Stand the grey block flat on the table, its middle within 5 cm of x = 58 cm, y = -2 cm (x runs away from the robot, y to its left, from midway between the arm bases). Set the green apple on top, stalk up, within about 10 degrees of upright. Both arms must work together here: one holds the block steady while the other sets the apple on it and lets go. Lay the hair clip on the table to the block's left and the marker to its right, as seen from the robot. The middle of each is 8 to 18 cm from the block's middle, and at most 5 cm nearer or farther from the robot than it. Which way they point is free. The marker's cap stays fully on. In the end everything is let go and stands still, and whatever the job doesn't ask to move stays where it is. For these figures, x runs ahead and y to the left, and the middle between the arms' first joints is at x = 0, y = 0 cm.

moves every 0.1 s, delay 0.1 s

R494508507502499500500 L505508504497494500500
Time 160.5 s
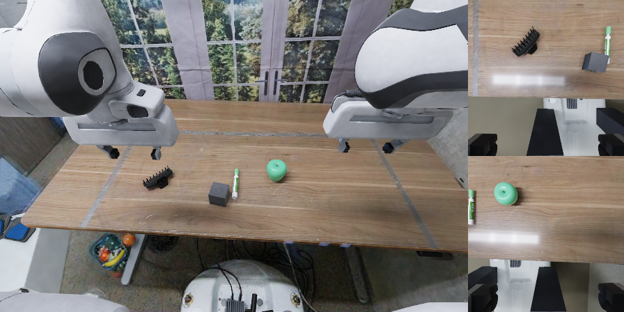C546 R568582329499600498600501497079e567496215 L446586330501600495600499495078e441496219

R489516514504498500500 L510517508493488501500
R482526521505496500500 L516526513489481500500
R477536524505495500500 L520534518486477499500
R474542526504495501500 L522539522484475498500
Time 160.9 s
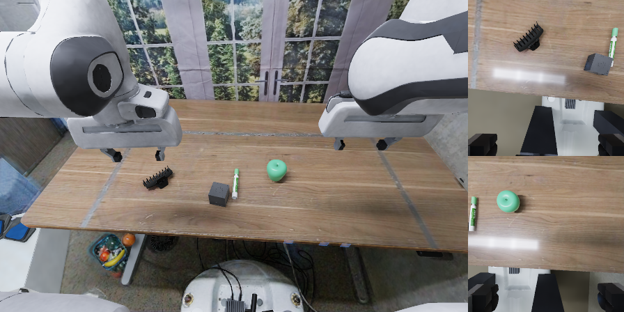C546 R566584334500600504600500500078e567495218 L448589330500600491600500506078e442494223

R474543527504496501500 L522541525484474497500
R474543528504496501500 L522542526484474496500
R474542528504497502500 L521541526484474495500
R474541528504497502500 L521540525485474494500
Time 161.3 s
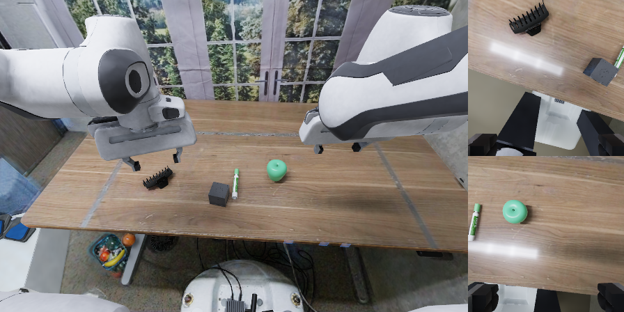C546 R560594342500599511600500506078e567492230 L455599335506598479595501530078e443490241

R474541528504497502500 L520539524485473493500
R473540529505497502500 L521538524486473492500
R473539530505497502500 L521538524487473492500
R473539531505497502500 L521538524488473491500
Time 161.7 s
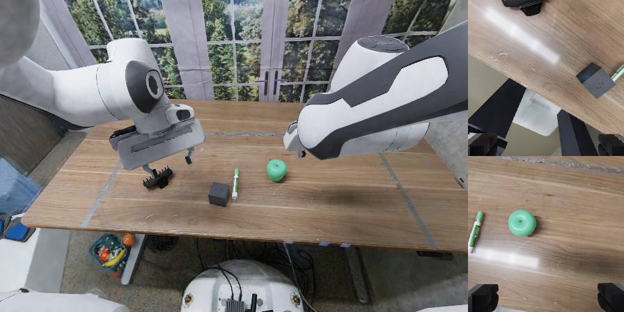C546 R553604349498598518599500511078e565490244 L461609340519593469585500553078e444490259

R473539532504497502500 L520538523488473491500
R473540533504497502500 L520539523489473490500
R474541533505497501500 L520539523489474489500
R474542533505497501500 L519540523490474489500
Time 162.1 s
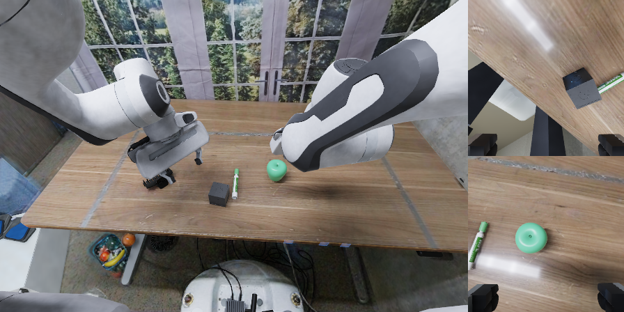C546 R546613357496597525599500515078e564491260 L467618345536587467569500573078e444493273

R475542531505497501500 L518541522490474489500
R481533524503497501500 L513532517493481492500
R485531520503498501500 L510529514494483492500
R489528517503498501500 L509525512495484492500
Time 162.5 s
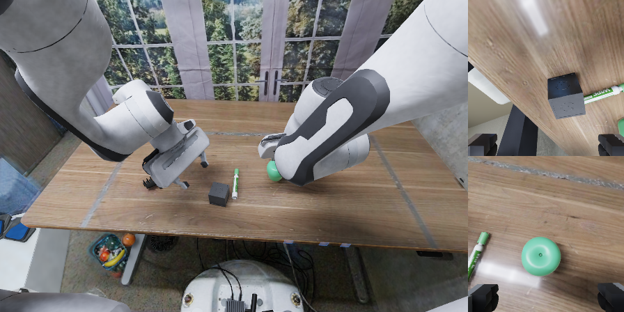C546 R540623364494595530598500519078e562495275 L472628349551581470551500586078e444498285

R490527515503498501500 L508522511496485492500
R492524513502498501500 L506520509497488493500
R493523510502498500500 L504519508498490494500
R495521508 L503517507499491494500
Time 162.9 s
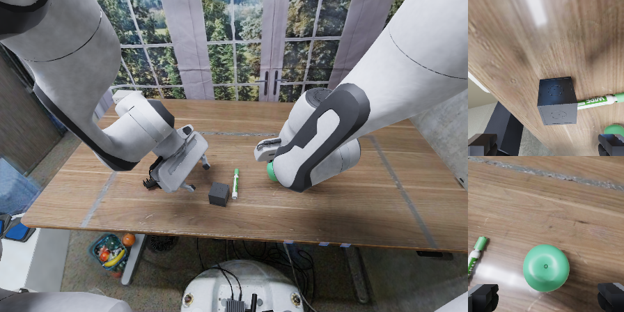C546 R538629368492594533598500521078e560498283 L474633351559576474539501592078e444500290

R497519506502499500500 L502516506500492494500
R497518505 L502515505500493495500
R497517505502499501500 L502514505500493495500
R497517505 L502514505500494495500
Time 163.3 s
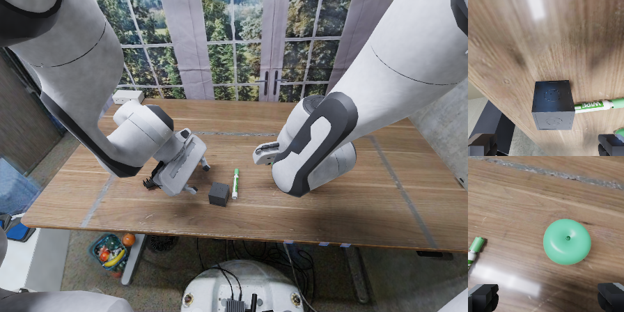C546 R537632369492593535597500523078e558501287 L475636352564574478532501595078e443502293

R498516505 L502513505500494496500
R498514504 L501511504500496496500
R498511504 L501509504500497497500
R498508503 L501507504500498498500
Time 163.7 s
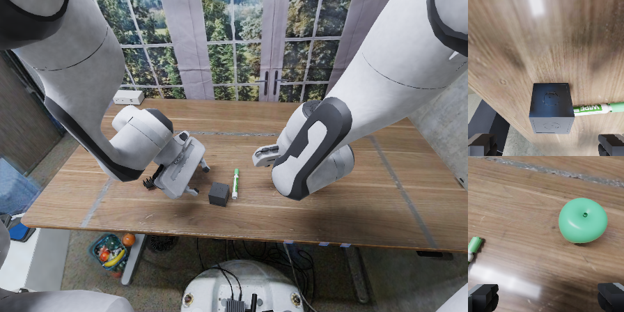C546 R537635369491593535597501523078e557502290 L475638352566572480528501596078e442503295

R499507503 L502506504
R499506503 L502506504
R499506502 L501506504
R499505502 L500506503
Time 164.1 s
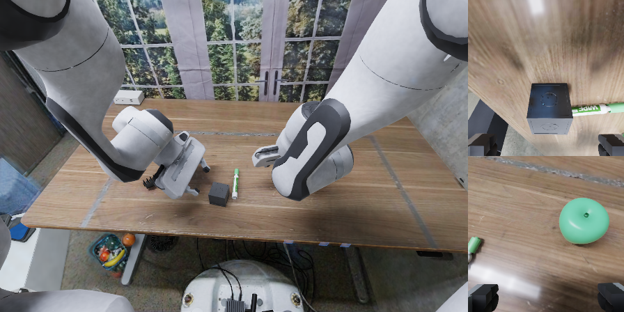C546 R537636370491593536597500524078e557503291 L475638353567571480527501596078e442504296

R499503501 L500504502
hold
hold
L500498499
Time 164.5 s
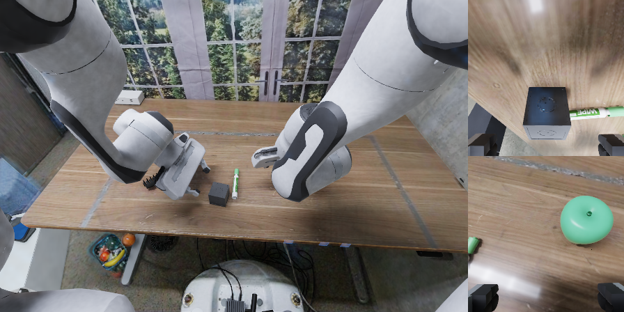C546 R536637370491593535597500523078e556504292 L475640353568571481526501596078e442505297

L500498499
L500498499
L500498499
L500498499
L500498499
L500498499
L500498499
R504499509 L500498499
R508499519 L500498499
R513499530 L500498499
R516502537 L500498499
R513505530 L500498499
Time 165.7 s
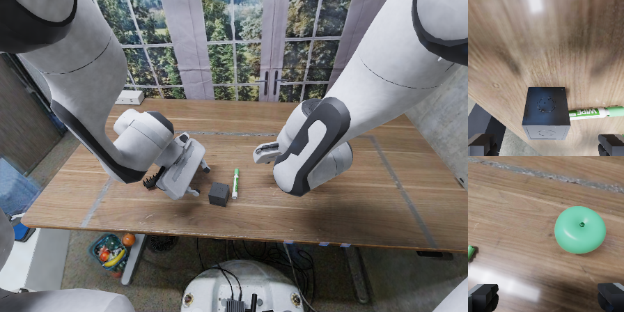C546 R538635375491593537597500523078e558504293 L475640353568571481526501596078e442505297

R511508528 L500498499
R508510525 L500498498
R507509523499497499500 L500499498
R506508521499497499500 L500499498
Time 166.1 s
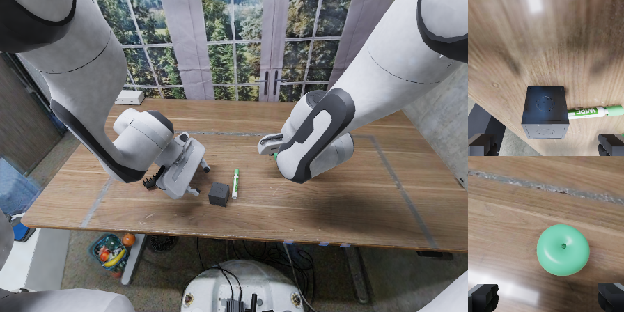C546 R542635382492593537598501521078e562506296 L475640354568571481526500596078e442505297

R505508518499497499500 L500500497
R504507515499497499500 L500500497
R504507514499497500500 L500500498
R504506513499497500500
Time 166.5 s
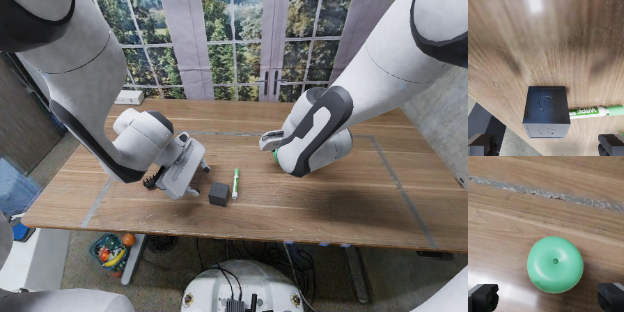C546 R544636387492592538598500521078e563508298 L475640353568571481526501596078e442505297

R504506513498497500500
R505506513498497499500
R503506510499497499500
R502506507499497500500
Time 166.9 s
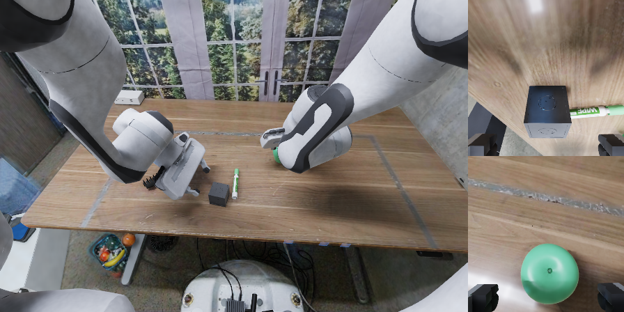C546 R545636390492592537598500521078e565509300 L475639353568571481526501596078e442504297

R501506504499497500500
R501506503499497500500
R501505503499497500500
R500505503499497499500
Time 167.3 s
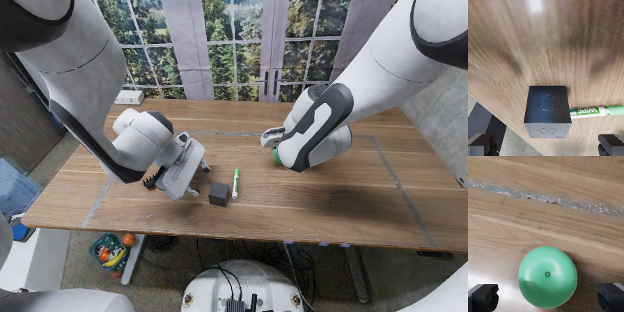C546 R545636390492592537598500521078e565510300 L475639353568571481526501596078e442504297

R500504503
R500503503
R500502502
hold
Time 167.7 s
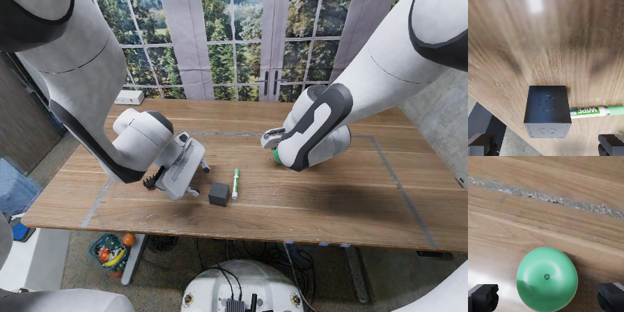C546 R545637391492593537597500523078e566510301 L475639353568571481527501596078e442504297

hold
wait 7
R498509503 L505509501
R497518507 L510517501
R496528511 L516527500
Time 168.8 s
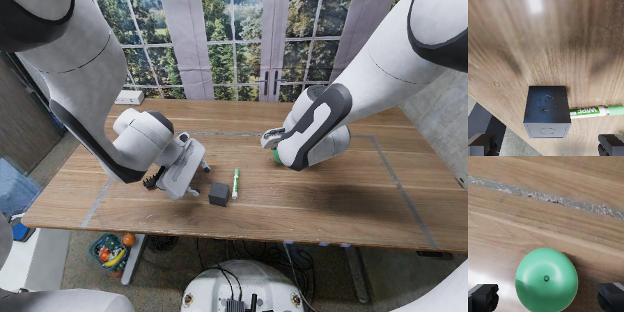C546 R545638391491593536597500524078e566511302 L475640353568571481526500596078e442505297

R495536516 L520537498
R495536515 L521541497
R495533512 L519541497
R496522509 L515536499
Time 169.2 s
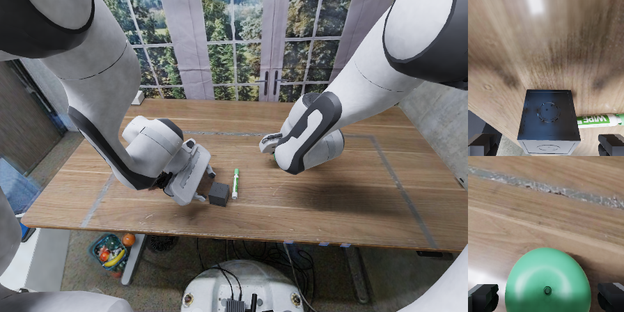C546 R545646393492593535597500524078e565516307 L480646351567572481525502597078e444507300

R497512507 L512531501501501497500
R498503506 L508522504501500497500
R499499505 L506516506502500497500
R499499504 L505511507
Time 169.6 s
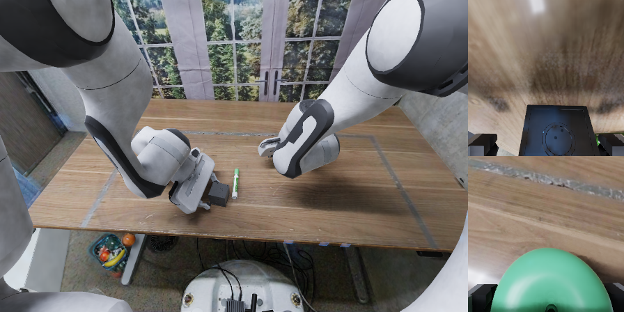C546 R544650395491593535597500524078e564520310 L482652349567572481525502597078e445511305

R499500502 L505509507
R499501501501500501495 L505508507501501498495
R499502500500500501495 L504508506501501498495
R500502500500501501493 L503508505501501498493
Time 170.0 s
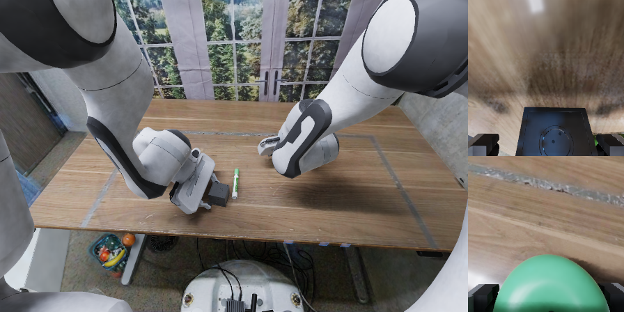C546 R544650395492593536597499524073e563520310 L483653350567572482525501597073e445512306

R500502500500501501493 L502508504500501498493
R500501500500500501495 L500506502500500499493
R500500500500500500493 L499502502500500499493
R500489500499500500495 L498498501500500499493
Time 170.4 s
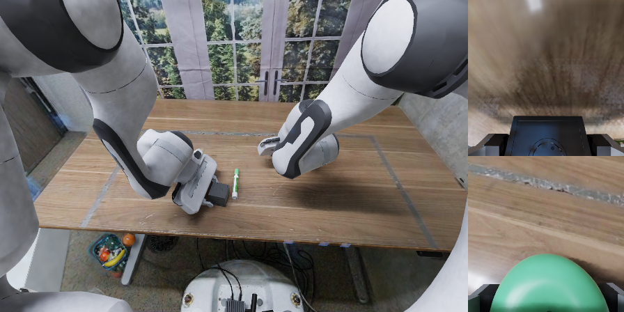C546 R544650395491593537597500524069e563520311 L484655351568571481526500597060e445514308

R500477500499500500495 L498495500500500500495
R500464499499500500506 L499483499500500500493
R501453498 L500472498500500500495
R503448495 L500462498500501500495
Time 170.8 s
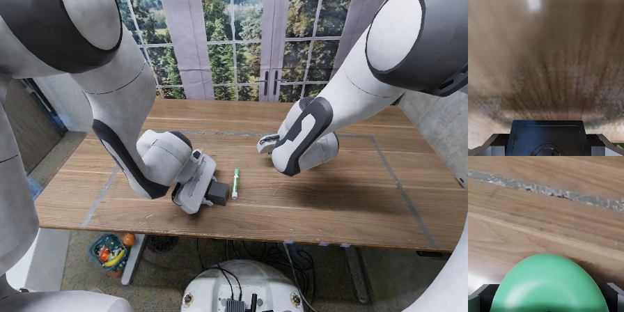C546 R543647397490592537597501523069e564519309 L484655352568571482525500597053e444514308

R504449492 L500453496499500500506
R504463488 L499459492
R504476485 L497469488498501501500
R504488484 L496479485497502502500
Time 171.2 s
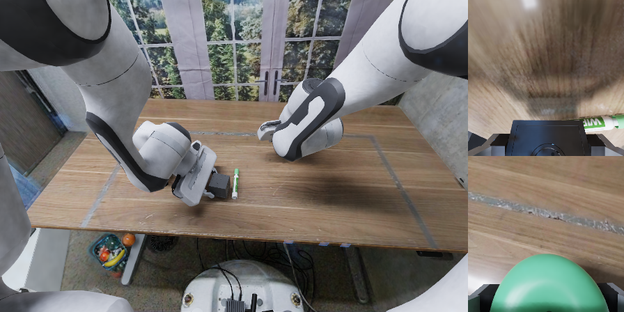C546 R543635399491592538597501522069e566513304 L485648355570570485524497597053e444510304

R504493485 L496486484496502502500
R503494487 L497489485496502502500
R503493488 L497489486496502502500
R503492490 L497489489497501502500
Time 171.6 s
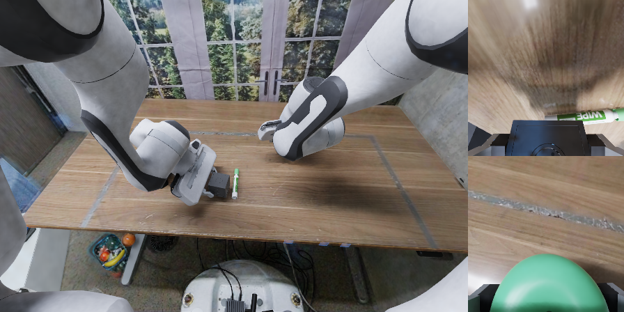C546 R543635398491592537597501523069e566512303 L484646353569570484525498597053e444508302

R503492493 L497490493
R502494495 L498493496
R501497498 L498497499
hold
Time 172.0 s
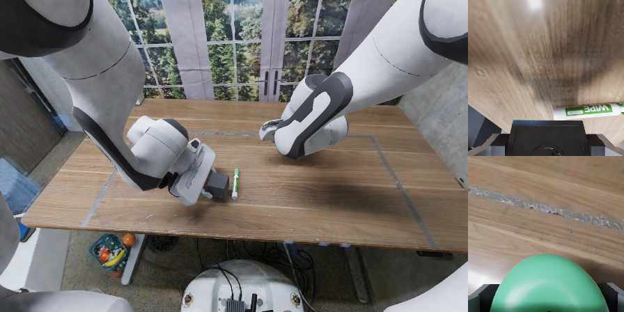C546 R544632395491593536597500524069e567510300 L484643351568571482526500597053e444506299

R499503501 L499503501
R499503502 L500504502
R499503503 L501504502
R499503503 L502504502
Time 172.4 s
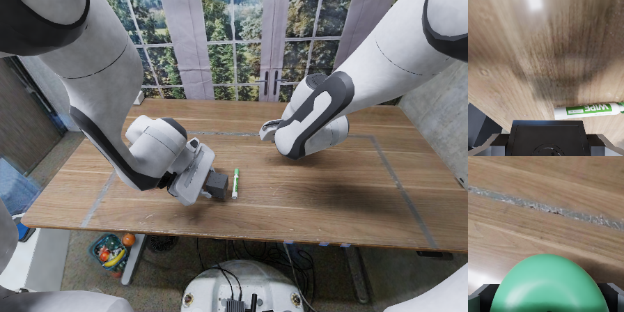C546 R544632395491593536597500524069e567509300 L483643350568571482525500597053e444506298

R499503503 L502503502
R499503503 L502503502
R499503503 L502503502
R499503503 L502503502
R499503503 L505494507500498500500
R499502503 L508484513500495500500
R499501504 L513475522500492500500
R499500504 L517468527501489499500
R499500503 L521467532501487499500
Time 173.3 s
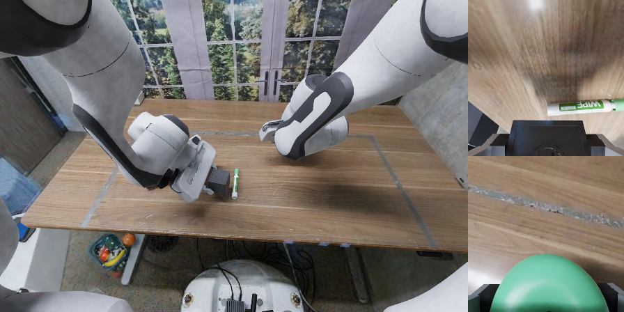C546 R544633395491593535597500524069e567509300 L485641354568571483522502597053e445505298

L524468535502486499500
L526475537502485499500
L527483539502485499500
L527490540502485499500
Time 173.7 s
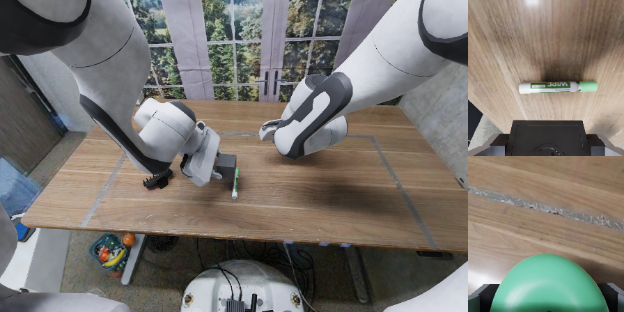C546 R544633396491593536597500524069e567510300 L491633364570571490512502599053e447504297

L528495542502486499500
R494498499501494500500 L528502543501486499500
R489497499501487500500 L528506545501486499500
R484496498500481501500 L528512545501485499500
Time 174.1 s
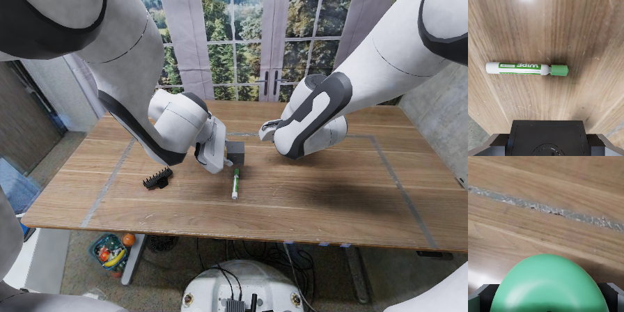C546 R543633396491593536596500527069e568510301 L498631374570571498502501600053e449506299

R483495498500477501500 L528516545501485499500
R485495499499476500500 L525524541501484499500
R485495499499475500500 L523530538501484499500
R484495499499474499500 L518537531500485499500
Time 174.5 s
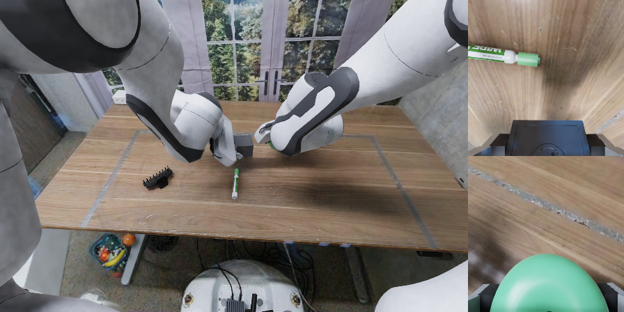C546 R536631395482592533588500548069e573510301 L505635385570572507490500600053e452512306

R483496499499474499500 L514542525500486499500
R482496499500473499500 L510543519501489499500
R482497499500473499500 L507542515502493499500
R483497499500473499500 L505534512503495499500
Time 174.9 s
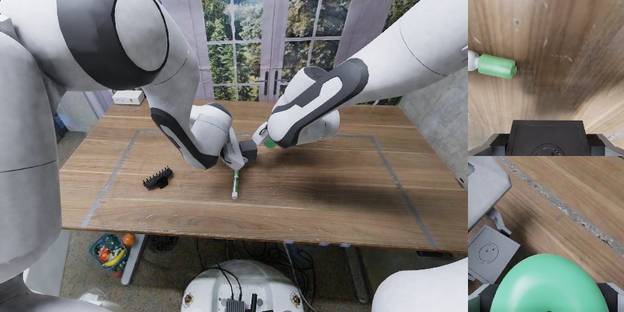C546 R530629394474592527573500569069e580512301 L509647390568572512480502598053e455521313

R483497499499473499500 L503527510503496499500
R483497499499473499500 L503515509503496499500
R483497500500473499500 L503505508503496499500
R483497500500473499500 L503499508503496499500
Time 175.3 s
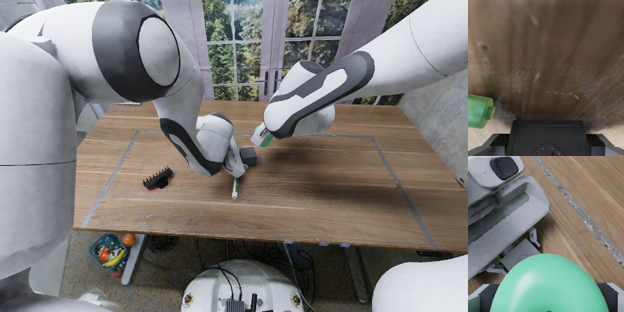C546 R523627394467593519552500585069e585515303 L509656391569572512480503598053e456528318

R484498499500473499500 L502498506503496499500
R485499499500472499500 L502499505503496499500
R486500499500472499500 L502499505503497499500
R488505499500474499500 L501499504502497499500
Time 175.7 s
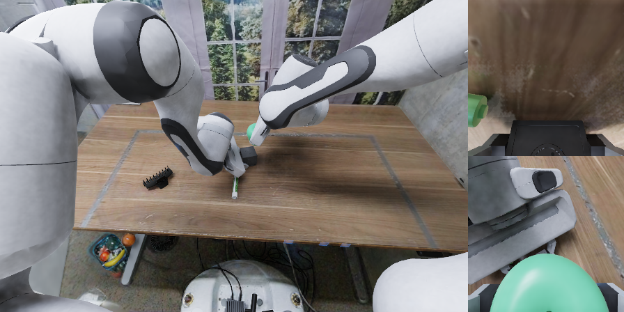C546 R517626394463592510527500596069e588518305 L510655391569571514478502598053e456528318

R489509499500475499500 L500499503
R493515499500483499500 L499499503
R496519500499490499500 L498499502
R499520500499495499500 L498500501
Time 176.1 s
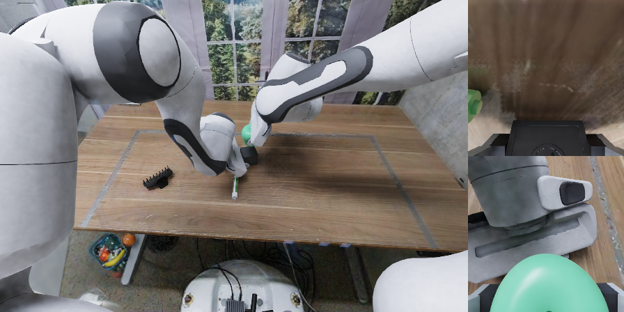C546 R513627393461592503506500600069e590523308 L510655392569571516476500597053e456529318

R500519500500496498500
R501517500500497497500
R502514501501497497500
R502513502501498497500
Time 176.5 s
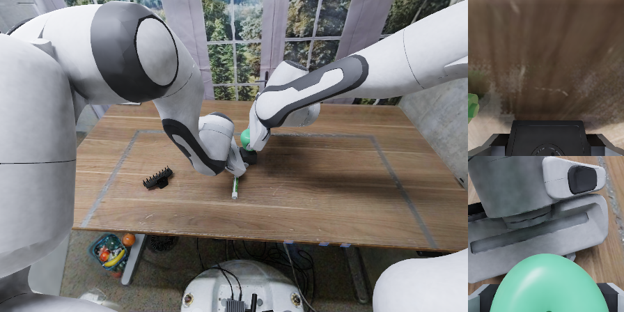C546 R512632393460592500504502600069e591526311 L510655392569571517476500597053e455529319

R503513502502498497500
R503513502502498497500
R503511502502498497500
R503508502502498497500
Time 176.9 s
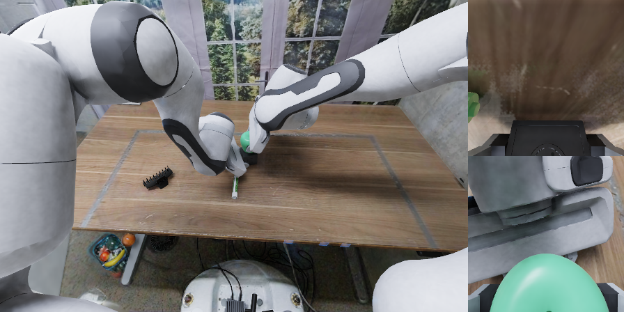C546 R512635393460592500504502600069e591528312 L510655392569571517476500597053e455529319

R503505502502498497500
R503504502502498497500
R503503502502498497500
R503504501502498497500
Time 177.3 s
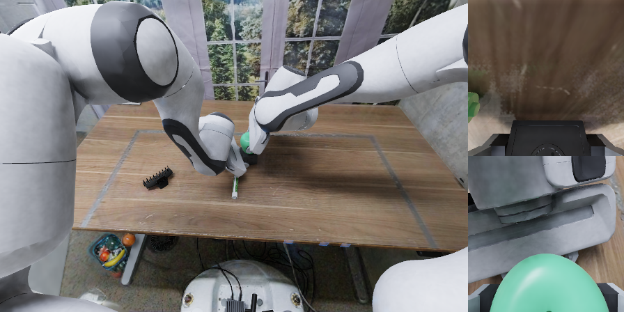C546 R512635393460592500504501600069e590528312 L510655392569571517476500597053e455529319

R502503501
R501502500
hold
hold
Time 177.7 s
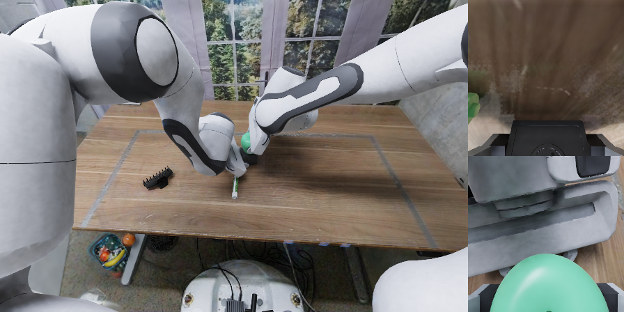C546 R512636393462593501501500600069e590528312 L510656392569571517476501597053e455529319

hold
R500499500499502500514
R500497500499501500510
R500497500499501500508
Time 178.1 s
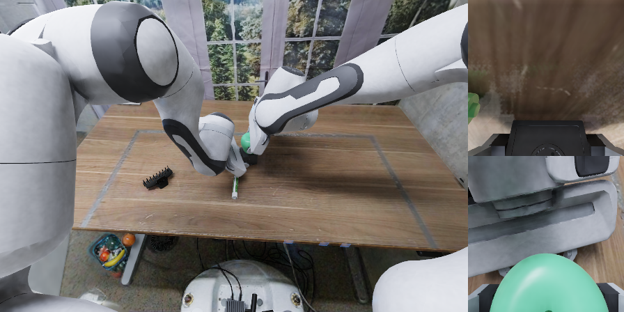C546 R512636393463593501502500600073e590529312 L510656392569571517476501597053e455529319

R500497500
R500497499
R500497499
R500497498
R500497498
R503489498
R507481498
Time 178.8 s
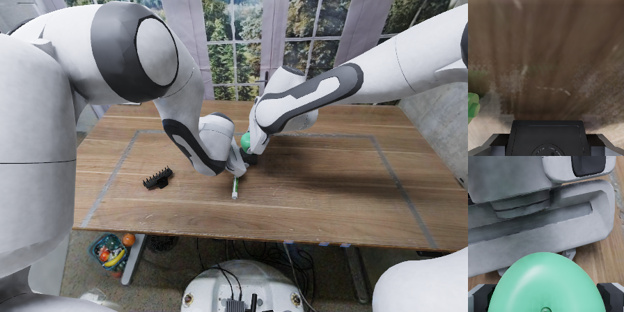C546 R512636394463593501503500600076e590528312 L510656392569571517476501597053e455529319

R512471498
R517464497
R516465494500496499495 L500498500500501500519
R512469490500492499495 L500496500500501500519
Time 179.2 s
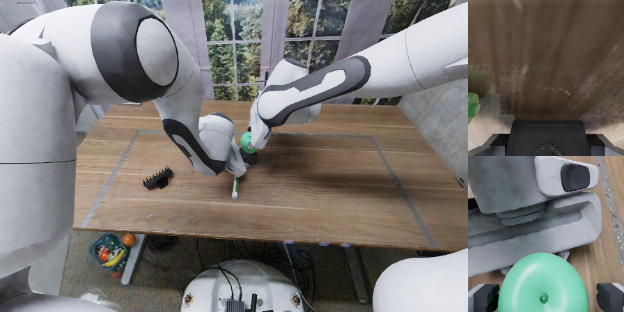C546 R514630395462592501503500600076e592527311 L510655392569571517476501597055e455529319

R506479487500486499493 L500496500500500501513
R502488486500481499493 L499497500
R499494487500478499493 L499497500
R498497489500477500493 L499497500
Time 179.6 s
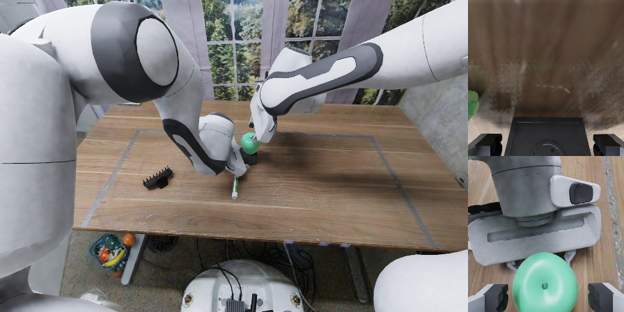C546 R515624393464593497491500600059e594525308 L510655392569570516476501597071e455529318

R496498491500477500495 L491489498
R494500493500476501493 L483481495
R492502494500476501500 L474474492
R490504495500476502500 L467469486
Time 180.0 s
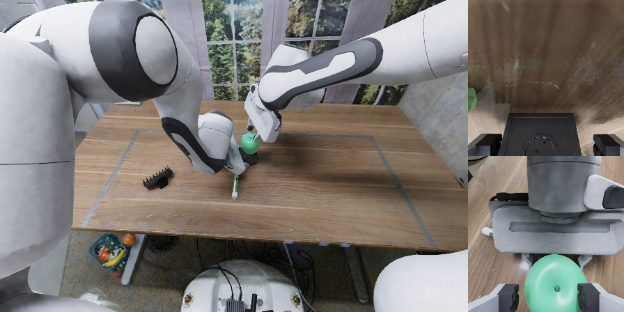C546 R515624390468594489470501595048e593525308 L508653394569571518476499597071e455527317

R489505495500476502500 L461470481497499503505
R490505495500475502500 L456473478496497505505
R490505495500475501500 L454481475494495509500
R491505495501475501500 L453487473493493512500
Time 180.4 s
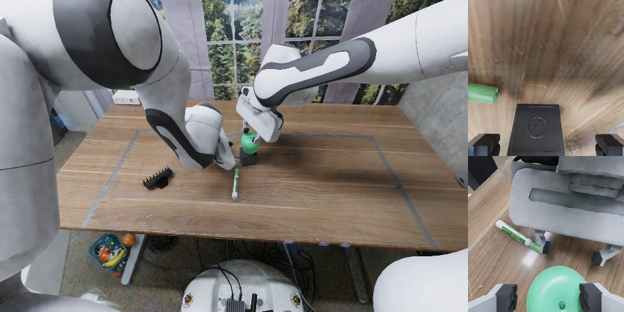C546 R512625388471594482450501587049e592527310 L498646392566572520473498596074e452520312

R491505495501475501500 L452492473492492515500
R491505494501475502500 L453494474492491516500
R490506492502476500500 L453495475492491517500
R489508490503476499500 L454495475492491517500
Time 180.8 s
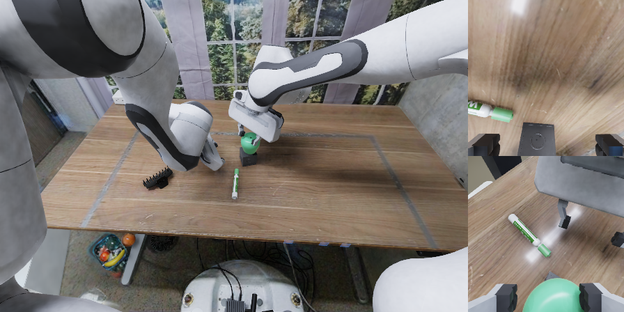C546 R510626387477594477432502573049e590529313 L484643388555581521464499593074e451514307

R488509487505477497500 L455495475491491517500
R487510484507477497500 L456494475491490517500
R488512481508477496500 L456494476491490516500
R490513478509477496500 L457494476491490516500
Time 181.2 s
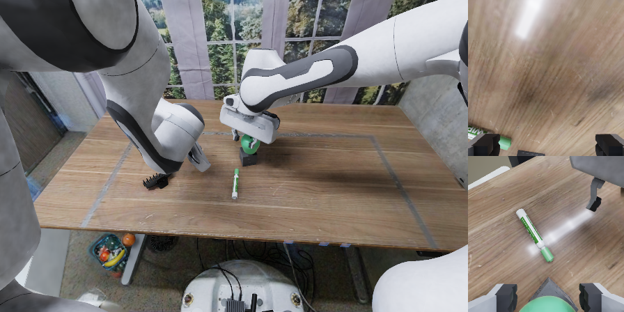C546 R507628384485596477419501558049e588530314 L471643383539590519455501589074e452510303

R492514476509477496500 L457494476491490516500
R494514474510477497500 L456494476491490516500
R496514473511477497500 L457494477491490515500
R499513472511478496500 L459494477491491514500
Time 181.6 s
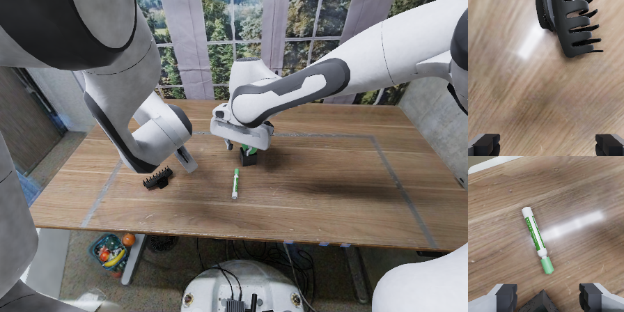C546 R502633378492598483409500541049e585530315 L457641379523596514446501584074e453507299

R503508478509483496500 L472496481494493510500
R504505480508484496500 L476496482494494509500
R505502484508485497500 L480497483493495508500
R505502485508486497500 L480497483493495508500
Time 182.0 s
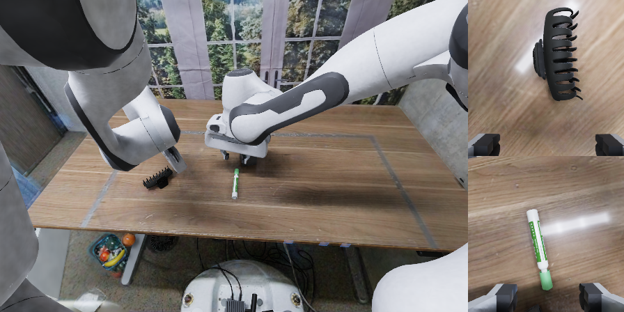C546 R500637373496599489404499527049e584528314 L446640375512599510439500579074e454505296

R506502486507487498500 L483497485494496506500
R506501487506489498500 L486497486495497505500
R506501488506490498500 L489498487495498504500
R506500489505491498500 L491498488496498504500
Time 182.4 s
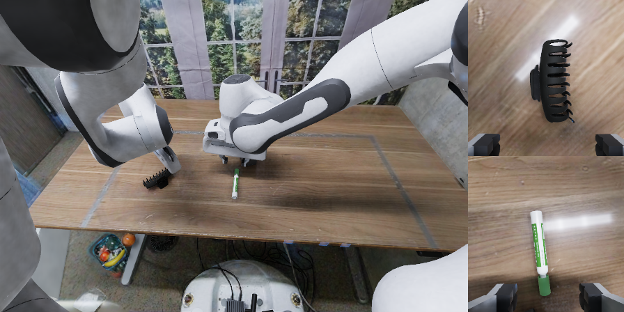C546 R500638371498600494402499518049e583527313 L441640373505600505435500576074e455505295

R506500490505491498500 L492498488496498504500
R506500490504491498500 L492498489496498504500
R506500490504492498500 L492498488496498504500
R506499491504492498500 L494498489496499503500
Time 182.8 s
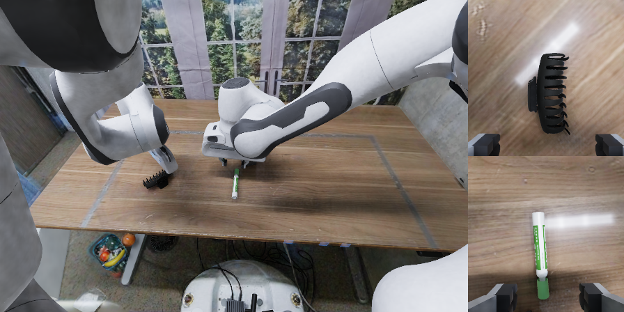C546 R499639369498600496401499514049e583526313 L438639372502600503433500574074e455504295

R507499492504494498500 L497499490497500502500
R507498493503494498500 L499499491
R507497494503495498500 L500499492
R507497494502496498500 L501499492
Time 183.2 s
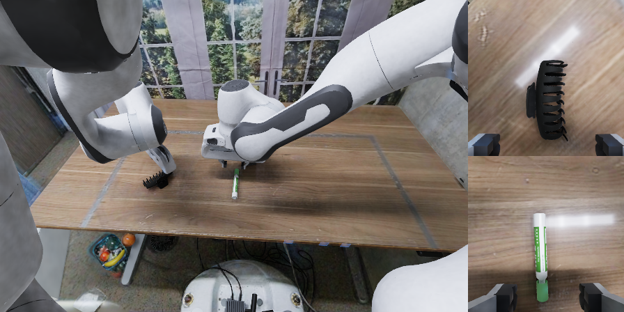C546 R499639369499600498401499511049e583526313 L436639372501600501432500574074e455504295

R507497494502496499500 L501499492
R506497495502496499500 L501499493
R505497496501498499500 L501499496
R503498498 L501499498
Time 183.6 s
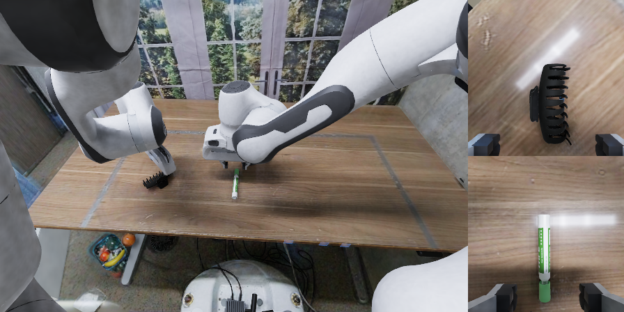C546 R500639368499600500400500508049e582524311 L436639370500600500433500574074e455504294

hold
hold
R498501500
R498502500
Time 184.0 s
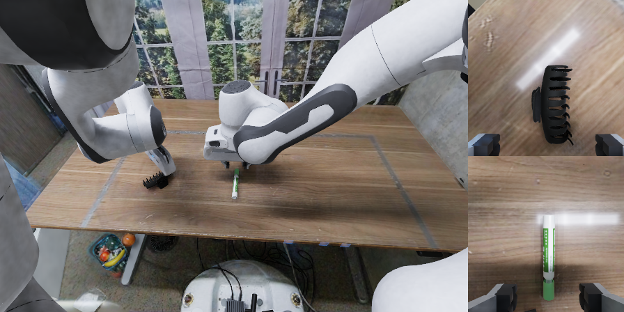C546 R501638367501600501400501507049e581522310 L436639370500600500433500574074e455503293

R497501500
R497501500
R497501500
R498501501
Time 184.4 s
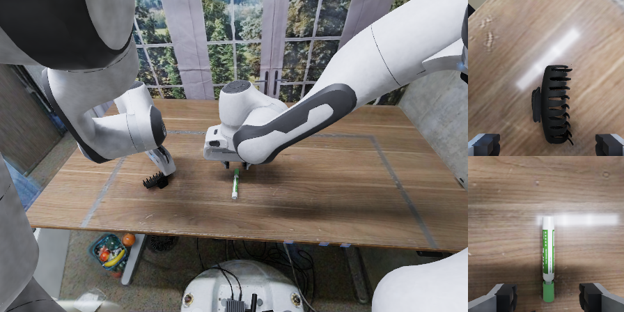C546 R501638367501600500400501508049e581522310 L436639370500600500433500574074e455503293

R498501501
R499501502
R499501502
R499501502
R499501502
R499501501
R499502501
R499502500
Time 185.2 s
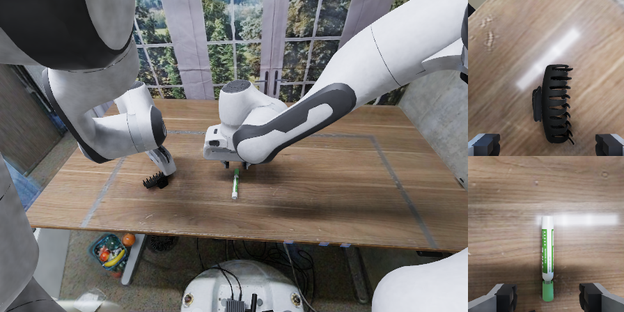C546 R501638367500600500400500508049e581522310 L437639370500600500433500574074e455503293

hold
hold
hold
hold
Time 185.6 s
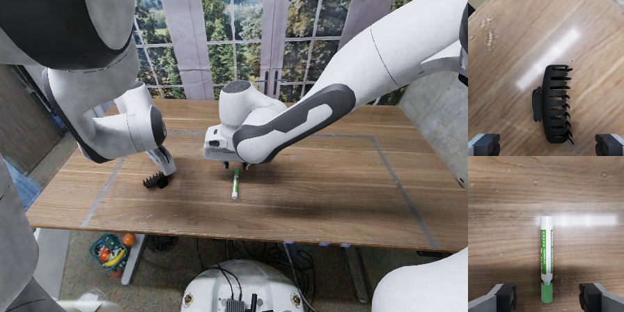C546 R501639367500600499400500508049e581523311 L437639370500600500433500574074e455503293

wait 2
R499510498
R499521496
R498533493
R497541492
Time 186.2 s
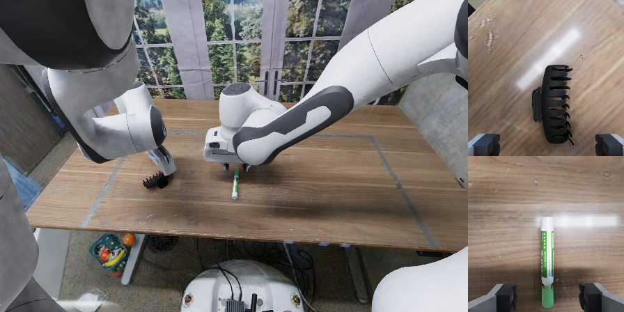C546 R501641366500600498400500508049e581524312 L437639370500600500433500574074e455503294

R496541493 L497510501
R496537494 L494519501
R497529495503502500500 L492530500
R499523496503502500500 L490539500
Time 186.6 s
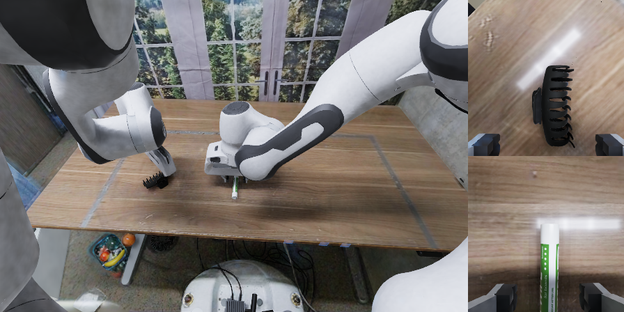C546 R501653363500600497400500506049e578529316 L436640369500600499433501574074e454504295

R499513499503502500500 L491540499
R499506501503502500500 L492538498
R499501503504502500500 L494531498
R499499503504502500500 L495525498
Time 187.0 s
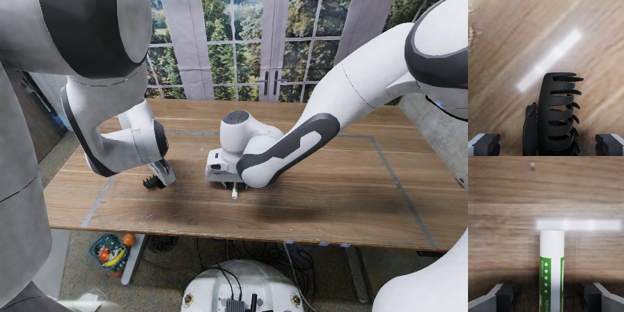C546 R501658362500600497400500506049e577532317 L434651368500600498433501574074e454509302

R499499503503502500495 L497515499
R499499502503502500495 L497508501
R499499502503502500493 L498503502502501500495
R499499501502502500493 L498501503503501500495
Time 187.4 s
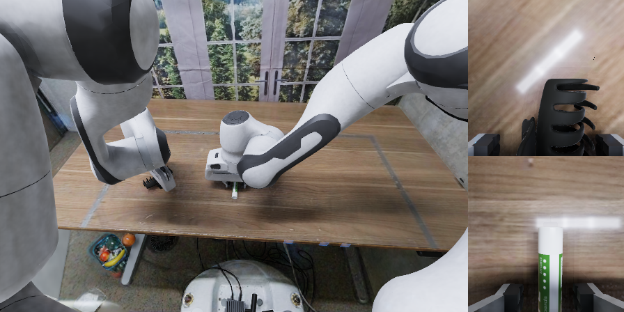C546 R500658362500600499400500507040e577532317 L433656367500600498433502574074e454512305

R500500500501501500493 L498501502503501500493
R501500499500500500493 L498501502502501500493
R501499499500500500493 L499502501502500500493
R501498499500500500493 L499502500501500500493
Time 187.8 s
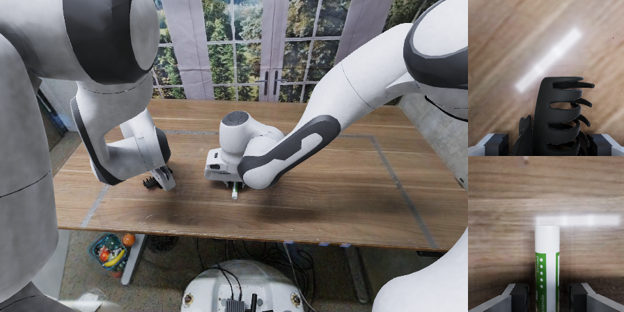C546 R500658362500600500400500508025e577532318 L433655367500600499433501574057e454513305

R501490499500500500493 L500501500501500500493
R501482499500500500493 L500500500500500500493
R501472499500500499495 L501487499500500500493
R503462499500500499493 L501475499500500500495
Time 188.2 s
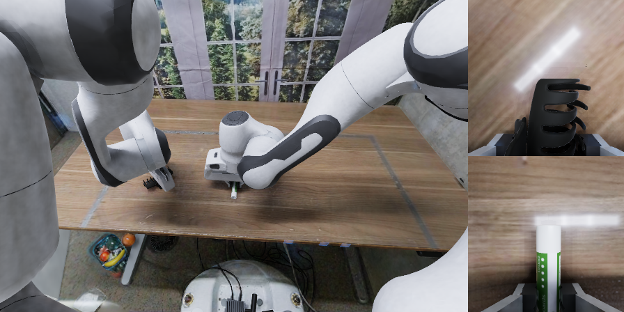C546 R499657363499600500400499508017e577531317 L433656367500600500433500574047e455513305

R506460498499500499495 L501463499500500500495
R509461495498500498495 L502454498499500500506
R511472492498499498506 L504459495
R511481490497498498500 L505469491
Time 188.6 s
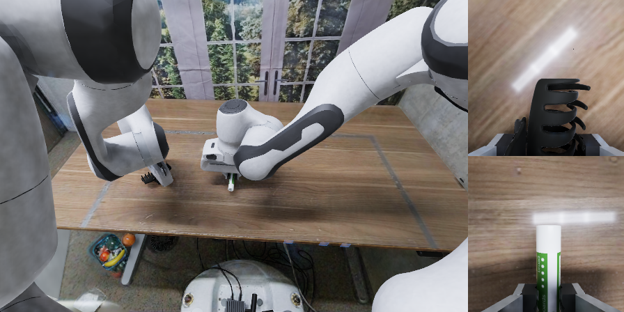C546 R498649365498600502401498510017e578527315 L432650370499600502434498575046e455511303

R511489489497498498500 L505480487
R510492489496498498500 L504488486
R509493490496498498500 L503491486497499500500
R509492491497498498500 L503491489
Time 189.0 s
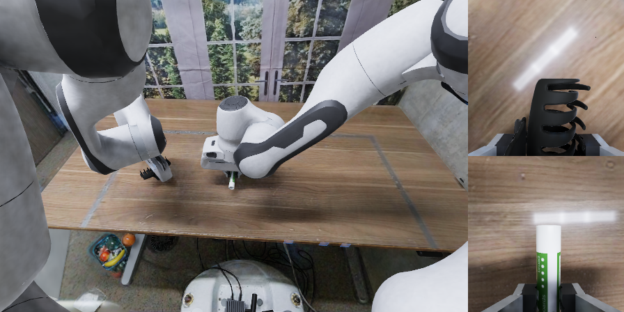C546 R498647364499600502400499510017e578525313 L432646369500600501434499575046e455507299

R508492493498498499500 L502491493
R506494495 L502493497
R504496497 L501496500
R501499499
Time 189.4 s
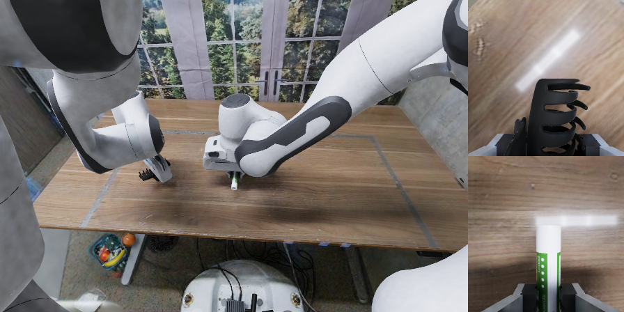C546 R500645363500600500400500508017e579523312 L433644367500600500433500574046e455505297

L499502502
R498501501 L499503502
R498501501 L499503502
R498501501 L499503502
R498501501 L499503502
R498501501 L499503502
R498501501 L499503502
R498501501 L499503502
R498501501 L499503502
R500489502500499500500 L503503504500502500500
R502477503500498500500 L508503506500504500500
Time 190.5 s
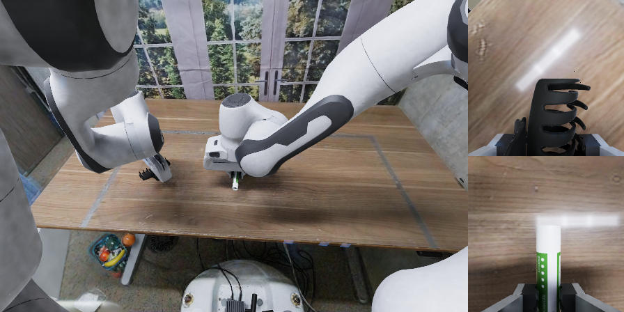C546 R501644362500600500400500508017e579522311 L433643367500600500433500574046e454505296

R505464505500497500500 L514503510500507500500
R510454507501496499500 L519502513500510500500
R514450507502496498500 L522502515500511500500
R516449504502496498500 L523502515500512500500
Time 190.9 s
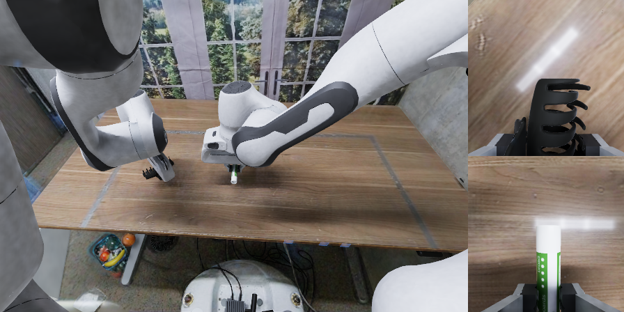C546 R500635363498600498400498505017e581519308 L437643368500600500437500578046e455505296

R518451502502496498500 L523502515500513500500
R519453500502495498500 L522502515500513500500
R525458503502495498500 L521502515500513500500
R530461506501495497500 L521502515500512499500
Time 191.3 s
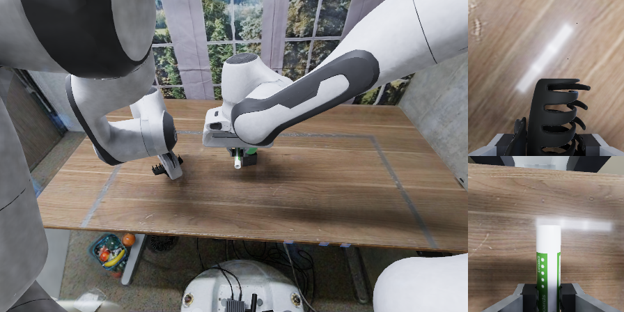C546 R502620366498600499400498500017e584512300 L443643372499600500445500584046e457506297

R538471510501495497500 L521502515500512499500
R543479514501495498500 L522502515500513499500
R546488517501496498500 L522502515500513500500
R548495518501496499500 L522502515500513500500
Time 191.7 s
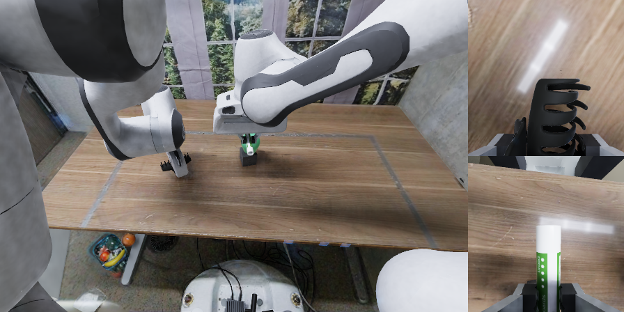C546 R512611369499600499400499494017e588507293 L450644375500600500454500589046e459508298

R547498518501496499500 L522502515500513500500
R546498519501496499500 L522502515500513499500
R545499519501496499500 L522502515500512499500
R544500521501496499500 L522501515499512499500
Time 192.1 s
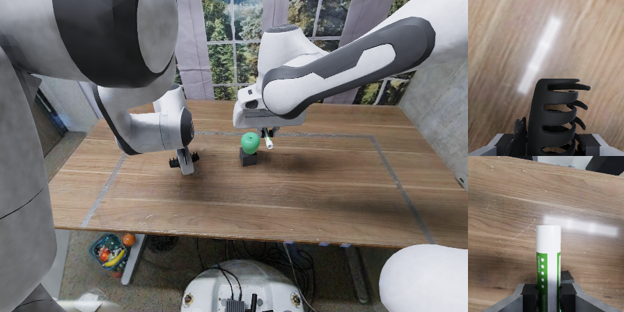C546 R525610374499600499401499490017e592507291 L456644378499600500464500593046e461509299

R543506522501496499500 L522501516499512499500
R542513523501496499500 L523501516500513499500
R536524521501495499500 L523501516500513499500
R530534519501495500500 L523502516500513500500
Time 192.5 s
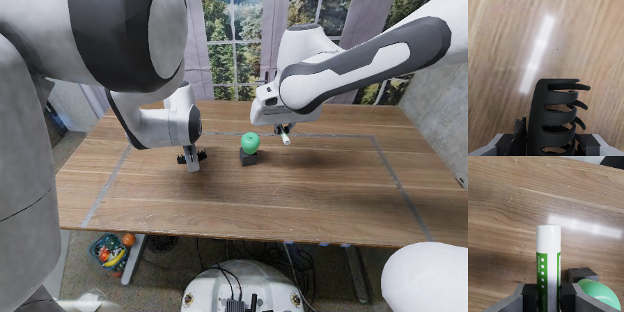C546 R538612379500600499401500486017e596508290 L462644381500600500474500597046e463511300

R520543516501494501500 L523502515500513500500
R511550514501494502500 L523502516500513499500
R504553513501494502500 L522505515500513499500
R502554513501495502500 L521508515500514499500
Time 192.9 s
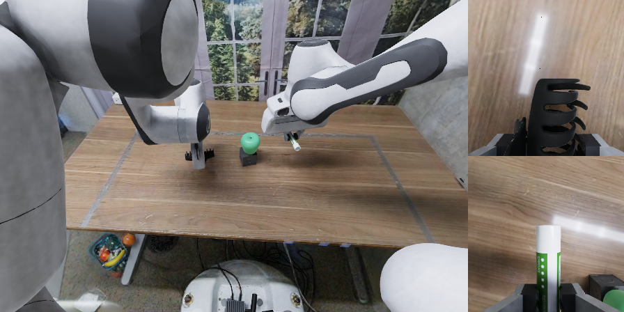C546 R546622381501600498402501481017e599512293 L469644384499600500485500599046e465512302

R502554513502495502500 L517514513500511499500
R503553514502495501500 L514518512500508499500
R504553514502496501500 L509520510500505499500
R503549513502496501500 L505519509500503499500
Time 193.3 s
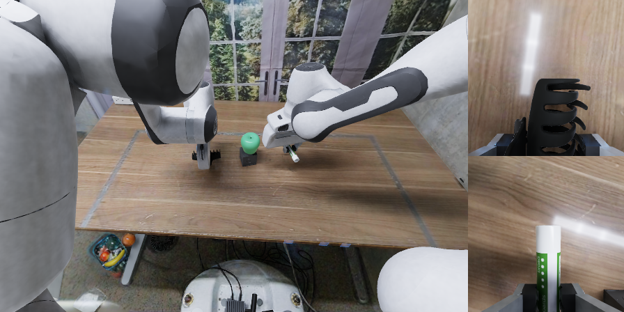C546 R548636382501600498403500476017e601520300 L474648386499600499493501600046e467516304

R501540512502497501500 L503515508
R499535511502498501500 L502510508501502498500
R499530511 L502507508502502498500
R499527511503499500500 L502505508502502497500
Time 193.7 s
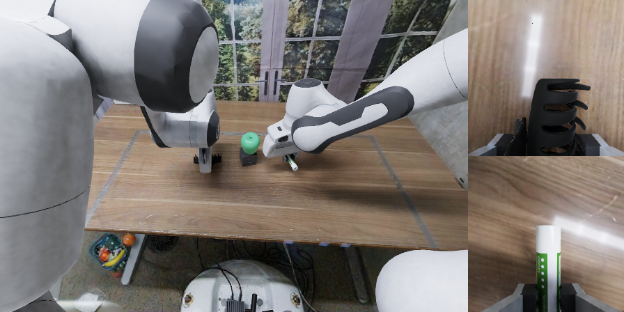C546 R549647383500600497404499474017e602526305 L474653386497600498494502600046e469519307

R499524510503500500500 L502504508502501497500
R499522509503500500500 L502503508502501497500
R499520508503501500500 L502504508502501497500
R499519508503501500500 L502504508503501497500
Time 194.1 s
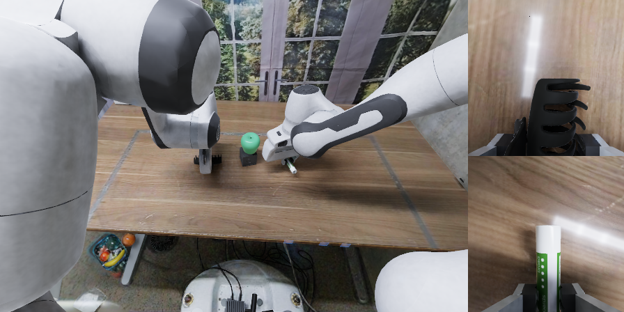C546 R549652383500600497404499472017e602529308 L474654387497600498494502600046e469520307

R499519508503501499500 L502505507503501497500
R498519508503501499500 L502505507502501497500
R498516508503501499500 L502504507502501497500
R498513508503502500500 L502503507502501496500
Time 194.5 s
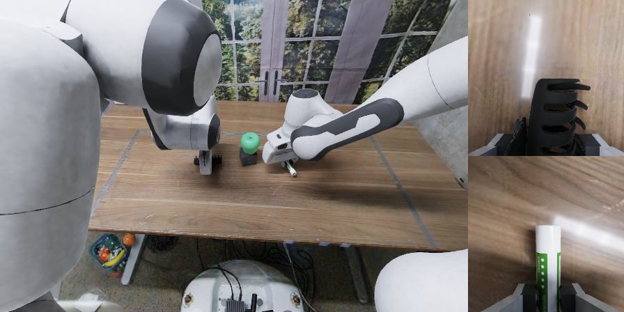C546 R549655383500600497404499472017e602531309 L474655387497600498495502600046e469520308

R498511508503502500500 L503501508502501496500
R499510508503502500500 L503501507502501496500
R499509507503502500500 L502501507502501497500
R499509507503502500500 L502501507502501497500
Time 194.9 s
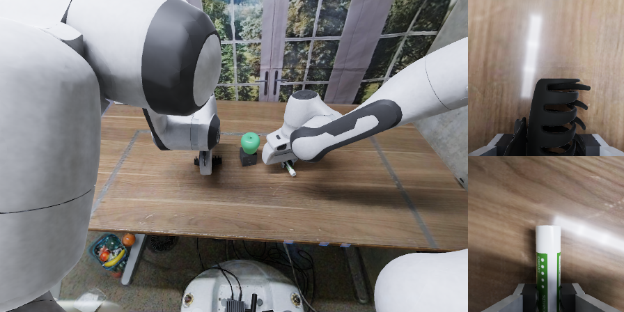C546 R549655384500600497404499472017e602532309 L474655387497600498495502600046e469521308

R498509506 L502501506502501497500
R498507504 L502501504
R499503503 L501501502
R500500501
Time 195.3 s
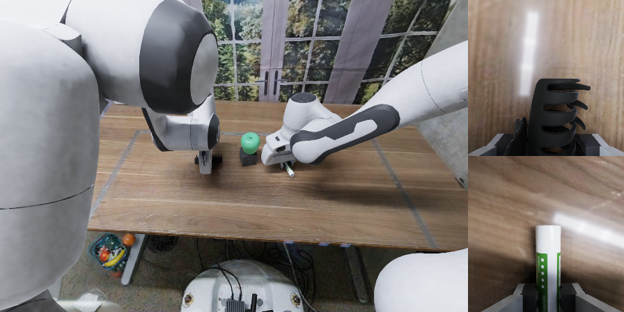C546 R548658385499600499404499473017e602534310 L474656388499600500496500600046e468521309

hold
hold
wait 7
R500497500500500499526 L500498500500500500522
R500496500500500499526 L500496500500500500522
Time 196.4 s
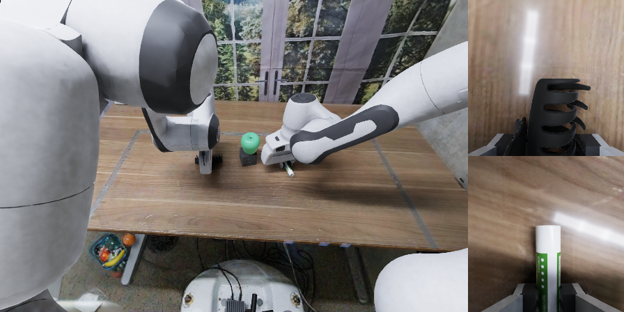C546 R548658385499600500404499473020e602534311 L475656388500600500496500600050e468521309

R500496500500500499518 L500496500500500500514
R500496500 L500496500
R500496500 L500497500
R500496500 L500497499
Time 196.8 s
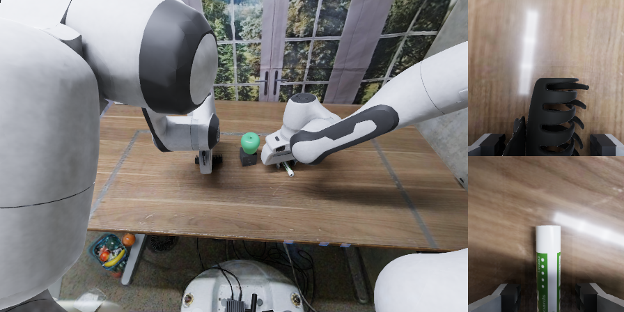C546 R548658385499600500404499473043e602534311 L475656389500600500496500600066e468521309

R500486500 L500486499
R501477500 L500474499
R502467498 L499461498
R503461495 L499452496
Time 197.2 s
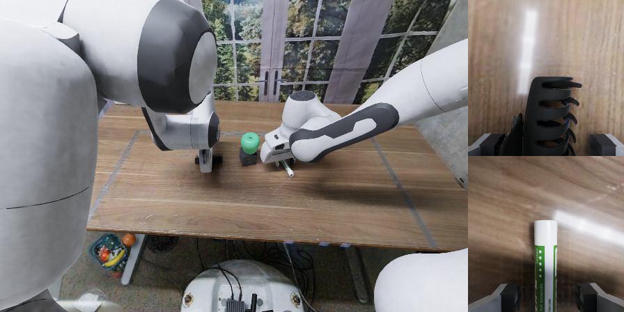C546 R547655387500600501404500473043e601533310 L475653390501600501496499600066e468520308

R505458492 L499447493
R506458489 L498446489
R506462488497499501500 L497450487498500502500
R506466488497498501500 L495455485497500503500
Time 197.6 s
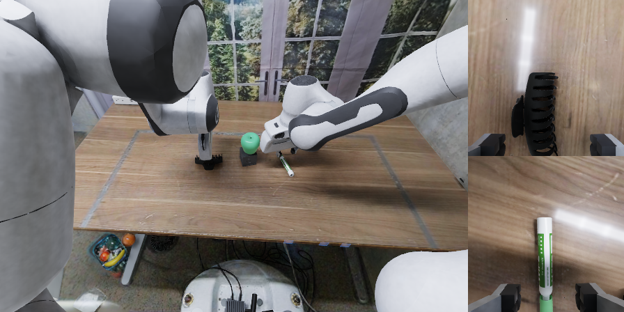C546 R547644388501600502403501475043e601527306 L476640392503600502496498600066e466514303

R506478489497498501500 L495470485497499504500
R506488489497498501500 L494482485498499504500
R505495489496498501500 L494493486498499504500
R504499490496498502500 L494498487498499504500
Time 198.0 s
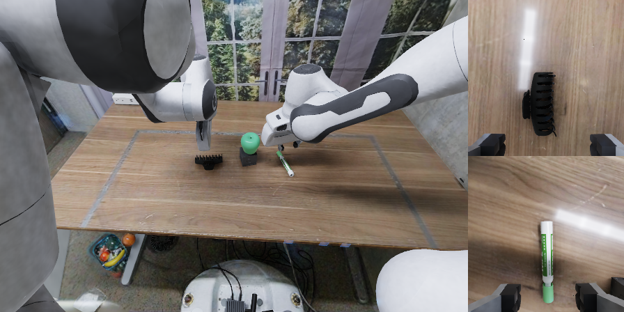C546 R548637388502600503403502475043e600522303 L476631392503600501497499600066e464509298

R503499491496498502500 L495498488498499504500
R503498492497498502500 L495497489498499504500
R503498493498498501500 L496496491499499503500
R503498495 L497495493
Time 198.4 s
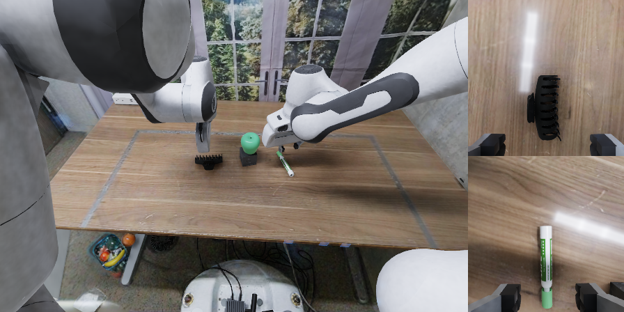C546 R548637386500600501403501474043e600522302 L475632390501600500496500600066e464509297

R502498497 L498496495
R500498499 L499497498
hold
hold
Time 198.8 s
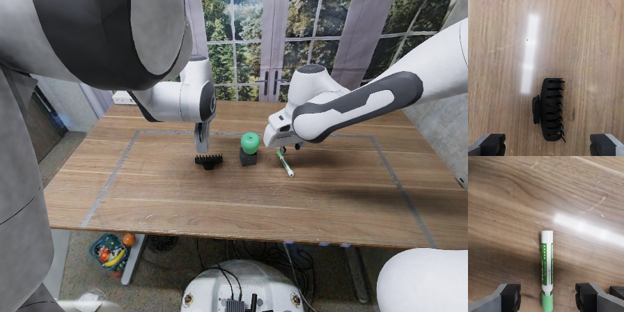C546 R549637385500600500404500473043e601521301 L475630388500600500496500600066e463507296

L500502501
L500502501
L500502501
L500502502
L500502502
L501502502
L500502502
L500502502
L501502502
L501502502
L500502502
L500502502
L500502502
L501502502
L501501502
L501501502
L501500502
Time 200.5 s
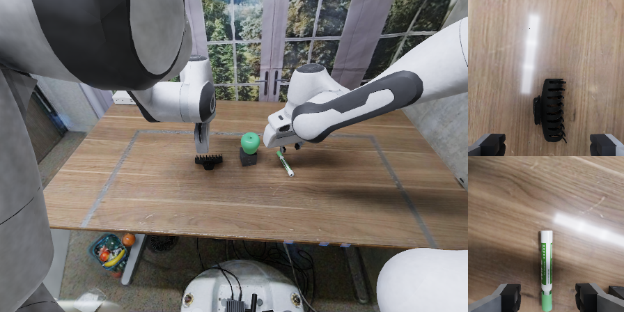C546 R548636385500600500404500473043e601520301 L474630388500600500495500600066e463507296

L501500502
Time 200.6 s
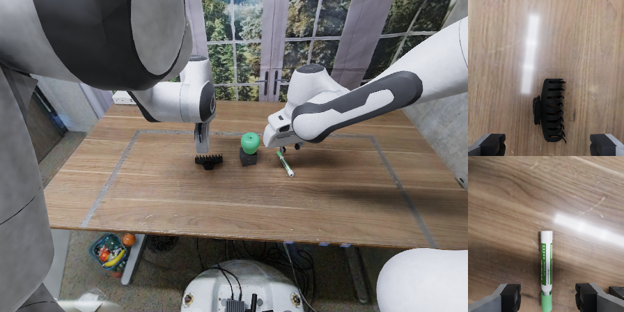C546 R548637385500600500404500473043e600521301 L474630388500600500496500600066e463507296

done
